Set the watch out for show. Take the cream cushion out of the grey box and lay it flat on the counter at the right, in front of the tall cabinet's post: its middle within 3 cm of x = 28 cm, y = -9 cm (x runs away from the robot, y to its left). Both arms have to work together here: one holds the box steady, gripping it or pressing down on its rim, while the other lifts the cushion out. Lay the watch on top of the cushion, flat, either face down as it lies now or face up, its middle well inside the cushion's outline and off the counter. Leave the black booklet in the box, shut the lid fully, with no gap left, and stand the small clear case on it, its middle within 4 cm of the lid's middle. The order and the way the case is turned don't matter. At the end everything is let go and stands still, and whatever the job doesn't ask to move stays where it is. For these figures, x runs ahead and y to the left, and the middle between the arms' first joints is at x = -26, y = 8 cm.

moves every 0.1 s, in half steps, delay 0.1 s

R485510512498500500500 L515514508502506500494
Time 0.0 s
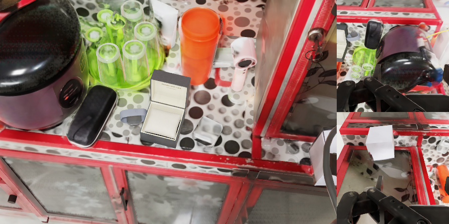C561 R569650306505589546401500512088e535603161 L416650325505589546401500511088e414603176

R472520523494502501500 L528528515504512498494
R454534539492504501500 L547548527508520495485
R439544553490504503500 L562560533509526493490
R438546557488506503500 L566562535509528493492
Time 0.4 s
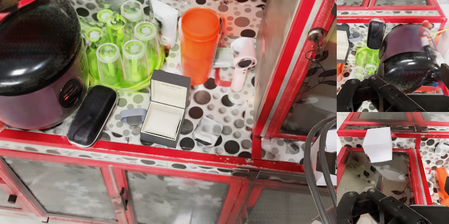C561 R564654309506590543401500512088e536600164 L420655328508588548402500517071e411602178

R438546559489506505500 L570564534509528491488
R439544563489506505500 L570562536509528491488
R435540566489506505500 L570564536509530491490
R452526554490506503500 L553546528505522493500
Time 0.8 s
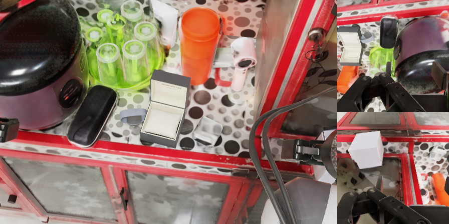C561 R555662316505593537401500514088e538592173 L430664333517585550405501531059e405598183

R450526556490506503500 L553548528505522493488
R446528558491506505500 L556550532507524493488
R437532565491506505500 L562558537509528491490
R450524554492504505500 L549548529505520493500
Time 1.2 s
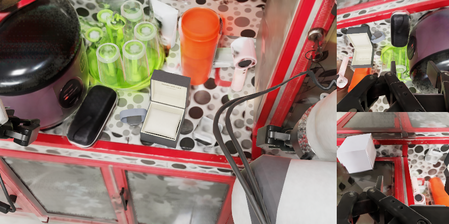C561 R548667322505594533401500516088e538586183 L438672337525582551409502542047e400593192

R448528556491504505500 L552550530505520493488
R444532559491506505500 L554552534508522495488
R435536564489506505500 L562560537509526493490
R448528554492506505500 L547548529506520495500
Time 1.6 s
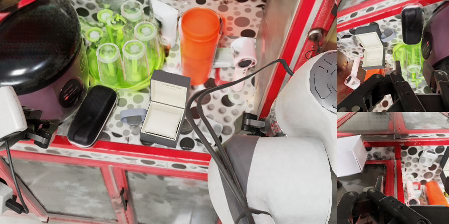C561 R541672328505596528402500517088e538581194 L446679341534580550415503552035e394588206

R444530557491506505500 L548552531506520497489
R442532561491506505500 L550552535508522497488
R435536566489506505500 L559556542509526495491
R450528556492506503500 L544544535506520497500
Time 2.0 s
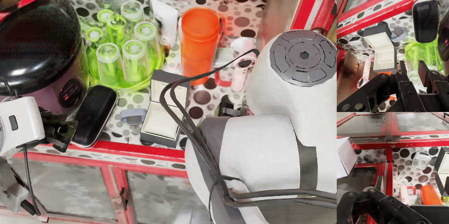C561 R532678334504597522402500519088e538578206 L453688344542577549421504561023e389585222

R450532558490506503500 L547546539506520497488
R451534562490506503500 L547546543508520497488
R443538567490506501500 L558554548510524497488
R458530555492506501500 L546540537508518497494
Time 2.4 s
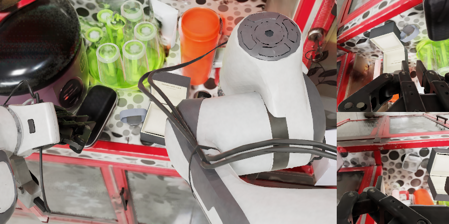C561 R524683340502598518402498521088e539577218 L461696348548575546429503570011e384586241

R456534557490506501500 L546542537508518497492
R454536561490506501500 L547544541508516497492
R445540566488506499500 L553554542508518495494
R458530553490504499500 L546536533506514495500
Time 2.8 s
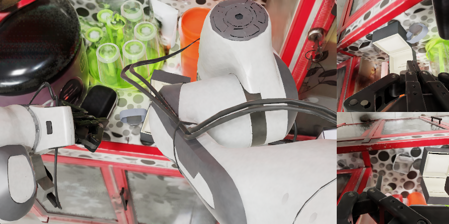C561 R517689347501599514403498522088e540578231 L467704352551574544434500575003e382590258

R456532553488506499500 L546534531505512493500
R454534553486506500500 L544534531505510493500
R444538559484506500500 L546544535505510493490
R455528547488506499500 L541532528503508492497
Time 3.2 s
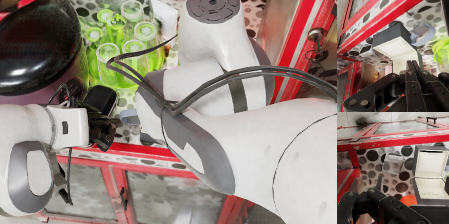C561 R509694353500600509403498524088e540580243 L472711356553573543438499578003e383595270

R455538549488506499500 L544536529503506492497
R455544549488506499500 L544540531503504492500
R451548550488506499500 L544548535503502494500
R453562547488504499500 L548550533503502494500
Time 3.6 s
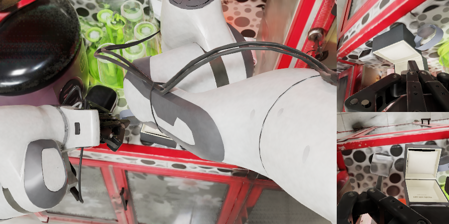C561 R502701359499600504403498526088e540585255 L476717358554573542439499579000e385600280

R457572545490504499500 L546548533501502494500
R470564536492504497500 L537538528501502494500
R479560530496504496500 L525524523501502494500
R487554528 L514512519
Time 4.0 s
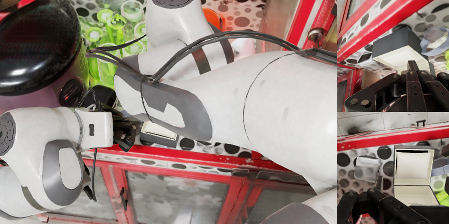C561 R496711363499600500404499526088e540590265 L481723361555572541440500580000e387605288

R491546525 L508506515
R492540523 L506504513
R494530521 L507502511
R496524519 L507502511
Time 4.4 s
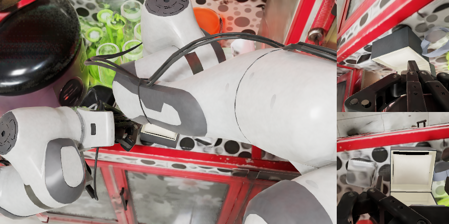C561 R495718364499600499404499527088e539594270 L481723361556572541440500580000e387607289

R498520518 L507502509
R498518518 L507502509
R498518518 L505502508
R498518518 L505502506
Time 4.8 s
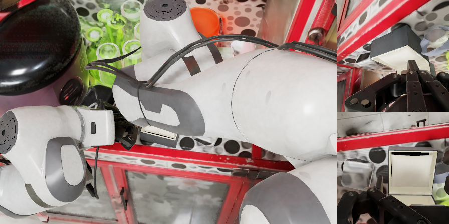C561 R494721365499600499404499527088e539596273 L482723362557571542440500580000e386607290

R498518516 L505502506
R498514516 L504502504
R500508516 L504502504
R500502514 L504500504
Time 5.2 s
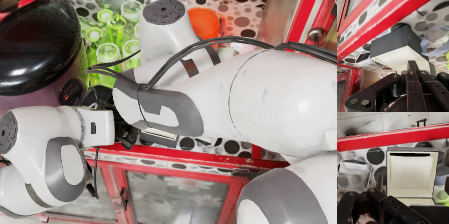C561 R494724365499600499404499527088e539597274 L482723362557571542440501580000e386608290

R502500514 L504500504
R502498514 L504500504
R504500514 L504500504
R504500514 L504500504
R503500512 L504500504
R501500512 L502502504
R501500512
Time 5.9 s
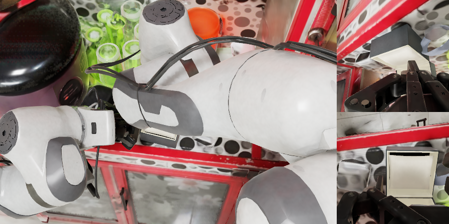C561 R494724366499600499404499527088e539597274 L482723362557571542440500580000e386608290

R501500512
R503500512
R503500512
R501500510
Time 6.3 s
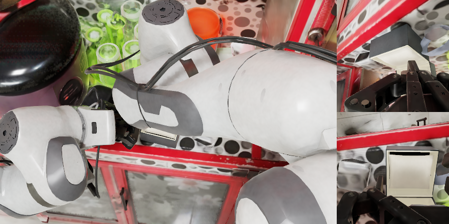C561 R494724366499600499404500527088e538597274 L482724363557571542440501580000e386609291

R501500510
R501500508
R501500508
R501500506
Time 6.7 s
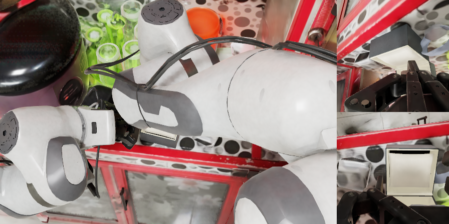C561 R494724367500600500404500527088e538597274 L482724363557571542440501580000e386609291

R501500506
R500500504
R500500504
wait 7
R500516502 L502514500
R500528502 L504526502
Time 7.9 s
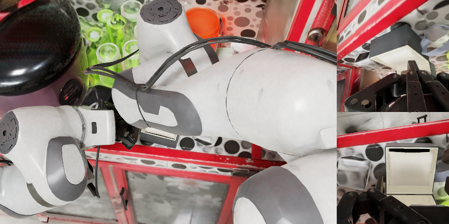C561 R494724367500600500404500528088e538598275 L482724363557571542440500580000e386609291

R500534502 L506530503
R498534502 L510528503
R498530502 L508522503
R498524502 L506516503
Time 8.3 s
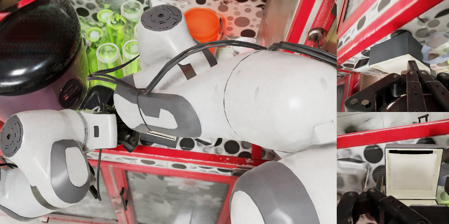C561 R494729367500600500404500528088e538599277 L483728362556571542440500580000e387612293

R498520502 L504514504
R500514502 L504508504
R500512500 L504510504
R500514500 L504512504
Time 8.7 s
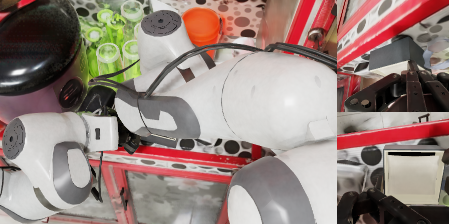C561 R494732367500600500404500528088e537601278 L483730362556571542440500580000e387614295

R500514500 L502514504
R500510500 L502512504
R500506500 L502512502
L502512500
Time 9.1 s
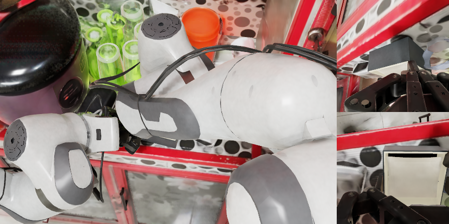C561 R494734367500600500404500528088e537602279 L483730363557571543440500580000e387615296

L500512500
L500512498
L500512498
L500512498
L500512498
L500512498
L500512498
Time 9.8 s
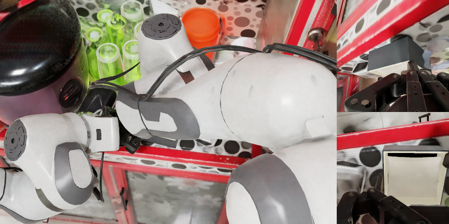C561 R494734367500600500404500528088e537602279 L483730363557570543440499580000e387615296

L500512498
L500512498
L500512496
L500512496
R500500500500502500460 L500512496
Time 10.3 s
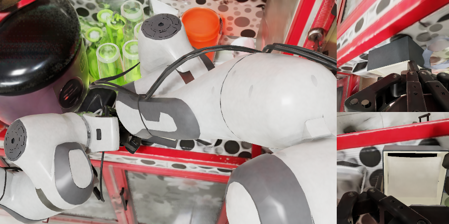C561 R494734367500600500404500528088e537602279 L483730363557570543440499580000e386615296

R500500500500502500460 L500512496
R500500500500500500460 L500512496
R500500500500500500460 L500512496
R500504496498500500460 L498512496
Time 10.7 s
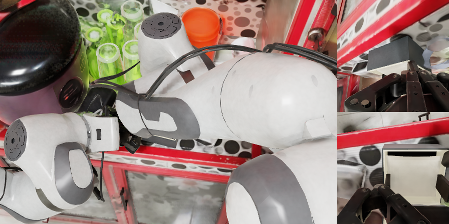C561 R494733368500600501404500528067e537602279 L483730363557570543440499580000e386615296

R500502496498500500460 L498512496
R500502496498500500460 L498512496
R500502496 L498512496
R500502496 L498512496
R500502496 L498512496
R500502496 L498512496
L498512496
L498512496
R499488494 L498512496
R499474492 L498512496
R499450490 L498512496
R499426488 L498512496
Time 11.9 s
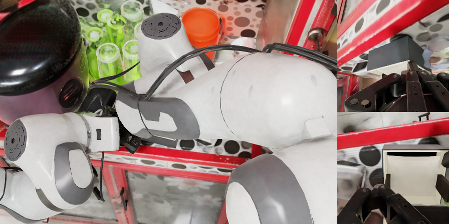C561 R494733368500600500404500528067e537601278 L483730363557570543440499580000e386615296

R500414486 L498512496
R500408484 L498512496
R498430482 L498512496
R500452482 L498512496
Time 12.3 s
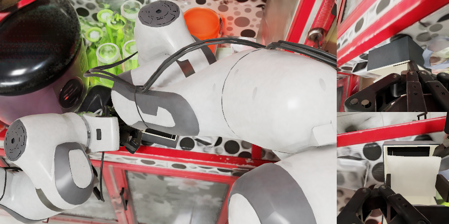C561 R493723368501600501405501530061e537598275 L483730364557570543440499580000e386615296

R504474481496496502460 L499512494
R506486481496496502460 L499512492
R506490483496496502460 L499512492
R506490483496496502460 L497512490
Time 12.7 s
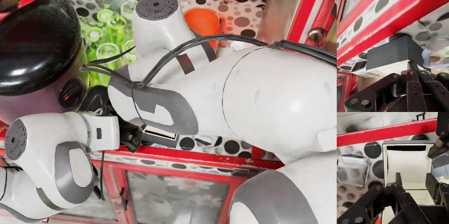C561 R493721368501600501405501530030e537597274 L484730364557570543440500580000e386616296

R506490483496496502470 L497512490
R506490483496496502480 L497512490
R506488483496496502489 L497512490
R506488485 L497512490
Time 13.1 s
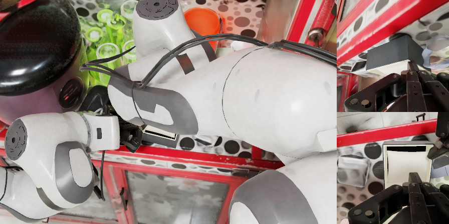C561 R493721367501600500404500529000e537597274 L484730364557570543440500580000e386616296

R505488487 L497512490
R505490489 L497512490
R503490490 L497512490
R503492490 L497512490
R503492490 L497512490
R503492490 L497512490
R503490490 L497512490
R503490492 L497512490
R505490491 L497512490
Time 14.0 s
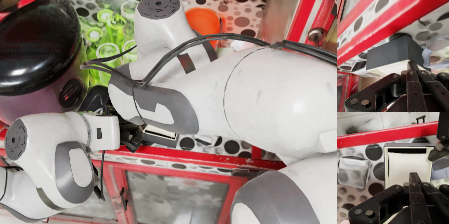C561 R493721367500600500404500528000e537596273 L484730364557570543440500580000e386616296

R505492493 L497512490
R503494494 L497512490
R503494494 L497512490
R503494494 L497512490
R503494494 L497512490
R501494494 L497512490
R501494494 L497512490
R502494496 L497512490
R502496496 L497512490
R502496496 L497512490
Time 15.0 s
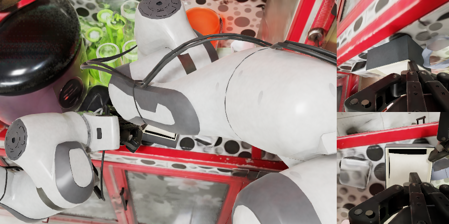C561 R494720366500600500404500528000e538596273 L484730364557570543440500580000e386616296

R502496496 L497512490
R502496498 L497512490
R502496498 L497512490
R502496498 L497512490
R502498498 L497512490
L497512490
L497512490
L497512490
L497512490
L497512490
R500504500500500500516 L497500490
R500508502500500500516 L497488490
R500512504500500500528 L498482484
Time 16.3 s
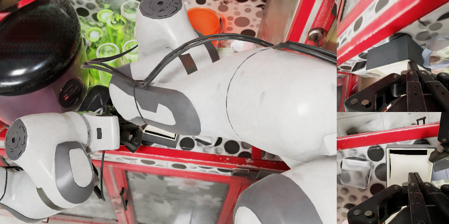C561 R494720366500600499404500528012e538595272 L484730364557570543440500580000e386616296

R501516506500500500519 L498476478
R499520508502500500531 L498476478
R499524510502500500525 L498476480
R498528514502500500532 L496476484
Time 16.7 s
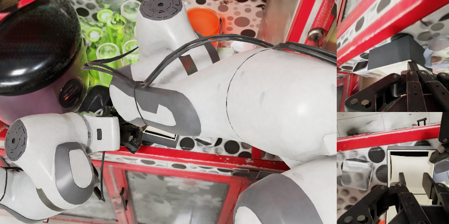C561 R494721365500600499404501528040e538596272 L484730363558570543440500580000e386616296

R498530518502500500522 L496476486
R498538522502500500529 L496476486
R499542524504500500520 L496476486
R497538527504500502516 L495480489
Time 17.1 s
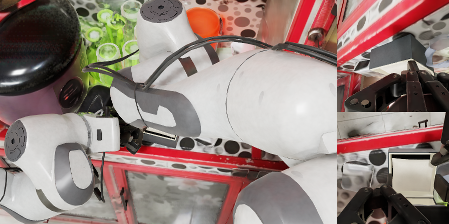C561 R494723364500600497404501528068e538596273 L484729362558569543441500581000e386615296

R495536531506500501519 L493488493
R495536531506500499510 L494494497
R495536531506500499509 L496498498
R495538531506500499500
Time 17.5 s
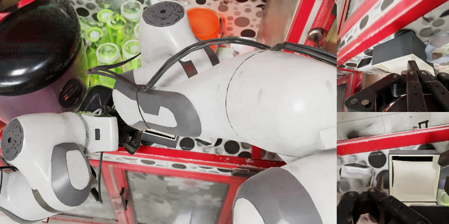C561 R495726364500600497404501529088e538597274 L483727361557571542441500581000e386612294

R496538533506500499500
R494532533508498499500
R494526533508498499500 L502502504
R494520533508498499500 L502500504
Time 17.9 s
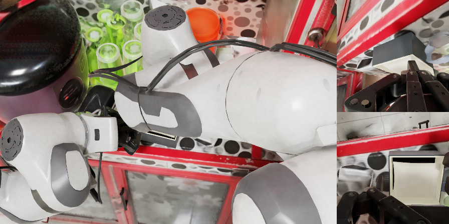C561 R495728364499600497404500529088e538598276 L483727361557571542441500580000e387611293

R493518531506498497500 L504500504
R495518531506498497500 L504500504
R495518531506498497500 L502500504
R495518531506498497500 L502500504
R495518531506498497500 L502500504
R495518531506498497500 L502500504
R493518527506500499500 L502500504
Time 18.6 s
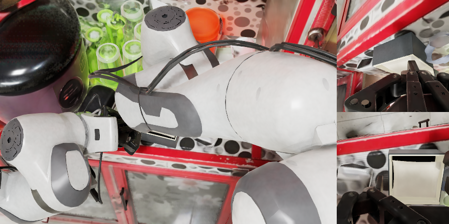C561 R495728366500600498404500528088e538599276 L483727361557571542441500580000e387611293

R492514519 L502500504
R493508511 L502500504
R497502506 L502502504
R498498504 L502502504
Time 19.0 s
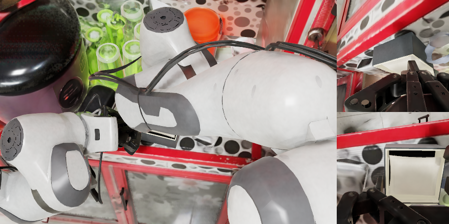C561 R494731368499600499404500528088e537601278 L483727361557571542440500580000e387611293

R498498504 L502502504
L502502504
L502500504
L502500504
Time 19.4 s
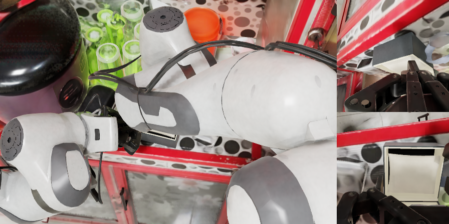C561 R494730368499600500404500528088e537601278 L483727361557571542440500580000e387611293

L502502504
R500506498 L502508504
R500512498 L504514504
R500516498 L504520504
R500514498 L504520504
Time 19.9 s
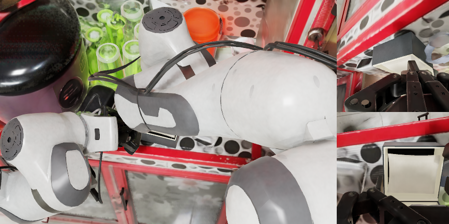C561 R494731368500600500404500528088e537601278 L483727361557571542440500580000e387612293

R500514498 L505526506
R500514498 L505528506
R500512500 L505528506
R500508500 L505522506
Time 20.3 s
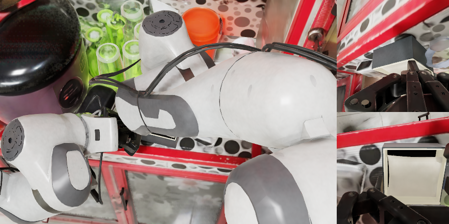C561 R494733368500600500404500528088e537602279 L483730361557571541440502580000e386613294

R500506500 L505516508
L505512508
L505512508
L505512506
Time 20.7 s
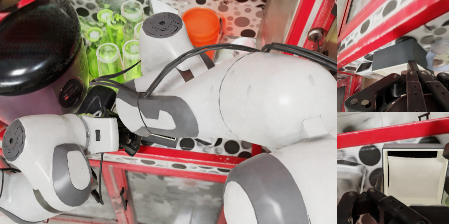C561 R494734368500600500404500529088e537602279 L483730361557571541440502580000e386614295

L503512506
L503512506
L503512506
L503510506
L503510506
L503510506
L503510506
L503510506
L503510506
L502510504
R500500500500500500460 L500510502
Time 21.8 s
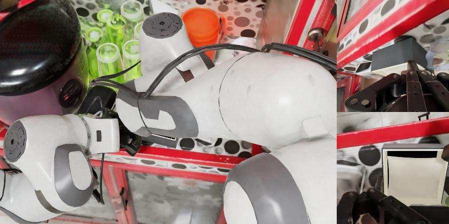C561 R494734368500600500404500529088e537602279 L484730362557571542440500580000e387615296

R500500500500500500460 L500510498
R500500500500500500460 L498510498
R500502496500500500460 L498510496
R501506492498500498460 L498510496
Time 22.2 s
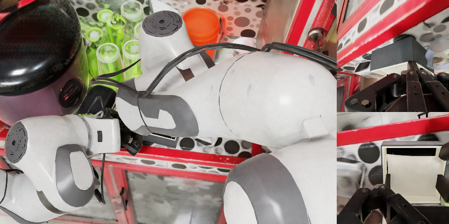C561 R494733369500600501404500529067e537602279 L484730362557570543440500580000e387615296

R501506492498500498460 L498510496
R501506492498500500460 L498510496
R501506492 L498510496
R501506492 L498510496
R501506492 L498510496
R501506492 L498510496
R501506492 L498510496
R501506492 L498510496
R501506492 L498510496
R501506492 L498510496
R501506492 L498510496
R501506492 L498510496
R501506492 L498510496
R501506492 L498510496
R501506492 L498510496
R501506492 L498510496
R501506492 L498510496
R501506492 L498510496
R501506492 L498510496
R501496494 L498510496
R502488496 L498510496
R502474496 L498510496
R502462496 L498510496
R501444494 L498510496
R501426490 L498510496
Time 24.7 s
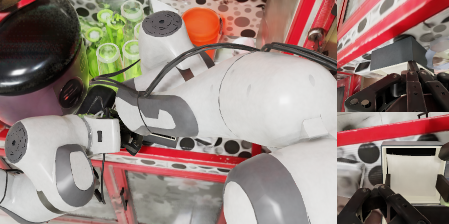C561 R494733369500600500404500529067e537602279 L484730362557570543440500580000e387615296

R500410486 L498510496
R502400482 L498510496
R504414483 L498510496
R506432483 L498510496
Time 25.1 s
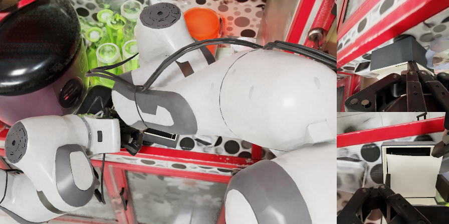C561 R493726368500600500405500530067e537599276 L484730362557570543440500580000e387615296

R504450483 L498510496
R504462485 L498510496
R503464488 L498510496
R503464488 L498510496
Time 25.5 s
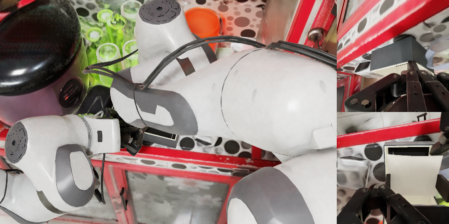C561 R494724368501600500405500530067e537597274 L484730362557570543440500580000e387615296

R503464490 L498510496
R503464490 L498510496
R501464490 L498510496
R501464490 L498510496
R501464490 L498510496
R501464490 L498510496
R501464490 L498510496
R501466490 L498510496
R503474494 L498510496
R506484497 L498510496
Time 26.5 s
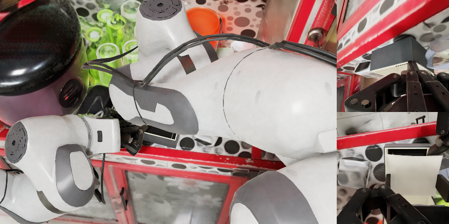C561 R493720366500600500404500529067e537596273 L484730362557570543440500580000e387615296

R506496499 L498510496
R504504502 L498510496
R502506504 L498510496
R503506506 L498510496
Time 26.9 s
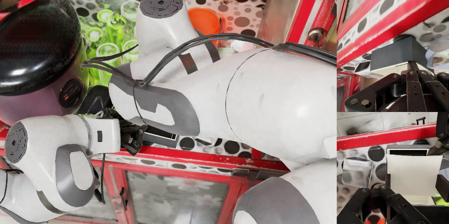C561 R494719365500600500404500528067e538595271 L484730362557570543440500580000e387615296

R501504508 L498510496
R501504508 L498510496
R499504508 L498510496
R499504506 L498510496
R499504506 L498510496
R499504506 L498510496
R518504496502508498490 L491492491
R539506486504518498490 L485472488
R563504473506528495490 L474458479498500502514
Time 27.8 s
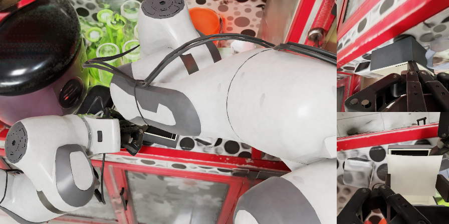C561 R496720365500600499405501530067e538594270 L484730362557570543440500580000e386615295

R578502463509536495490 L462444470496500502508
R576498463511536495490 L458442464496502504505
R578496463513540494490 L442442452495502509514
R583496465513542494490 L431444441491502511515
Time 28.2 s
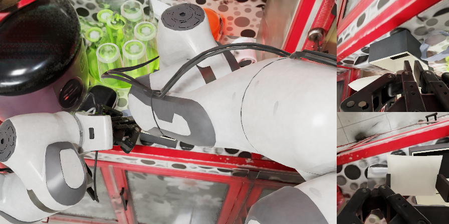C561 R507721360503600500410503544067e540591266 L480724362558569544440500580007e382611289

R577496469513538494490 L431450437491502513518
R582498473513538494490 L422454432489500513530
R586500476515540494490 L419460426488500515521
R581502483515538494490 L426468428488500515518
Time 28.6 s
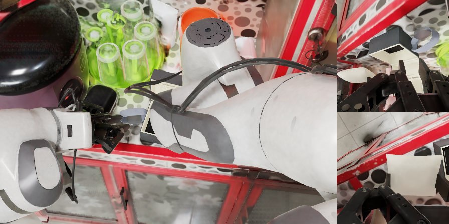C561 R520721354506600502420503561067e542587260 L471715357557570543440500580030e377602275

R583510489515538492490 L421472424488500517530
R586518495515540492490 L419476420486500518522
R575522502513536492490 L427482424486500518515
R561528505511530495490 L427488424484500518524
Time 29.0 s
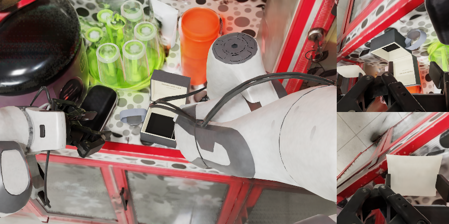C561 R533724351509599505433503575067e543586258 L460707352554573542440499580061e375595257

R544530511511522495490 L435496425484500516517
R530532515511518495490 L444502428483500514515
R522532518509514495490 L452508433483498514506
R510528519508510497490 L472516443485498510500
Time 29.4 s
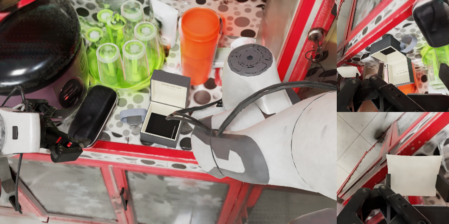C561 R539727350512599506441502581067e544586258 L450702347551576541440497580079e375591241

R504528522506506497490 L482516446485500508509
R498530522506504499490 L488518447485500506509
R498530522508502497490 L488516447485500506509
R499530524508502497490 L488516449487500506500
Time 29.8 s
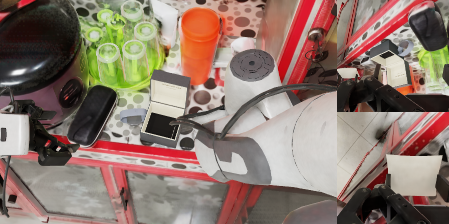C561 R540730350512599506443502582067e545587260 L447700345549577540440496580088e376590234

R498530522506502497490 L490516449486500504500
R496528523506502497490 L494518448486500504500
R494526523506500497490 L499522452486500504500
R495526525506500497490 L503524455486498504500
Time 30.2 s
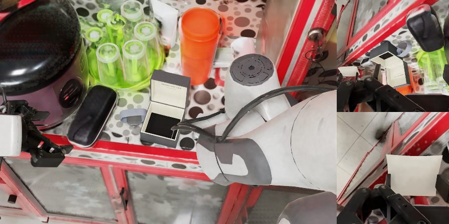C561 R540732350512599506443502582067e545588262 L444698344548578540440496580088e376590230

R495522525506500497490 L505528457484498504500
R495518525506502497490 L507528457484500504500
R495514527508502497490 L508530459484500504500
R495510527508502497490 L506530459486500504500
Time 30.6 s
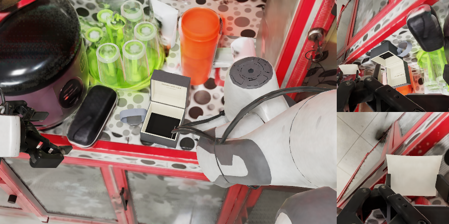C561 R540734350512599506443502582067e545588263 L445698344548578540440496580088e376591228

R495510527508500497490 L506528461486498504500
R495510525506500497490 L506528461486498504500
R495510525506500497490 L506528461486498504500
R495510525506500497490 L504530459486500504500
R495510525506500497490 L504530459486500504500
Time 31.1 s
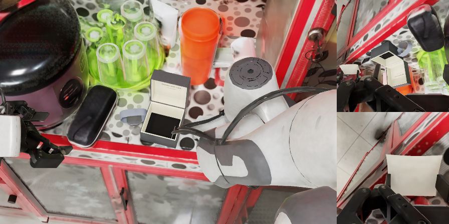C561 R540734350512599506443502582067e545588263 L445699343548578539440497580088e376591228

R495510525506500497490 L502526466488498503500
R495510525506500497490 L501522472490498503500
R496510523 L503520473490498503500
R498508518 L501520476490500503500
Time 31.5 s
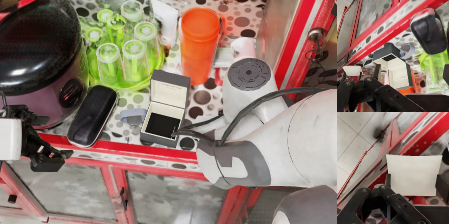C561 R540734351513599508442501582067e544589264 L445699342548579538440498580088e377590228

R499506512 L501520476490500503500
R501502508 L501520476490500503500
R501500508 L501520476490500503500
R501500506 L501520476490498503500
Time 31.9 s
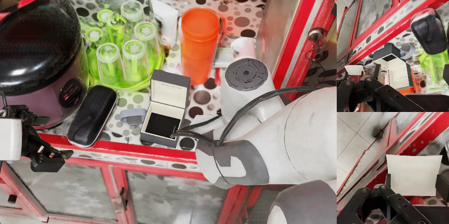C561 R540735352513599508443501582067e544590265 L445700341548579537441498580088e377590228

R501500506 L500516480492498503500
R501500506 L498514486
R501500506 L499512490
R501500506 L499510492
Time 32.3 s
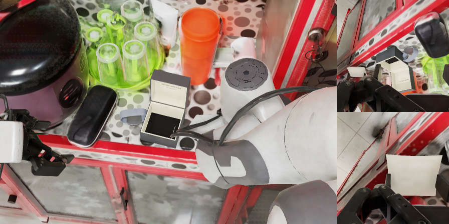C561 R540735352513599508443500582067e544590265 L445701340548580536440500580088e377590227

R500500504 L499510492
L499510492
L497510492
L497510492
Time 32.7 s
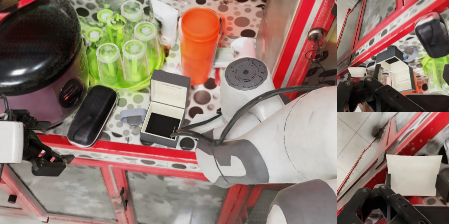C561 R540735353513599509443500582067e544590265 L446701339548580536440500580088e377590227

L497510494
L498508496
L498508496
L498508496
L498508496
L498508496
L498508498
L498506498
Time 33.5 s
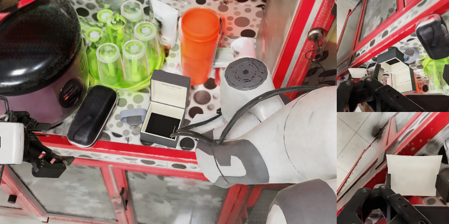C561 R540735353513599509443500582066e544590265 L445701339548580535440500580088e377590227

hold
hold
hold
hold
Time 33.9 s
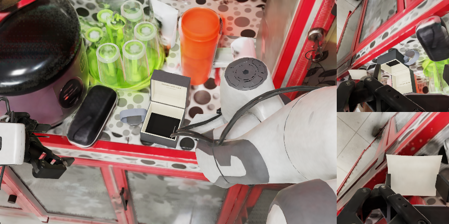C561 R540735353513599509443500582066e544590265 L445702339547581535440500580088e378590227

R500498500500500500522
R500496500500500500522
R500496500500500500522
R500496500500500500514
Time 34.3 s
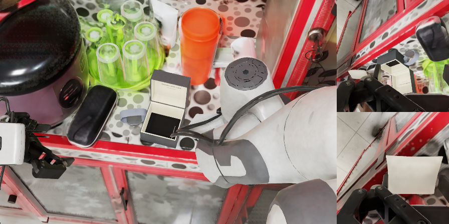C561 R540735353513599509443500582082e544590265 L445702339547581535440500580088e378590227

R500478498500500500505
R500458496
R481440494500506502500
R465424490498512502500
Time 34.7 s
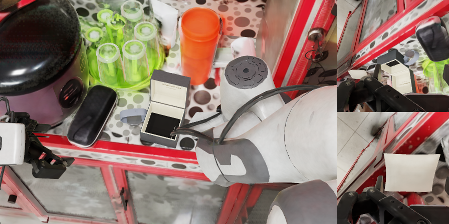C561 R539733354513599510443499582088e544589264 L445702339547581535440500580088e378590227

R438428489496520502500
R416438489494526505500
R414452489492526505500
R411462492493528507492
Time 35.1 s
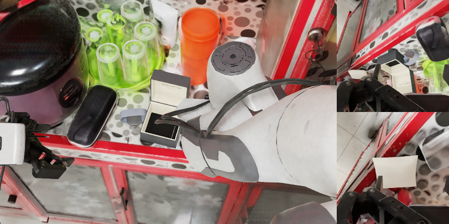C561 R529724356512599510451497587088e541587260 L445702339547581535440500580088e378590227

R413468496493530507492
R413470498493532507495
R410472502493532507500
R406476506493532507500
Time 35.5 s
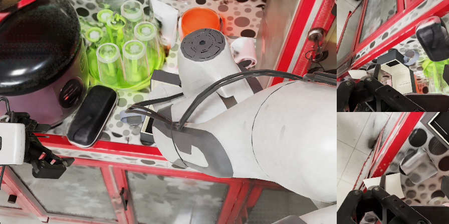C561 R516720357511599508465496593080e538587260 L445702339547581535440500580088e378590227

R406482508491532507500
R405488513491532507493
R403490515491532507493
R403492517491532507495
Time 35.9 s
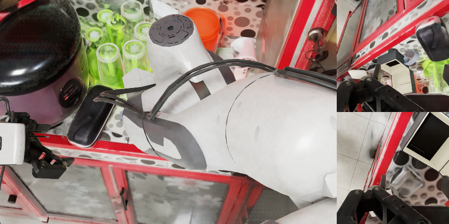C561 R503717359509599507479495598073e534588261 L445702339547581535440500580088e378590227

R402496521491532507500
R402498527489534507500
R405500529489532507500
R410510538489532509494
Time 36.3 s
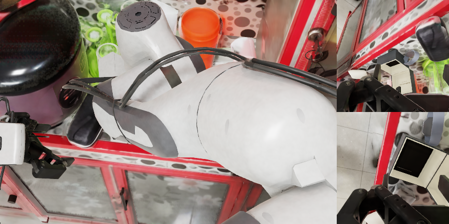C561 R490715364508600505495496600073e530592266 L445702339547581535440500580088e378590227

R416520545491532509494
R426524544491528507495
R443536534491522507500
R458542525491516505500
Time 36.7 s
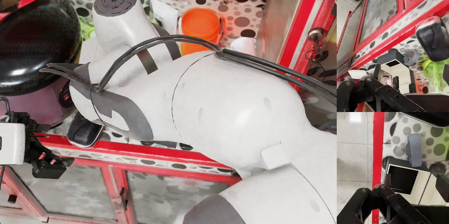C561 R479718370505600504509496600067e525598272 L445702339547581535440500580088e378590227

R472544515491512505500
R479538508490510503500
R484524502492508503500
R486518498492504503500
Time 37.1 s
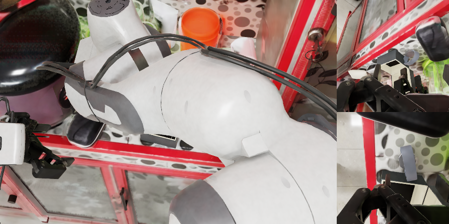C561 R477724373505600502513497599067e523604277 L445702339547581535440500580088e378590227

R487514495492504505500
R489516493492502505500
R491518493494502505500
R491520493494502505500
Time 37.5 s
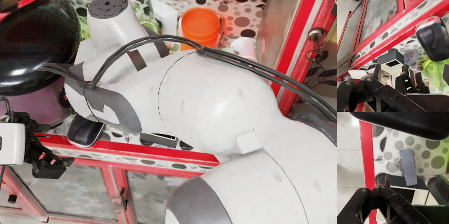C561 R476726373505600502514498599067e522605278 L445702339547581535440500580088e378590227

R491518493494502505500
R489512495496502504500
R490508497496502504500
R488504497496502504500
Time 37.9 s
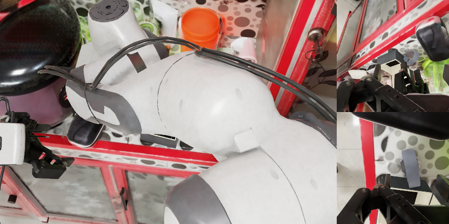C561 R477729373506600501514499599067e522606279 L445702339547581535440500580088e378590227

R488502497496502504500
R488500497496502504500
R490500497496502504500
R490502497496502504500
R491502495496502504500
R491502495496502504500
R491502495496502504500
R489502495496502504500
R489502495496502504500
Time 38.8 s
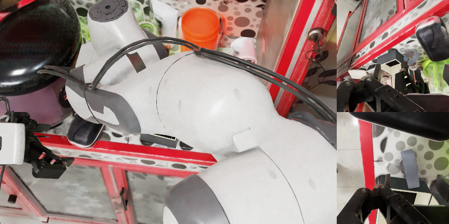C561 R476729373506600501514499599067e522606279 L445702339547581535440500580088e378590227

R491502495
R492500497
R494500497
R494500497
R494500497
R494518497
R496534498496498504500
R496546500
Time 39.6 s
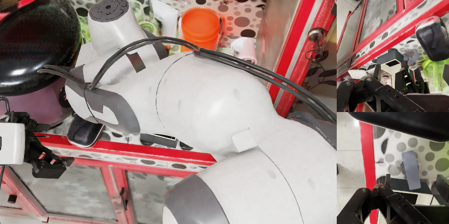C561 R476730373505600500515499599067e522607280 L445702339547581535440500580088e378590227

R496550502
R496540502
R494532505
R494524505
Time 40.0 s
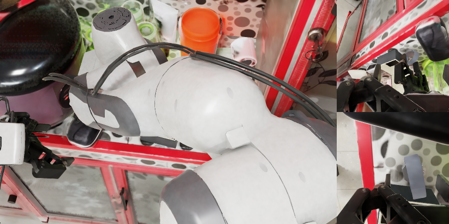C561 R476737373505600499515500599067e521610282 L445702339547581535440500580088e378590227

R494520503
R494518503
R496518502
R496520502
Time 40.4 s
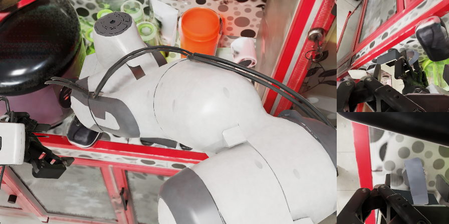C561 R476740373505600499515500599067e521612283 L445702339547581535440500580088e378590227

R496518502
R496512502
R496506502
R494502503
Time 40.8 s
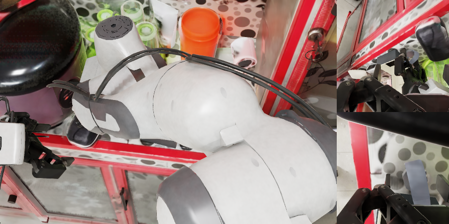C561 R476742373505600499515500599067e520613283 L445702339547581535440500580088e378590227

R496500500
R496500500
hold
hold
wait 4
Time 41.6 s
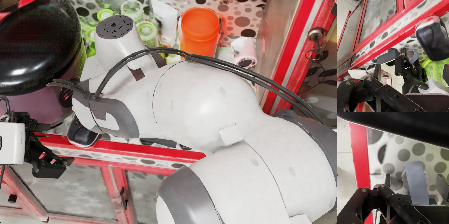C561 R476742373504600499514500599067e520613284 L445702339547581535440500580088e378590227

R498502500500498500460
R500502500500498500460
R500500500500498500460
R500500500500500500460
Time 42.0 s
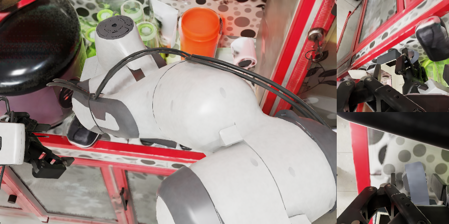C561 R476741374503600500513500599045e520613284 L445702339547581535440500580088e378590227

R500502496500500500460
R501504492498500500465
R501506492498500498469
R501506492498500498469
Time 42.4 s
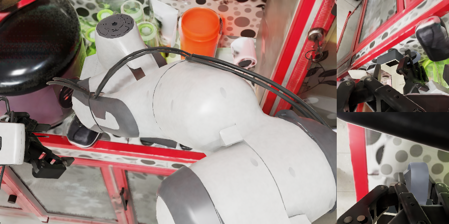C561 R476741374503600500513500599032e520613284 L445702339547581535440500580088e378590227

R501506492498500498469
R501506492
R501506492
R501506492
R501506492
R501506492
R501506492
R497490488498500502490
R492474485498500504490
R492448479
R493422475
R499406472
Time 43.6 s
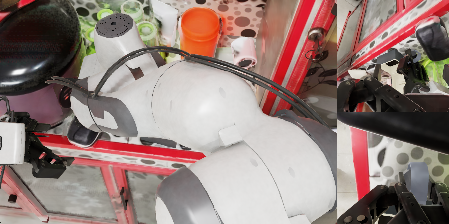C561 R474739374502600500513500599032e520612283 L445702339547581535440500580088e378590227

R506400465
R510422465
R512448466
R515468470
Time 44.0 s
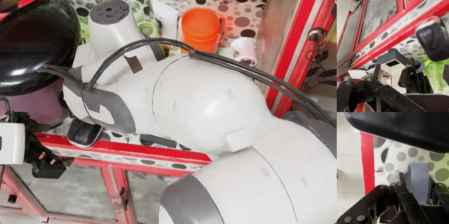C561 R473729373501600501512499599032e521608280 L445702339547581535440500580088e378590227

R513480472
R513482474
R512480479
R510478479
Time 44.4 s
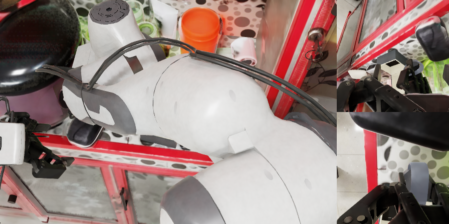C561 R473730372501600500512500599032e521606279 L445702339547581535440500580088e378590227

R510478481
R510478481
R510478481
R510478481
R510478481
R510478481
R508482485
R507488489
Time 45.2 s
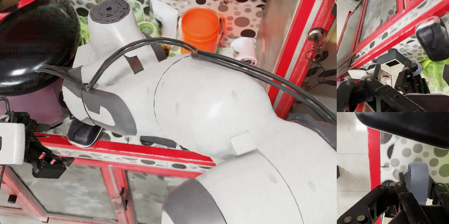C561 R474727370502600500512500599032e522605278 L445702339547581535440500580088e378590227

R506496495
R504500498
hold
hold
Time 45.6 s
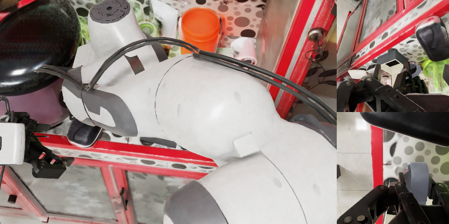C561 R474727370502600500512500599032e522604277 L445702339547581535440500580088e378590227

hold
hold
hold
hold
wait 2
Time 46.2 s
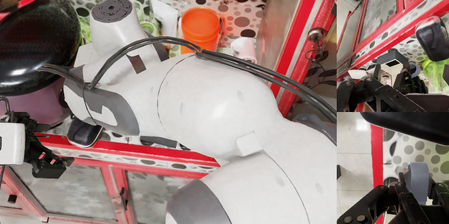C561 R474727370501600499513501599032e523604277 L445702339547581535440500580088e378590227

hold
R519498490502496500490
R540494481502490500490
R565492471502486498490
R581486465504482498490
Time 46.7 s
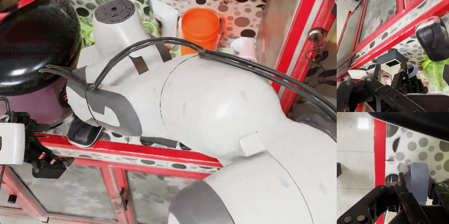C561 R478727367502600498509502600032e524602276 L445702339547581535440500580088e378590227

R585486464506480499490
R589486466508478499490
R591488470508478497490
R595490471508476497490
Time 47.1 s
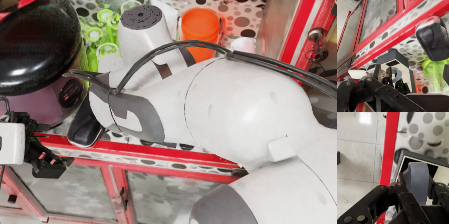C561 R491726362503600497499503600032e529596271 L445702339547581535440500580088e378590227

R570492482508482497490
R573496488510482497490
R580496491510480497490
R592498492509478495490
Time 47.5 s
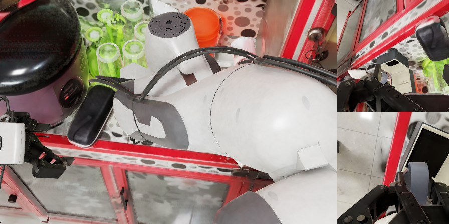C561 R502725358503600498490503599032e534592267 L445702339547581535440500580088e378590227

R574498498509482495490
R576498498509482495490
R578498497510480497490
R590498496509478495490
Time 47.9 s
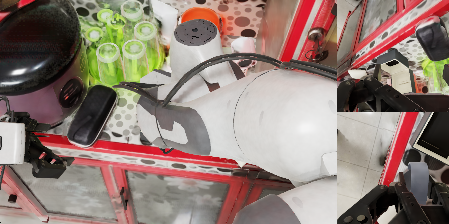C561 R514726356504600499482502598032e537590265 L445702339547581535440500580088e378590227

R574496500510482497490
R576498500509482495490
R578498499509480495490
R582500499509478495490
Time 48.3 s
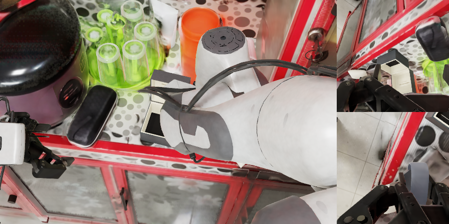C561 R525727354505600500473502596032e540589263 L445702339547581535440500580088e378590227

R567498503508482497490
R561500503508484497490
R551500506508486497490
R547502507508486495490
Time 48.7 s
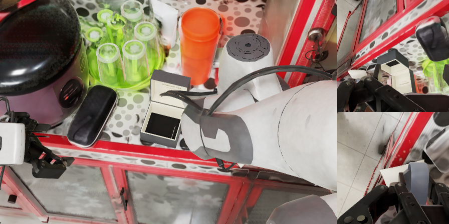C561 R535728352506600500466502594032e543588262 L445702339547581535440500580088e378590227

R537500508508488495490
R525506511510492497490
R516510514510494497490
R510514515508496497490
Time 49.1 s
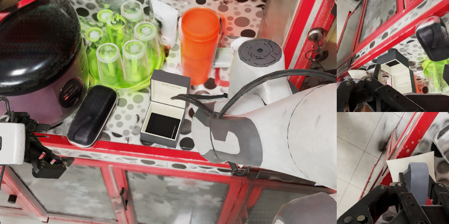C561 R539729351506600501463501593032e544588262 L445702339547581535440500580088e378590227

R510516517508496497490
R510518519508496497490
R508522521508496497490
R509524523506498497490
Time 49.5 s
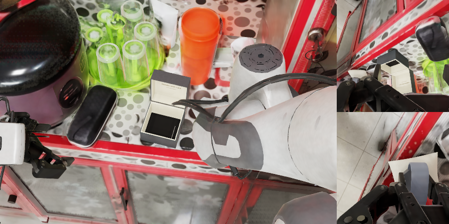C561 R539731350506600502462501593032e544588262 L445702339547581535440500580088e378590227

R509522523506498497490
R507516525506498497490
R507512527508498497490
R507508527508498497490
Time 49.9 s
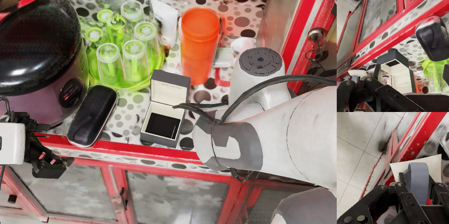C561 R539733350506600501462501593032e544588263 L445702339547581535440500580088e378590227

R507506527508498497490
R507506525508498497490
R507506525506498497490
R507508525506498497490
R507508525506498497490
R507508525506498497490
R507508525506498497490
R507508525506498497490
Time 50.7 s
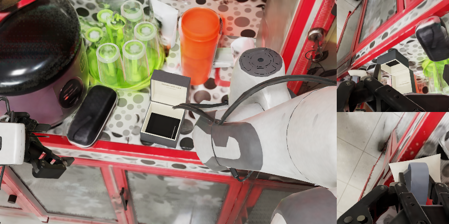C561 R539733350506600502462500593032e544589263 L445702339547581535440500580088e378590227

R507506523506498497490
R504506520
R502504514
R499502510
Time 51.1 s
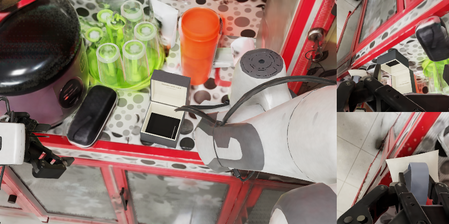C561 R540733352507600504461499592032e544589264 L445702339547581535440500580088e378590227

R499502508
R499502508
R499502508
R497502508
R497502506
R496500504
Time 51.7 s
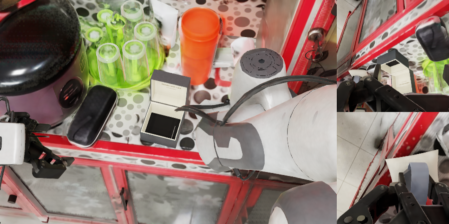C561 R540733353507600504461499592032e544589264 L445702339547581535440500580088e378590227

hold
hold
hold
hold
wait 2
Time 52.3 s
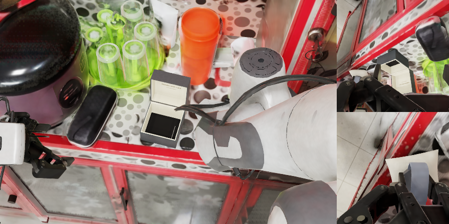C561 R540733353507600505461498592032e544589264 L445702339547581535440500580088e378590227

hold
hold
hold
hold
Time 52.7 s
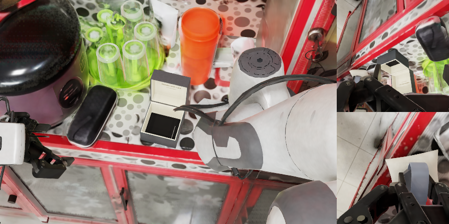C561 R540733353507600505461498592032e544589265 L445702339547581535440500580088e378590227

R500500498500500500531
R500498498500500500531
R500498498500500500531
R502498498500500500523
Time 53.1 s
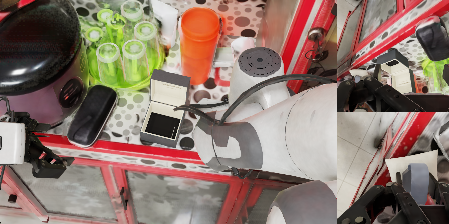C561 R540733353507600505461498592049e544589265 L445702339547581535440500580088e378590227

R502478498500500500513
R500456496500500500505
R495424494500498498500
R491396489498496498500
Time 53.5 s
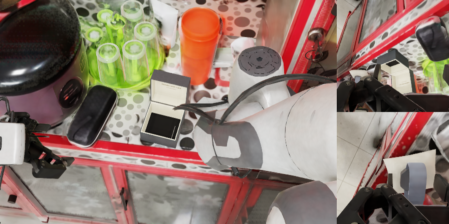C561 R540731354507600506461497592063e544588263 L445702339547581535440500580088e378590227

R465386492498482498500
R439388497500468498500
R424406504500458498500
R421424511500452496500
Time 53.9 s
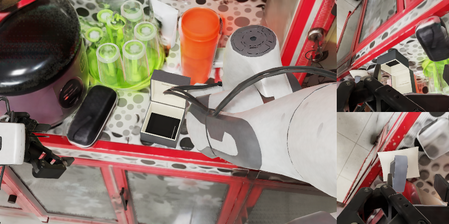C561 R533717357508599509452496588063e542585257 L445702339547581535440500580088e378590227

R445448508498462496500
R456458523498460496500
R462460538497456494500
R473468533497464494500
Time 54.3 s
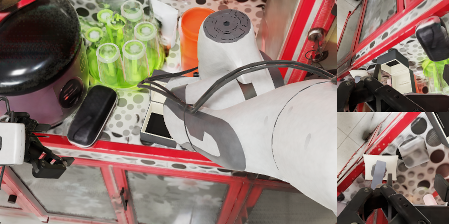C561 R523710361508599512436496577063e541584255 L445702339547581535440500580088e378590227

R473474547497462494500
R472480559495458494500
R478486555496464496500
R475486565496462496495
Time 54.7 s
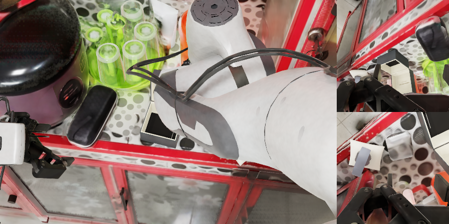C561 R519706369508599515424496565063e540586258 L445702339547581535440500580088e378590227

R474484573497458494495
R479486563496464496500
R475498567496460496500
R472512574497456494500
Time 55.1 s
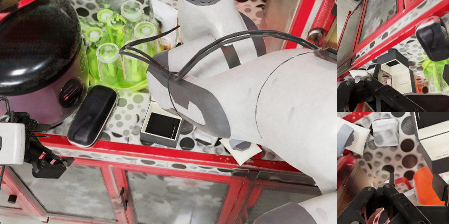C561 R516704379507598517414497552058e539589264 L445702339547581535440500580088e378590227

R478514557496464496500
R472530555496466496500
R466540554496466496500
R455542547498472496500
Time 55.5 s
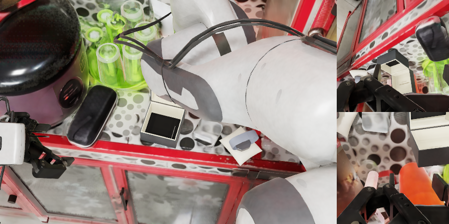C561 R512707387507598519407499537058e538595271 L445702339547581535440500580088e378590227

R446542542498478498500
R443538532498486500500
R443530528498490500500
R456514503498492500500
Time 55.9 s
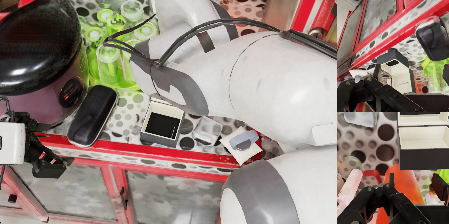C561 R504714392506598519405500530058e535600277 L445702339547581535440500580088e378590227

R468500479
R477488456
R481480440
R485478421
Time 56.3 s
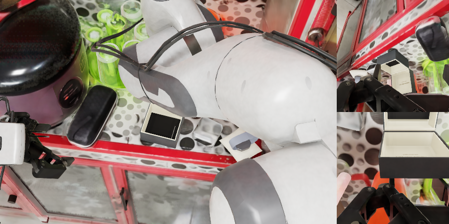C561 R499716390506598518404500528058e533601277 L445702339547581535440500580088e378590227

R486476409
R487484403
R487490401
R489504403
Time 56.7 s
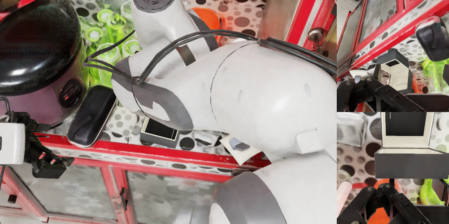C561 R496715381506598518404501528058e533597273 L445702339547581535440500580088e378590227

R490512407
R493520414
R496522424
R499518438
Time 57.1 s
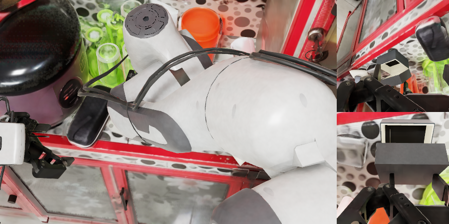C561 R493719372506598518404501528058e532594269 L445702339547581535440500580088e378590227

R502516449
R504510459
R504506465
R507502471
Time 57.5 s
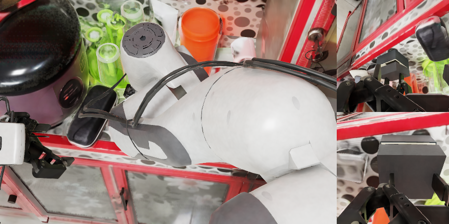C561 R492723367506598517404501528058e532594269 L445702339547581535440500580088e378590227

R507500475
R506502477
R506504477
R505508475
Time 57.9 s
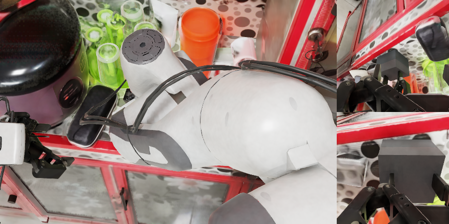C561 R492724366506598518404500528058e532594269 L445702339547581535440500580088e378590227

R505508475
R505508475
R505508475
R505508475
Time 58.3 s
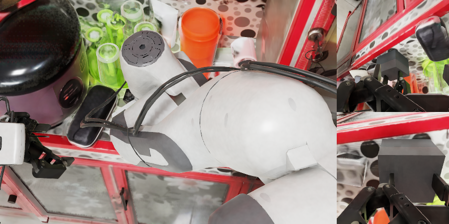C561 R492724366506598519404500528058e531593268 L445702339547581535440500580088e378590227

R505508475
R505508475
R506508477
R506508481
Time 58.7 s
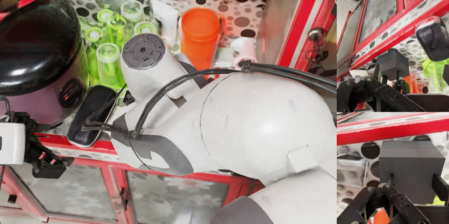C561 R492724365505598519404500528058e532593268 L445702339547581535440500580088e378590227

R505508487
R505508489
R503508494
R503508494
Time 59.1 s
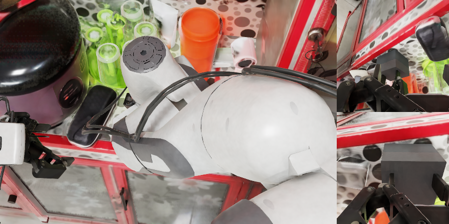C561 R492724364505598519404500528058e532592267 L445702339547581535440500580088e378590227

R503508494
R503508494
R503508494
R503508494
R504508496
R504508496
R504508496
R504508496
R503486492
R503464490
R511452489496516502500
R515442492496530504500
R522446498496542504500
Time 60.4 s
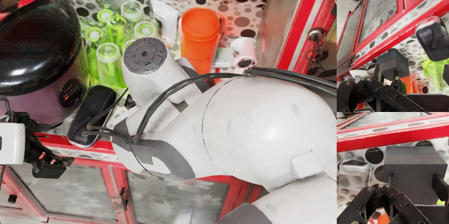C561 R493723362506598518406499533058e532591265 L445702339547581535440500580088e378590227

R527454503496548504500
R531466505497550506506
R529474505497552506506
R527478505497554506506
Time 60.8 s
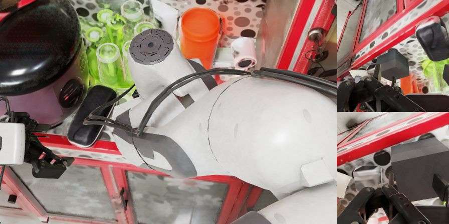C561 R498721362507599515417498555064e533590264 L445702339547581535440500580088e378590227

R525478505497554506500
R523478506497554506500
R523478508495554509500
R521478508495554509506
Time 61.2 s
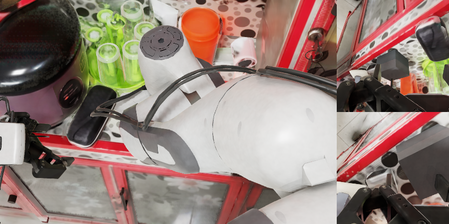C561 R503722362508599512435496576065e533590264 L445702339547581535440500580088e378590227

R521478510495554509506
R519478512497554506506
R519478512497554506500
R518478514497552508500
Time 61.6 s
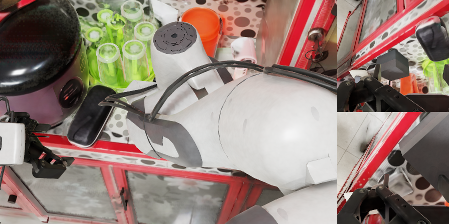C561 R507723361508599509458495591073e534590264 L445702339547581535440500580088e378590227

R518478514495552509500
R518478514495552509505
R518480516495554509505
R516480518495554509506
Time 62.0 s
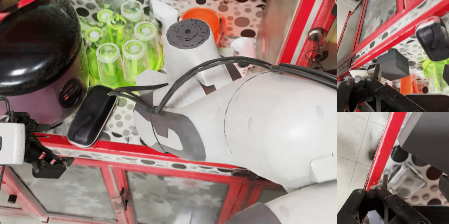C561 R512723361507600506484495599079e534590264 L445702339547581535440500580088e378590227

R514480519495554509500
R512480521495552509500
R513482523497552508500
R513482523497552508505
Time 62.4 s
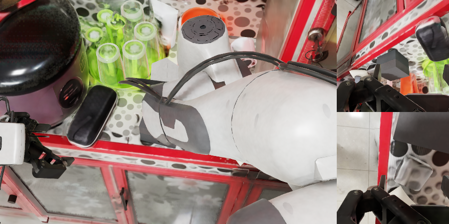C561 R516723361505600503511496599080e535590264 L445702339547581535440500580088e378590227

R513484523495554511505
R513496523495552511506
R509504523495546509500
R503504524497534508500
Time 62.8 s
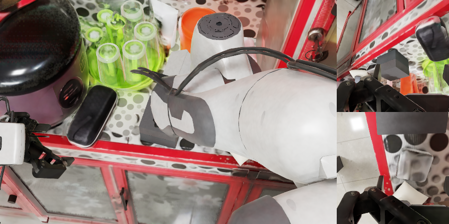C561 R521724361503600501537498593088e535590265 L445702339547581535440500580088e378590227

R495508525497522506500
R489508527499512506500
R485506530501506506500
R485506532501502506500
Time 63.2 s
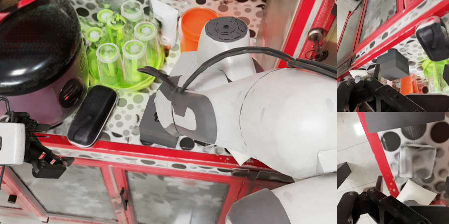C561 R522728360502600499545500589088e535591266 L445702339547581535440500580088e378590227

R486506534
R486506536
R484504538503502506500
R484498538505502506500
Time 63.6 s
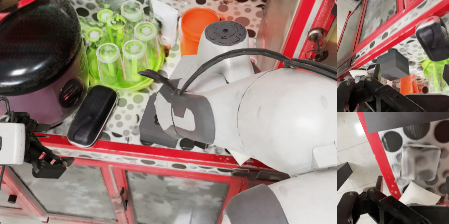C561 R522730359502600498546501589088e535592268 L445702339547581535440500580088e378590227

R484492538505502506500
R484488536505500506500
R486486536
R486486534
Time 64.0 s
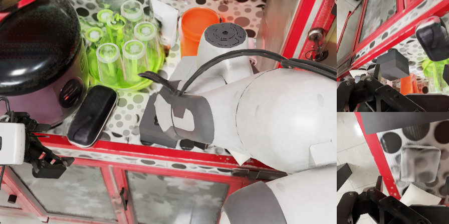C561 R522731360502600499546500589088e535593268 L445702339547581535440500580088e378590227

R486486534
R486486534
R486486534
R486488534
R487490530
R490496519
R491498513
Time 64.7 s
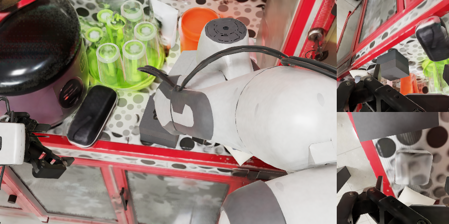C561 R521729363501600501547499588088e535593269 L445702339547581535440500580088e378590227

R493500509
R493498509
R493498509
R493498509
R493498509
R493498509
R495498507
R496498504
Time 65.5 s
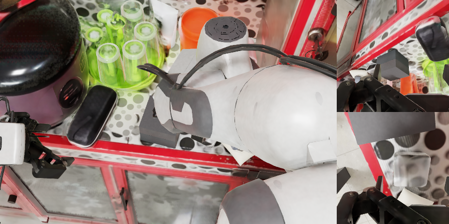C561 R520729364500600501547499589088e534594269 L445702339547581535440500580088e378590227

hold
hold
hold
hold
R502514496498502500500
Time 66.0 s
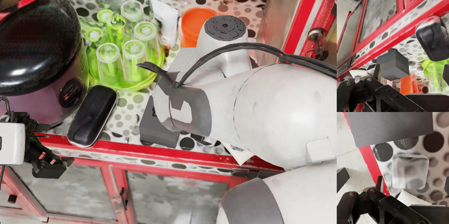C561 R520729364500600501546499589088e534594270 L445702339547581535440500580088e378590227

R504528496498504500500
R506542497498506500500
R506548499498506500500
R505548506
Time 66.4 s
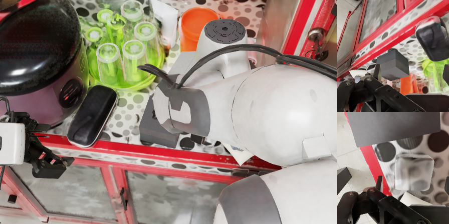C561 R520734363500600499547501588088e534595271 L445702339547581535440500580088e378590227

R503544510
R501534510
R501526510
R501516510504504500460
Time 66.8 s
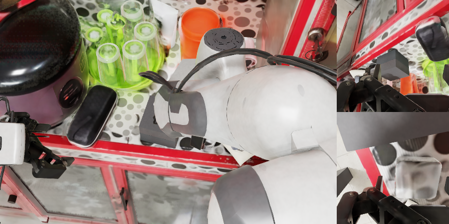C561 R521740363500600498548502588088e533598274 L445702339547581535440500580088e378590227

R501508508504502500460
R501502508504502500460
R501500508504502500460
R501500506504502500460
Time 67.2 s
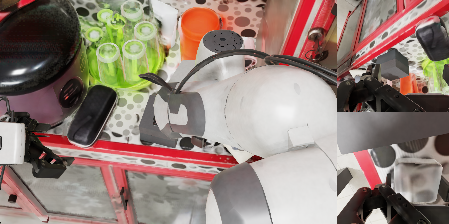C561 R521740363500600498548502588061e533599275 L445702339547581535440500580088e378590227

R501500506504502500460
R500502504504502500460
R501500506504502500460
R502484504
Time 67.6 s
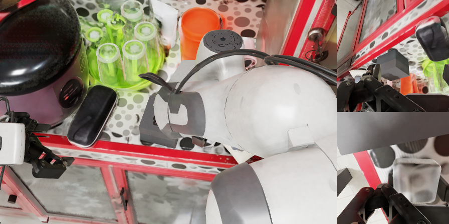C561 R521740363500600498548502588061e533599275 L445702339547581535440500580088e378590227

R502468504
R504440502
R506414495
R509392489
R512382483
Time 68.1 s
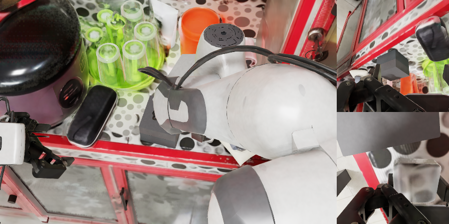C561 R520734366499600500548500588061e534596272 L445702339547581535440500580088e378590227

R514394480
R513412476
R513444476
R515470476
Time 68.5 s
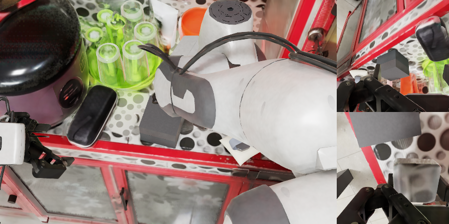C561 R520720366498600500548501588061e535592267 L445702339547581535440500580088e378590227

R515488476
R516494478
R516494478
R516492480
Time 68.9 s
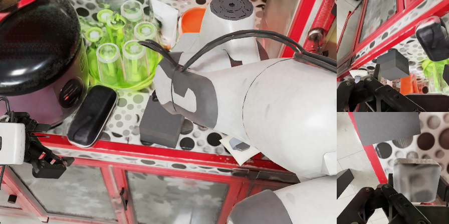C561 R520720365498600500548501588061e536591265 L445702339547581535440500580088e378590227

R514492480
R514492480
R514492480
R514492480
R514492480
R512490481
R508490485
R503490490
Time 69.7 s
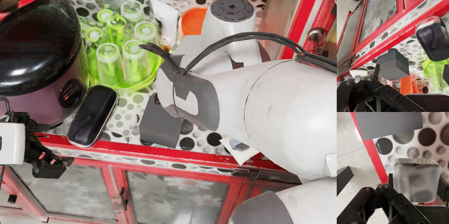C561 R521719364500600500548501588061e536590265 L445702339547581535440500580088e378590227

R501494494
R500496496
R500496496
R500496496
R500496496
R500496496
R500496498
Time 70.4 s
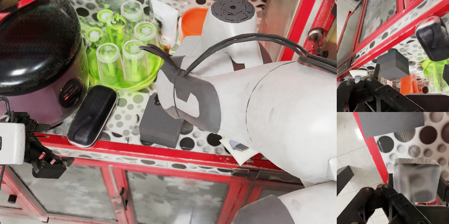C561 R522719363500600500548500588061e536590264 L445702339547581535440500580088e378590227

R500496498
hold
hold
hold
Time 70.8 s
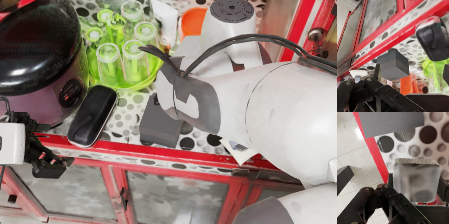C561 R522718363500600500548500587061e536589263 L445702339547581535440500580088e378590227

hold
R480500502
R462500506
R435500511
R415500517
R418500523
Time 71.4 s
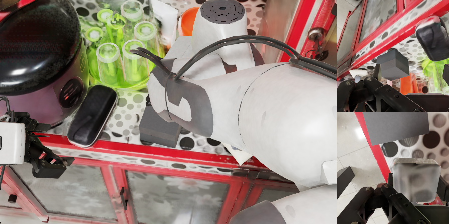C561 R515718362500600500549500587061e534589263 L445702339547581535440500580088e378590227

R415502530
R419508535
R426514536
R443518534
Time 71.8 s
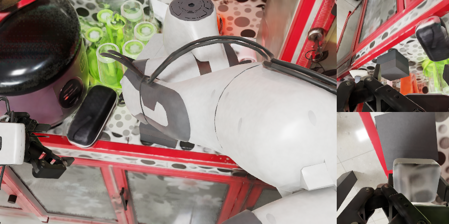C561 R503716363500600500548499587061e531590263 L445702339547581535440500580088e378590227

R451520534
R457520533
R459518531
R465518528
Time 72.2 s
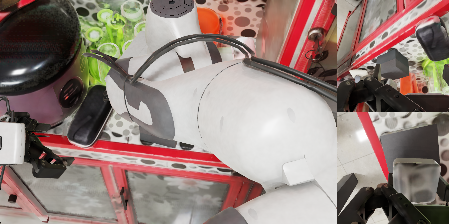C561 R497717364501600500549499587061e529592265 L445702339547581535440500580088e378590227

R473524525
R481528524
R486534522
R488534521
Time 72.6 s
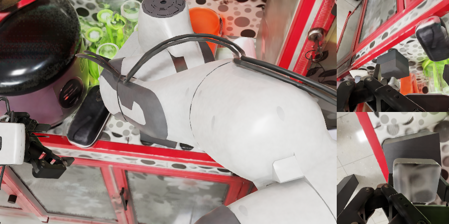C561 R495718365501600500549500587061e527593266 L445702339547581535440500580088e378590227

R487534524
R487532526
R487528526
R485524526
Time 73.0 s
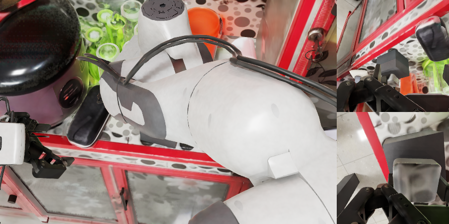C561 R496720364501600499549501587061e527594267 L445702339547581535440500580088e378590227

R485520528
R485518528
R485516528
R485516526
R485518526
R487518526
R487518526
R487518526
R487518526
R487518526
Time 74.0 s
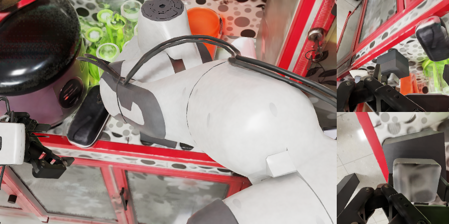C561 R495721365501600499549501587061e527595268 L445702339547581535440500580088e378590227

R487516524
R490514517
R495508511
R499502508
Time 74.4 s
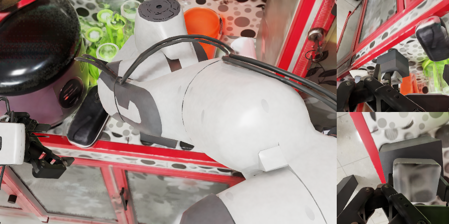C561 R494723367501600499548500588061e526596270 L445702339547581535440500580088e378590227

R499498506
hold
hold
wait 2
R502498502500502502527
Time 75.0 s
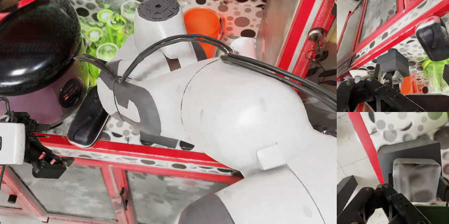C561 R494723368501600500548500588061e526597270 L445702339547581535440500580088e378590227

R502496500500502502527
R500496500500502502528
R500496498500500502520
R498476496500500502511
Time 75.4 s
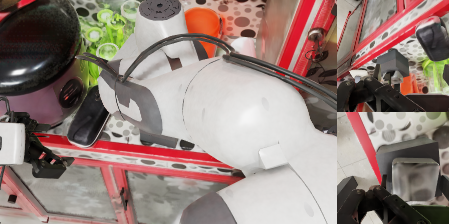C561 R494723368501600500549500587086e526596270 L445702339547581535440500580088e378590227

R497456494
R505428473
R514406448
R527396417
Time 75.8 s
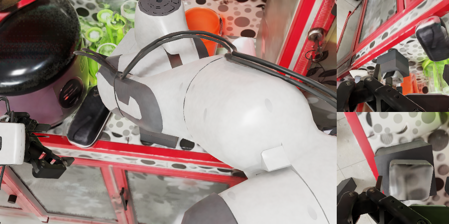C561 R493717369500600502549499587088e527594267 L445702339547581535440500580088e378590227

R540396387
R541412383
R540430389
R533456414
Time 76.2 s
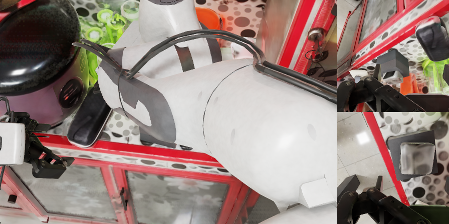C561 R496704360499600502549499587088e531587258 L445702339547581535440500580088e378590227

R525476435
R519490452
R514498462
R513498468
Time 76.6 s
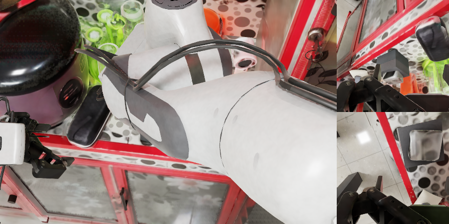C561 R498702355499600501549499587088e533584252 L445702339547581535440500580088e378590227

R511496471
R511494473
R511494473
R509492475
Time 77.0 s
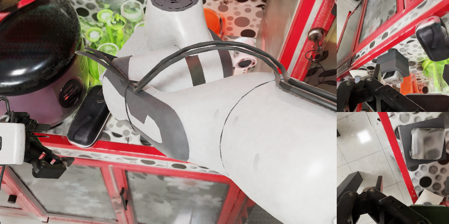C561 R498702354499600501549500587088e534584252 L445702339547581535440500580088e378590227

R508492481
R505492487
R501496492
R502498496
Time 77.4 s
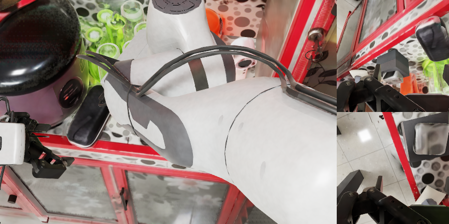C561 R499701352500600500549500587088e534583250 L445702339547581535440500580088e378590227

hold
hold
hold
hold
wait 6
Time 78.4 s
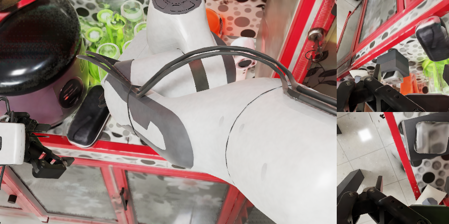C561 R499701352500600500549500587088e534583250 L445702339547581535440500580088e378590227

hold
hold
hold
hold
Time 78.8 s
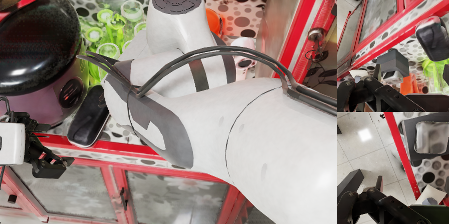C561 R499701352500600500549500587088e534583250 L445702339547581535440500580088e378590227

done
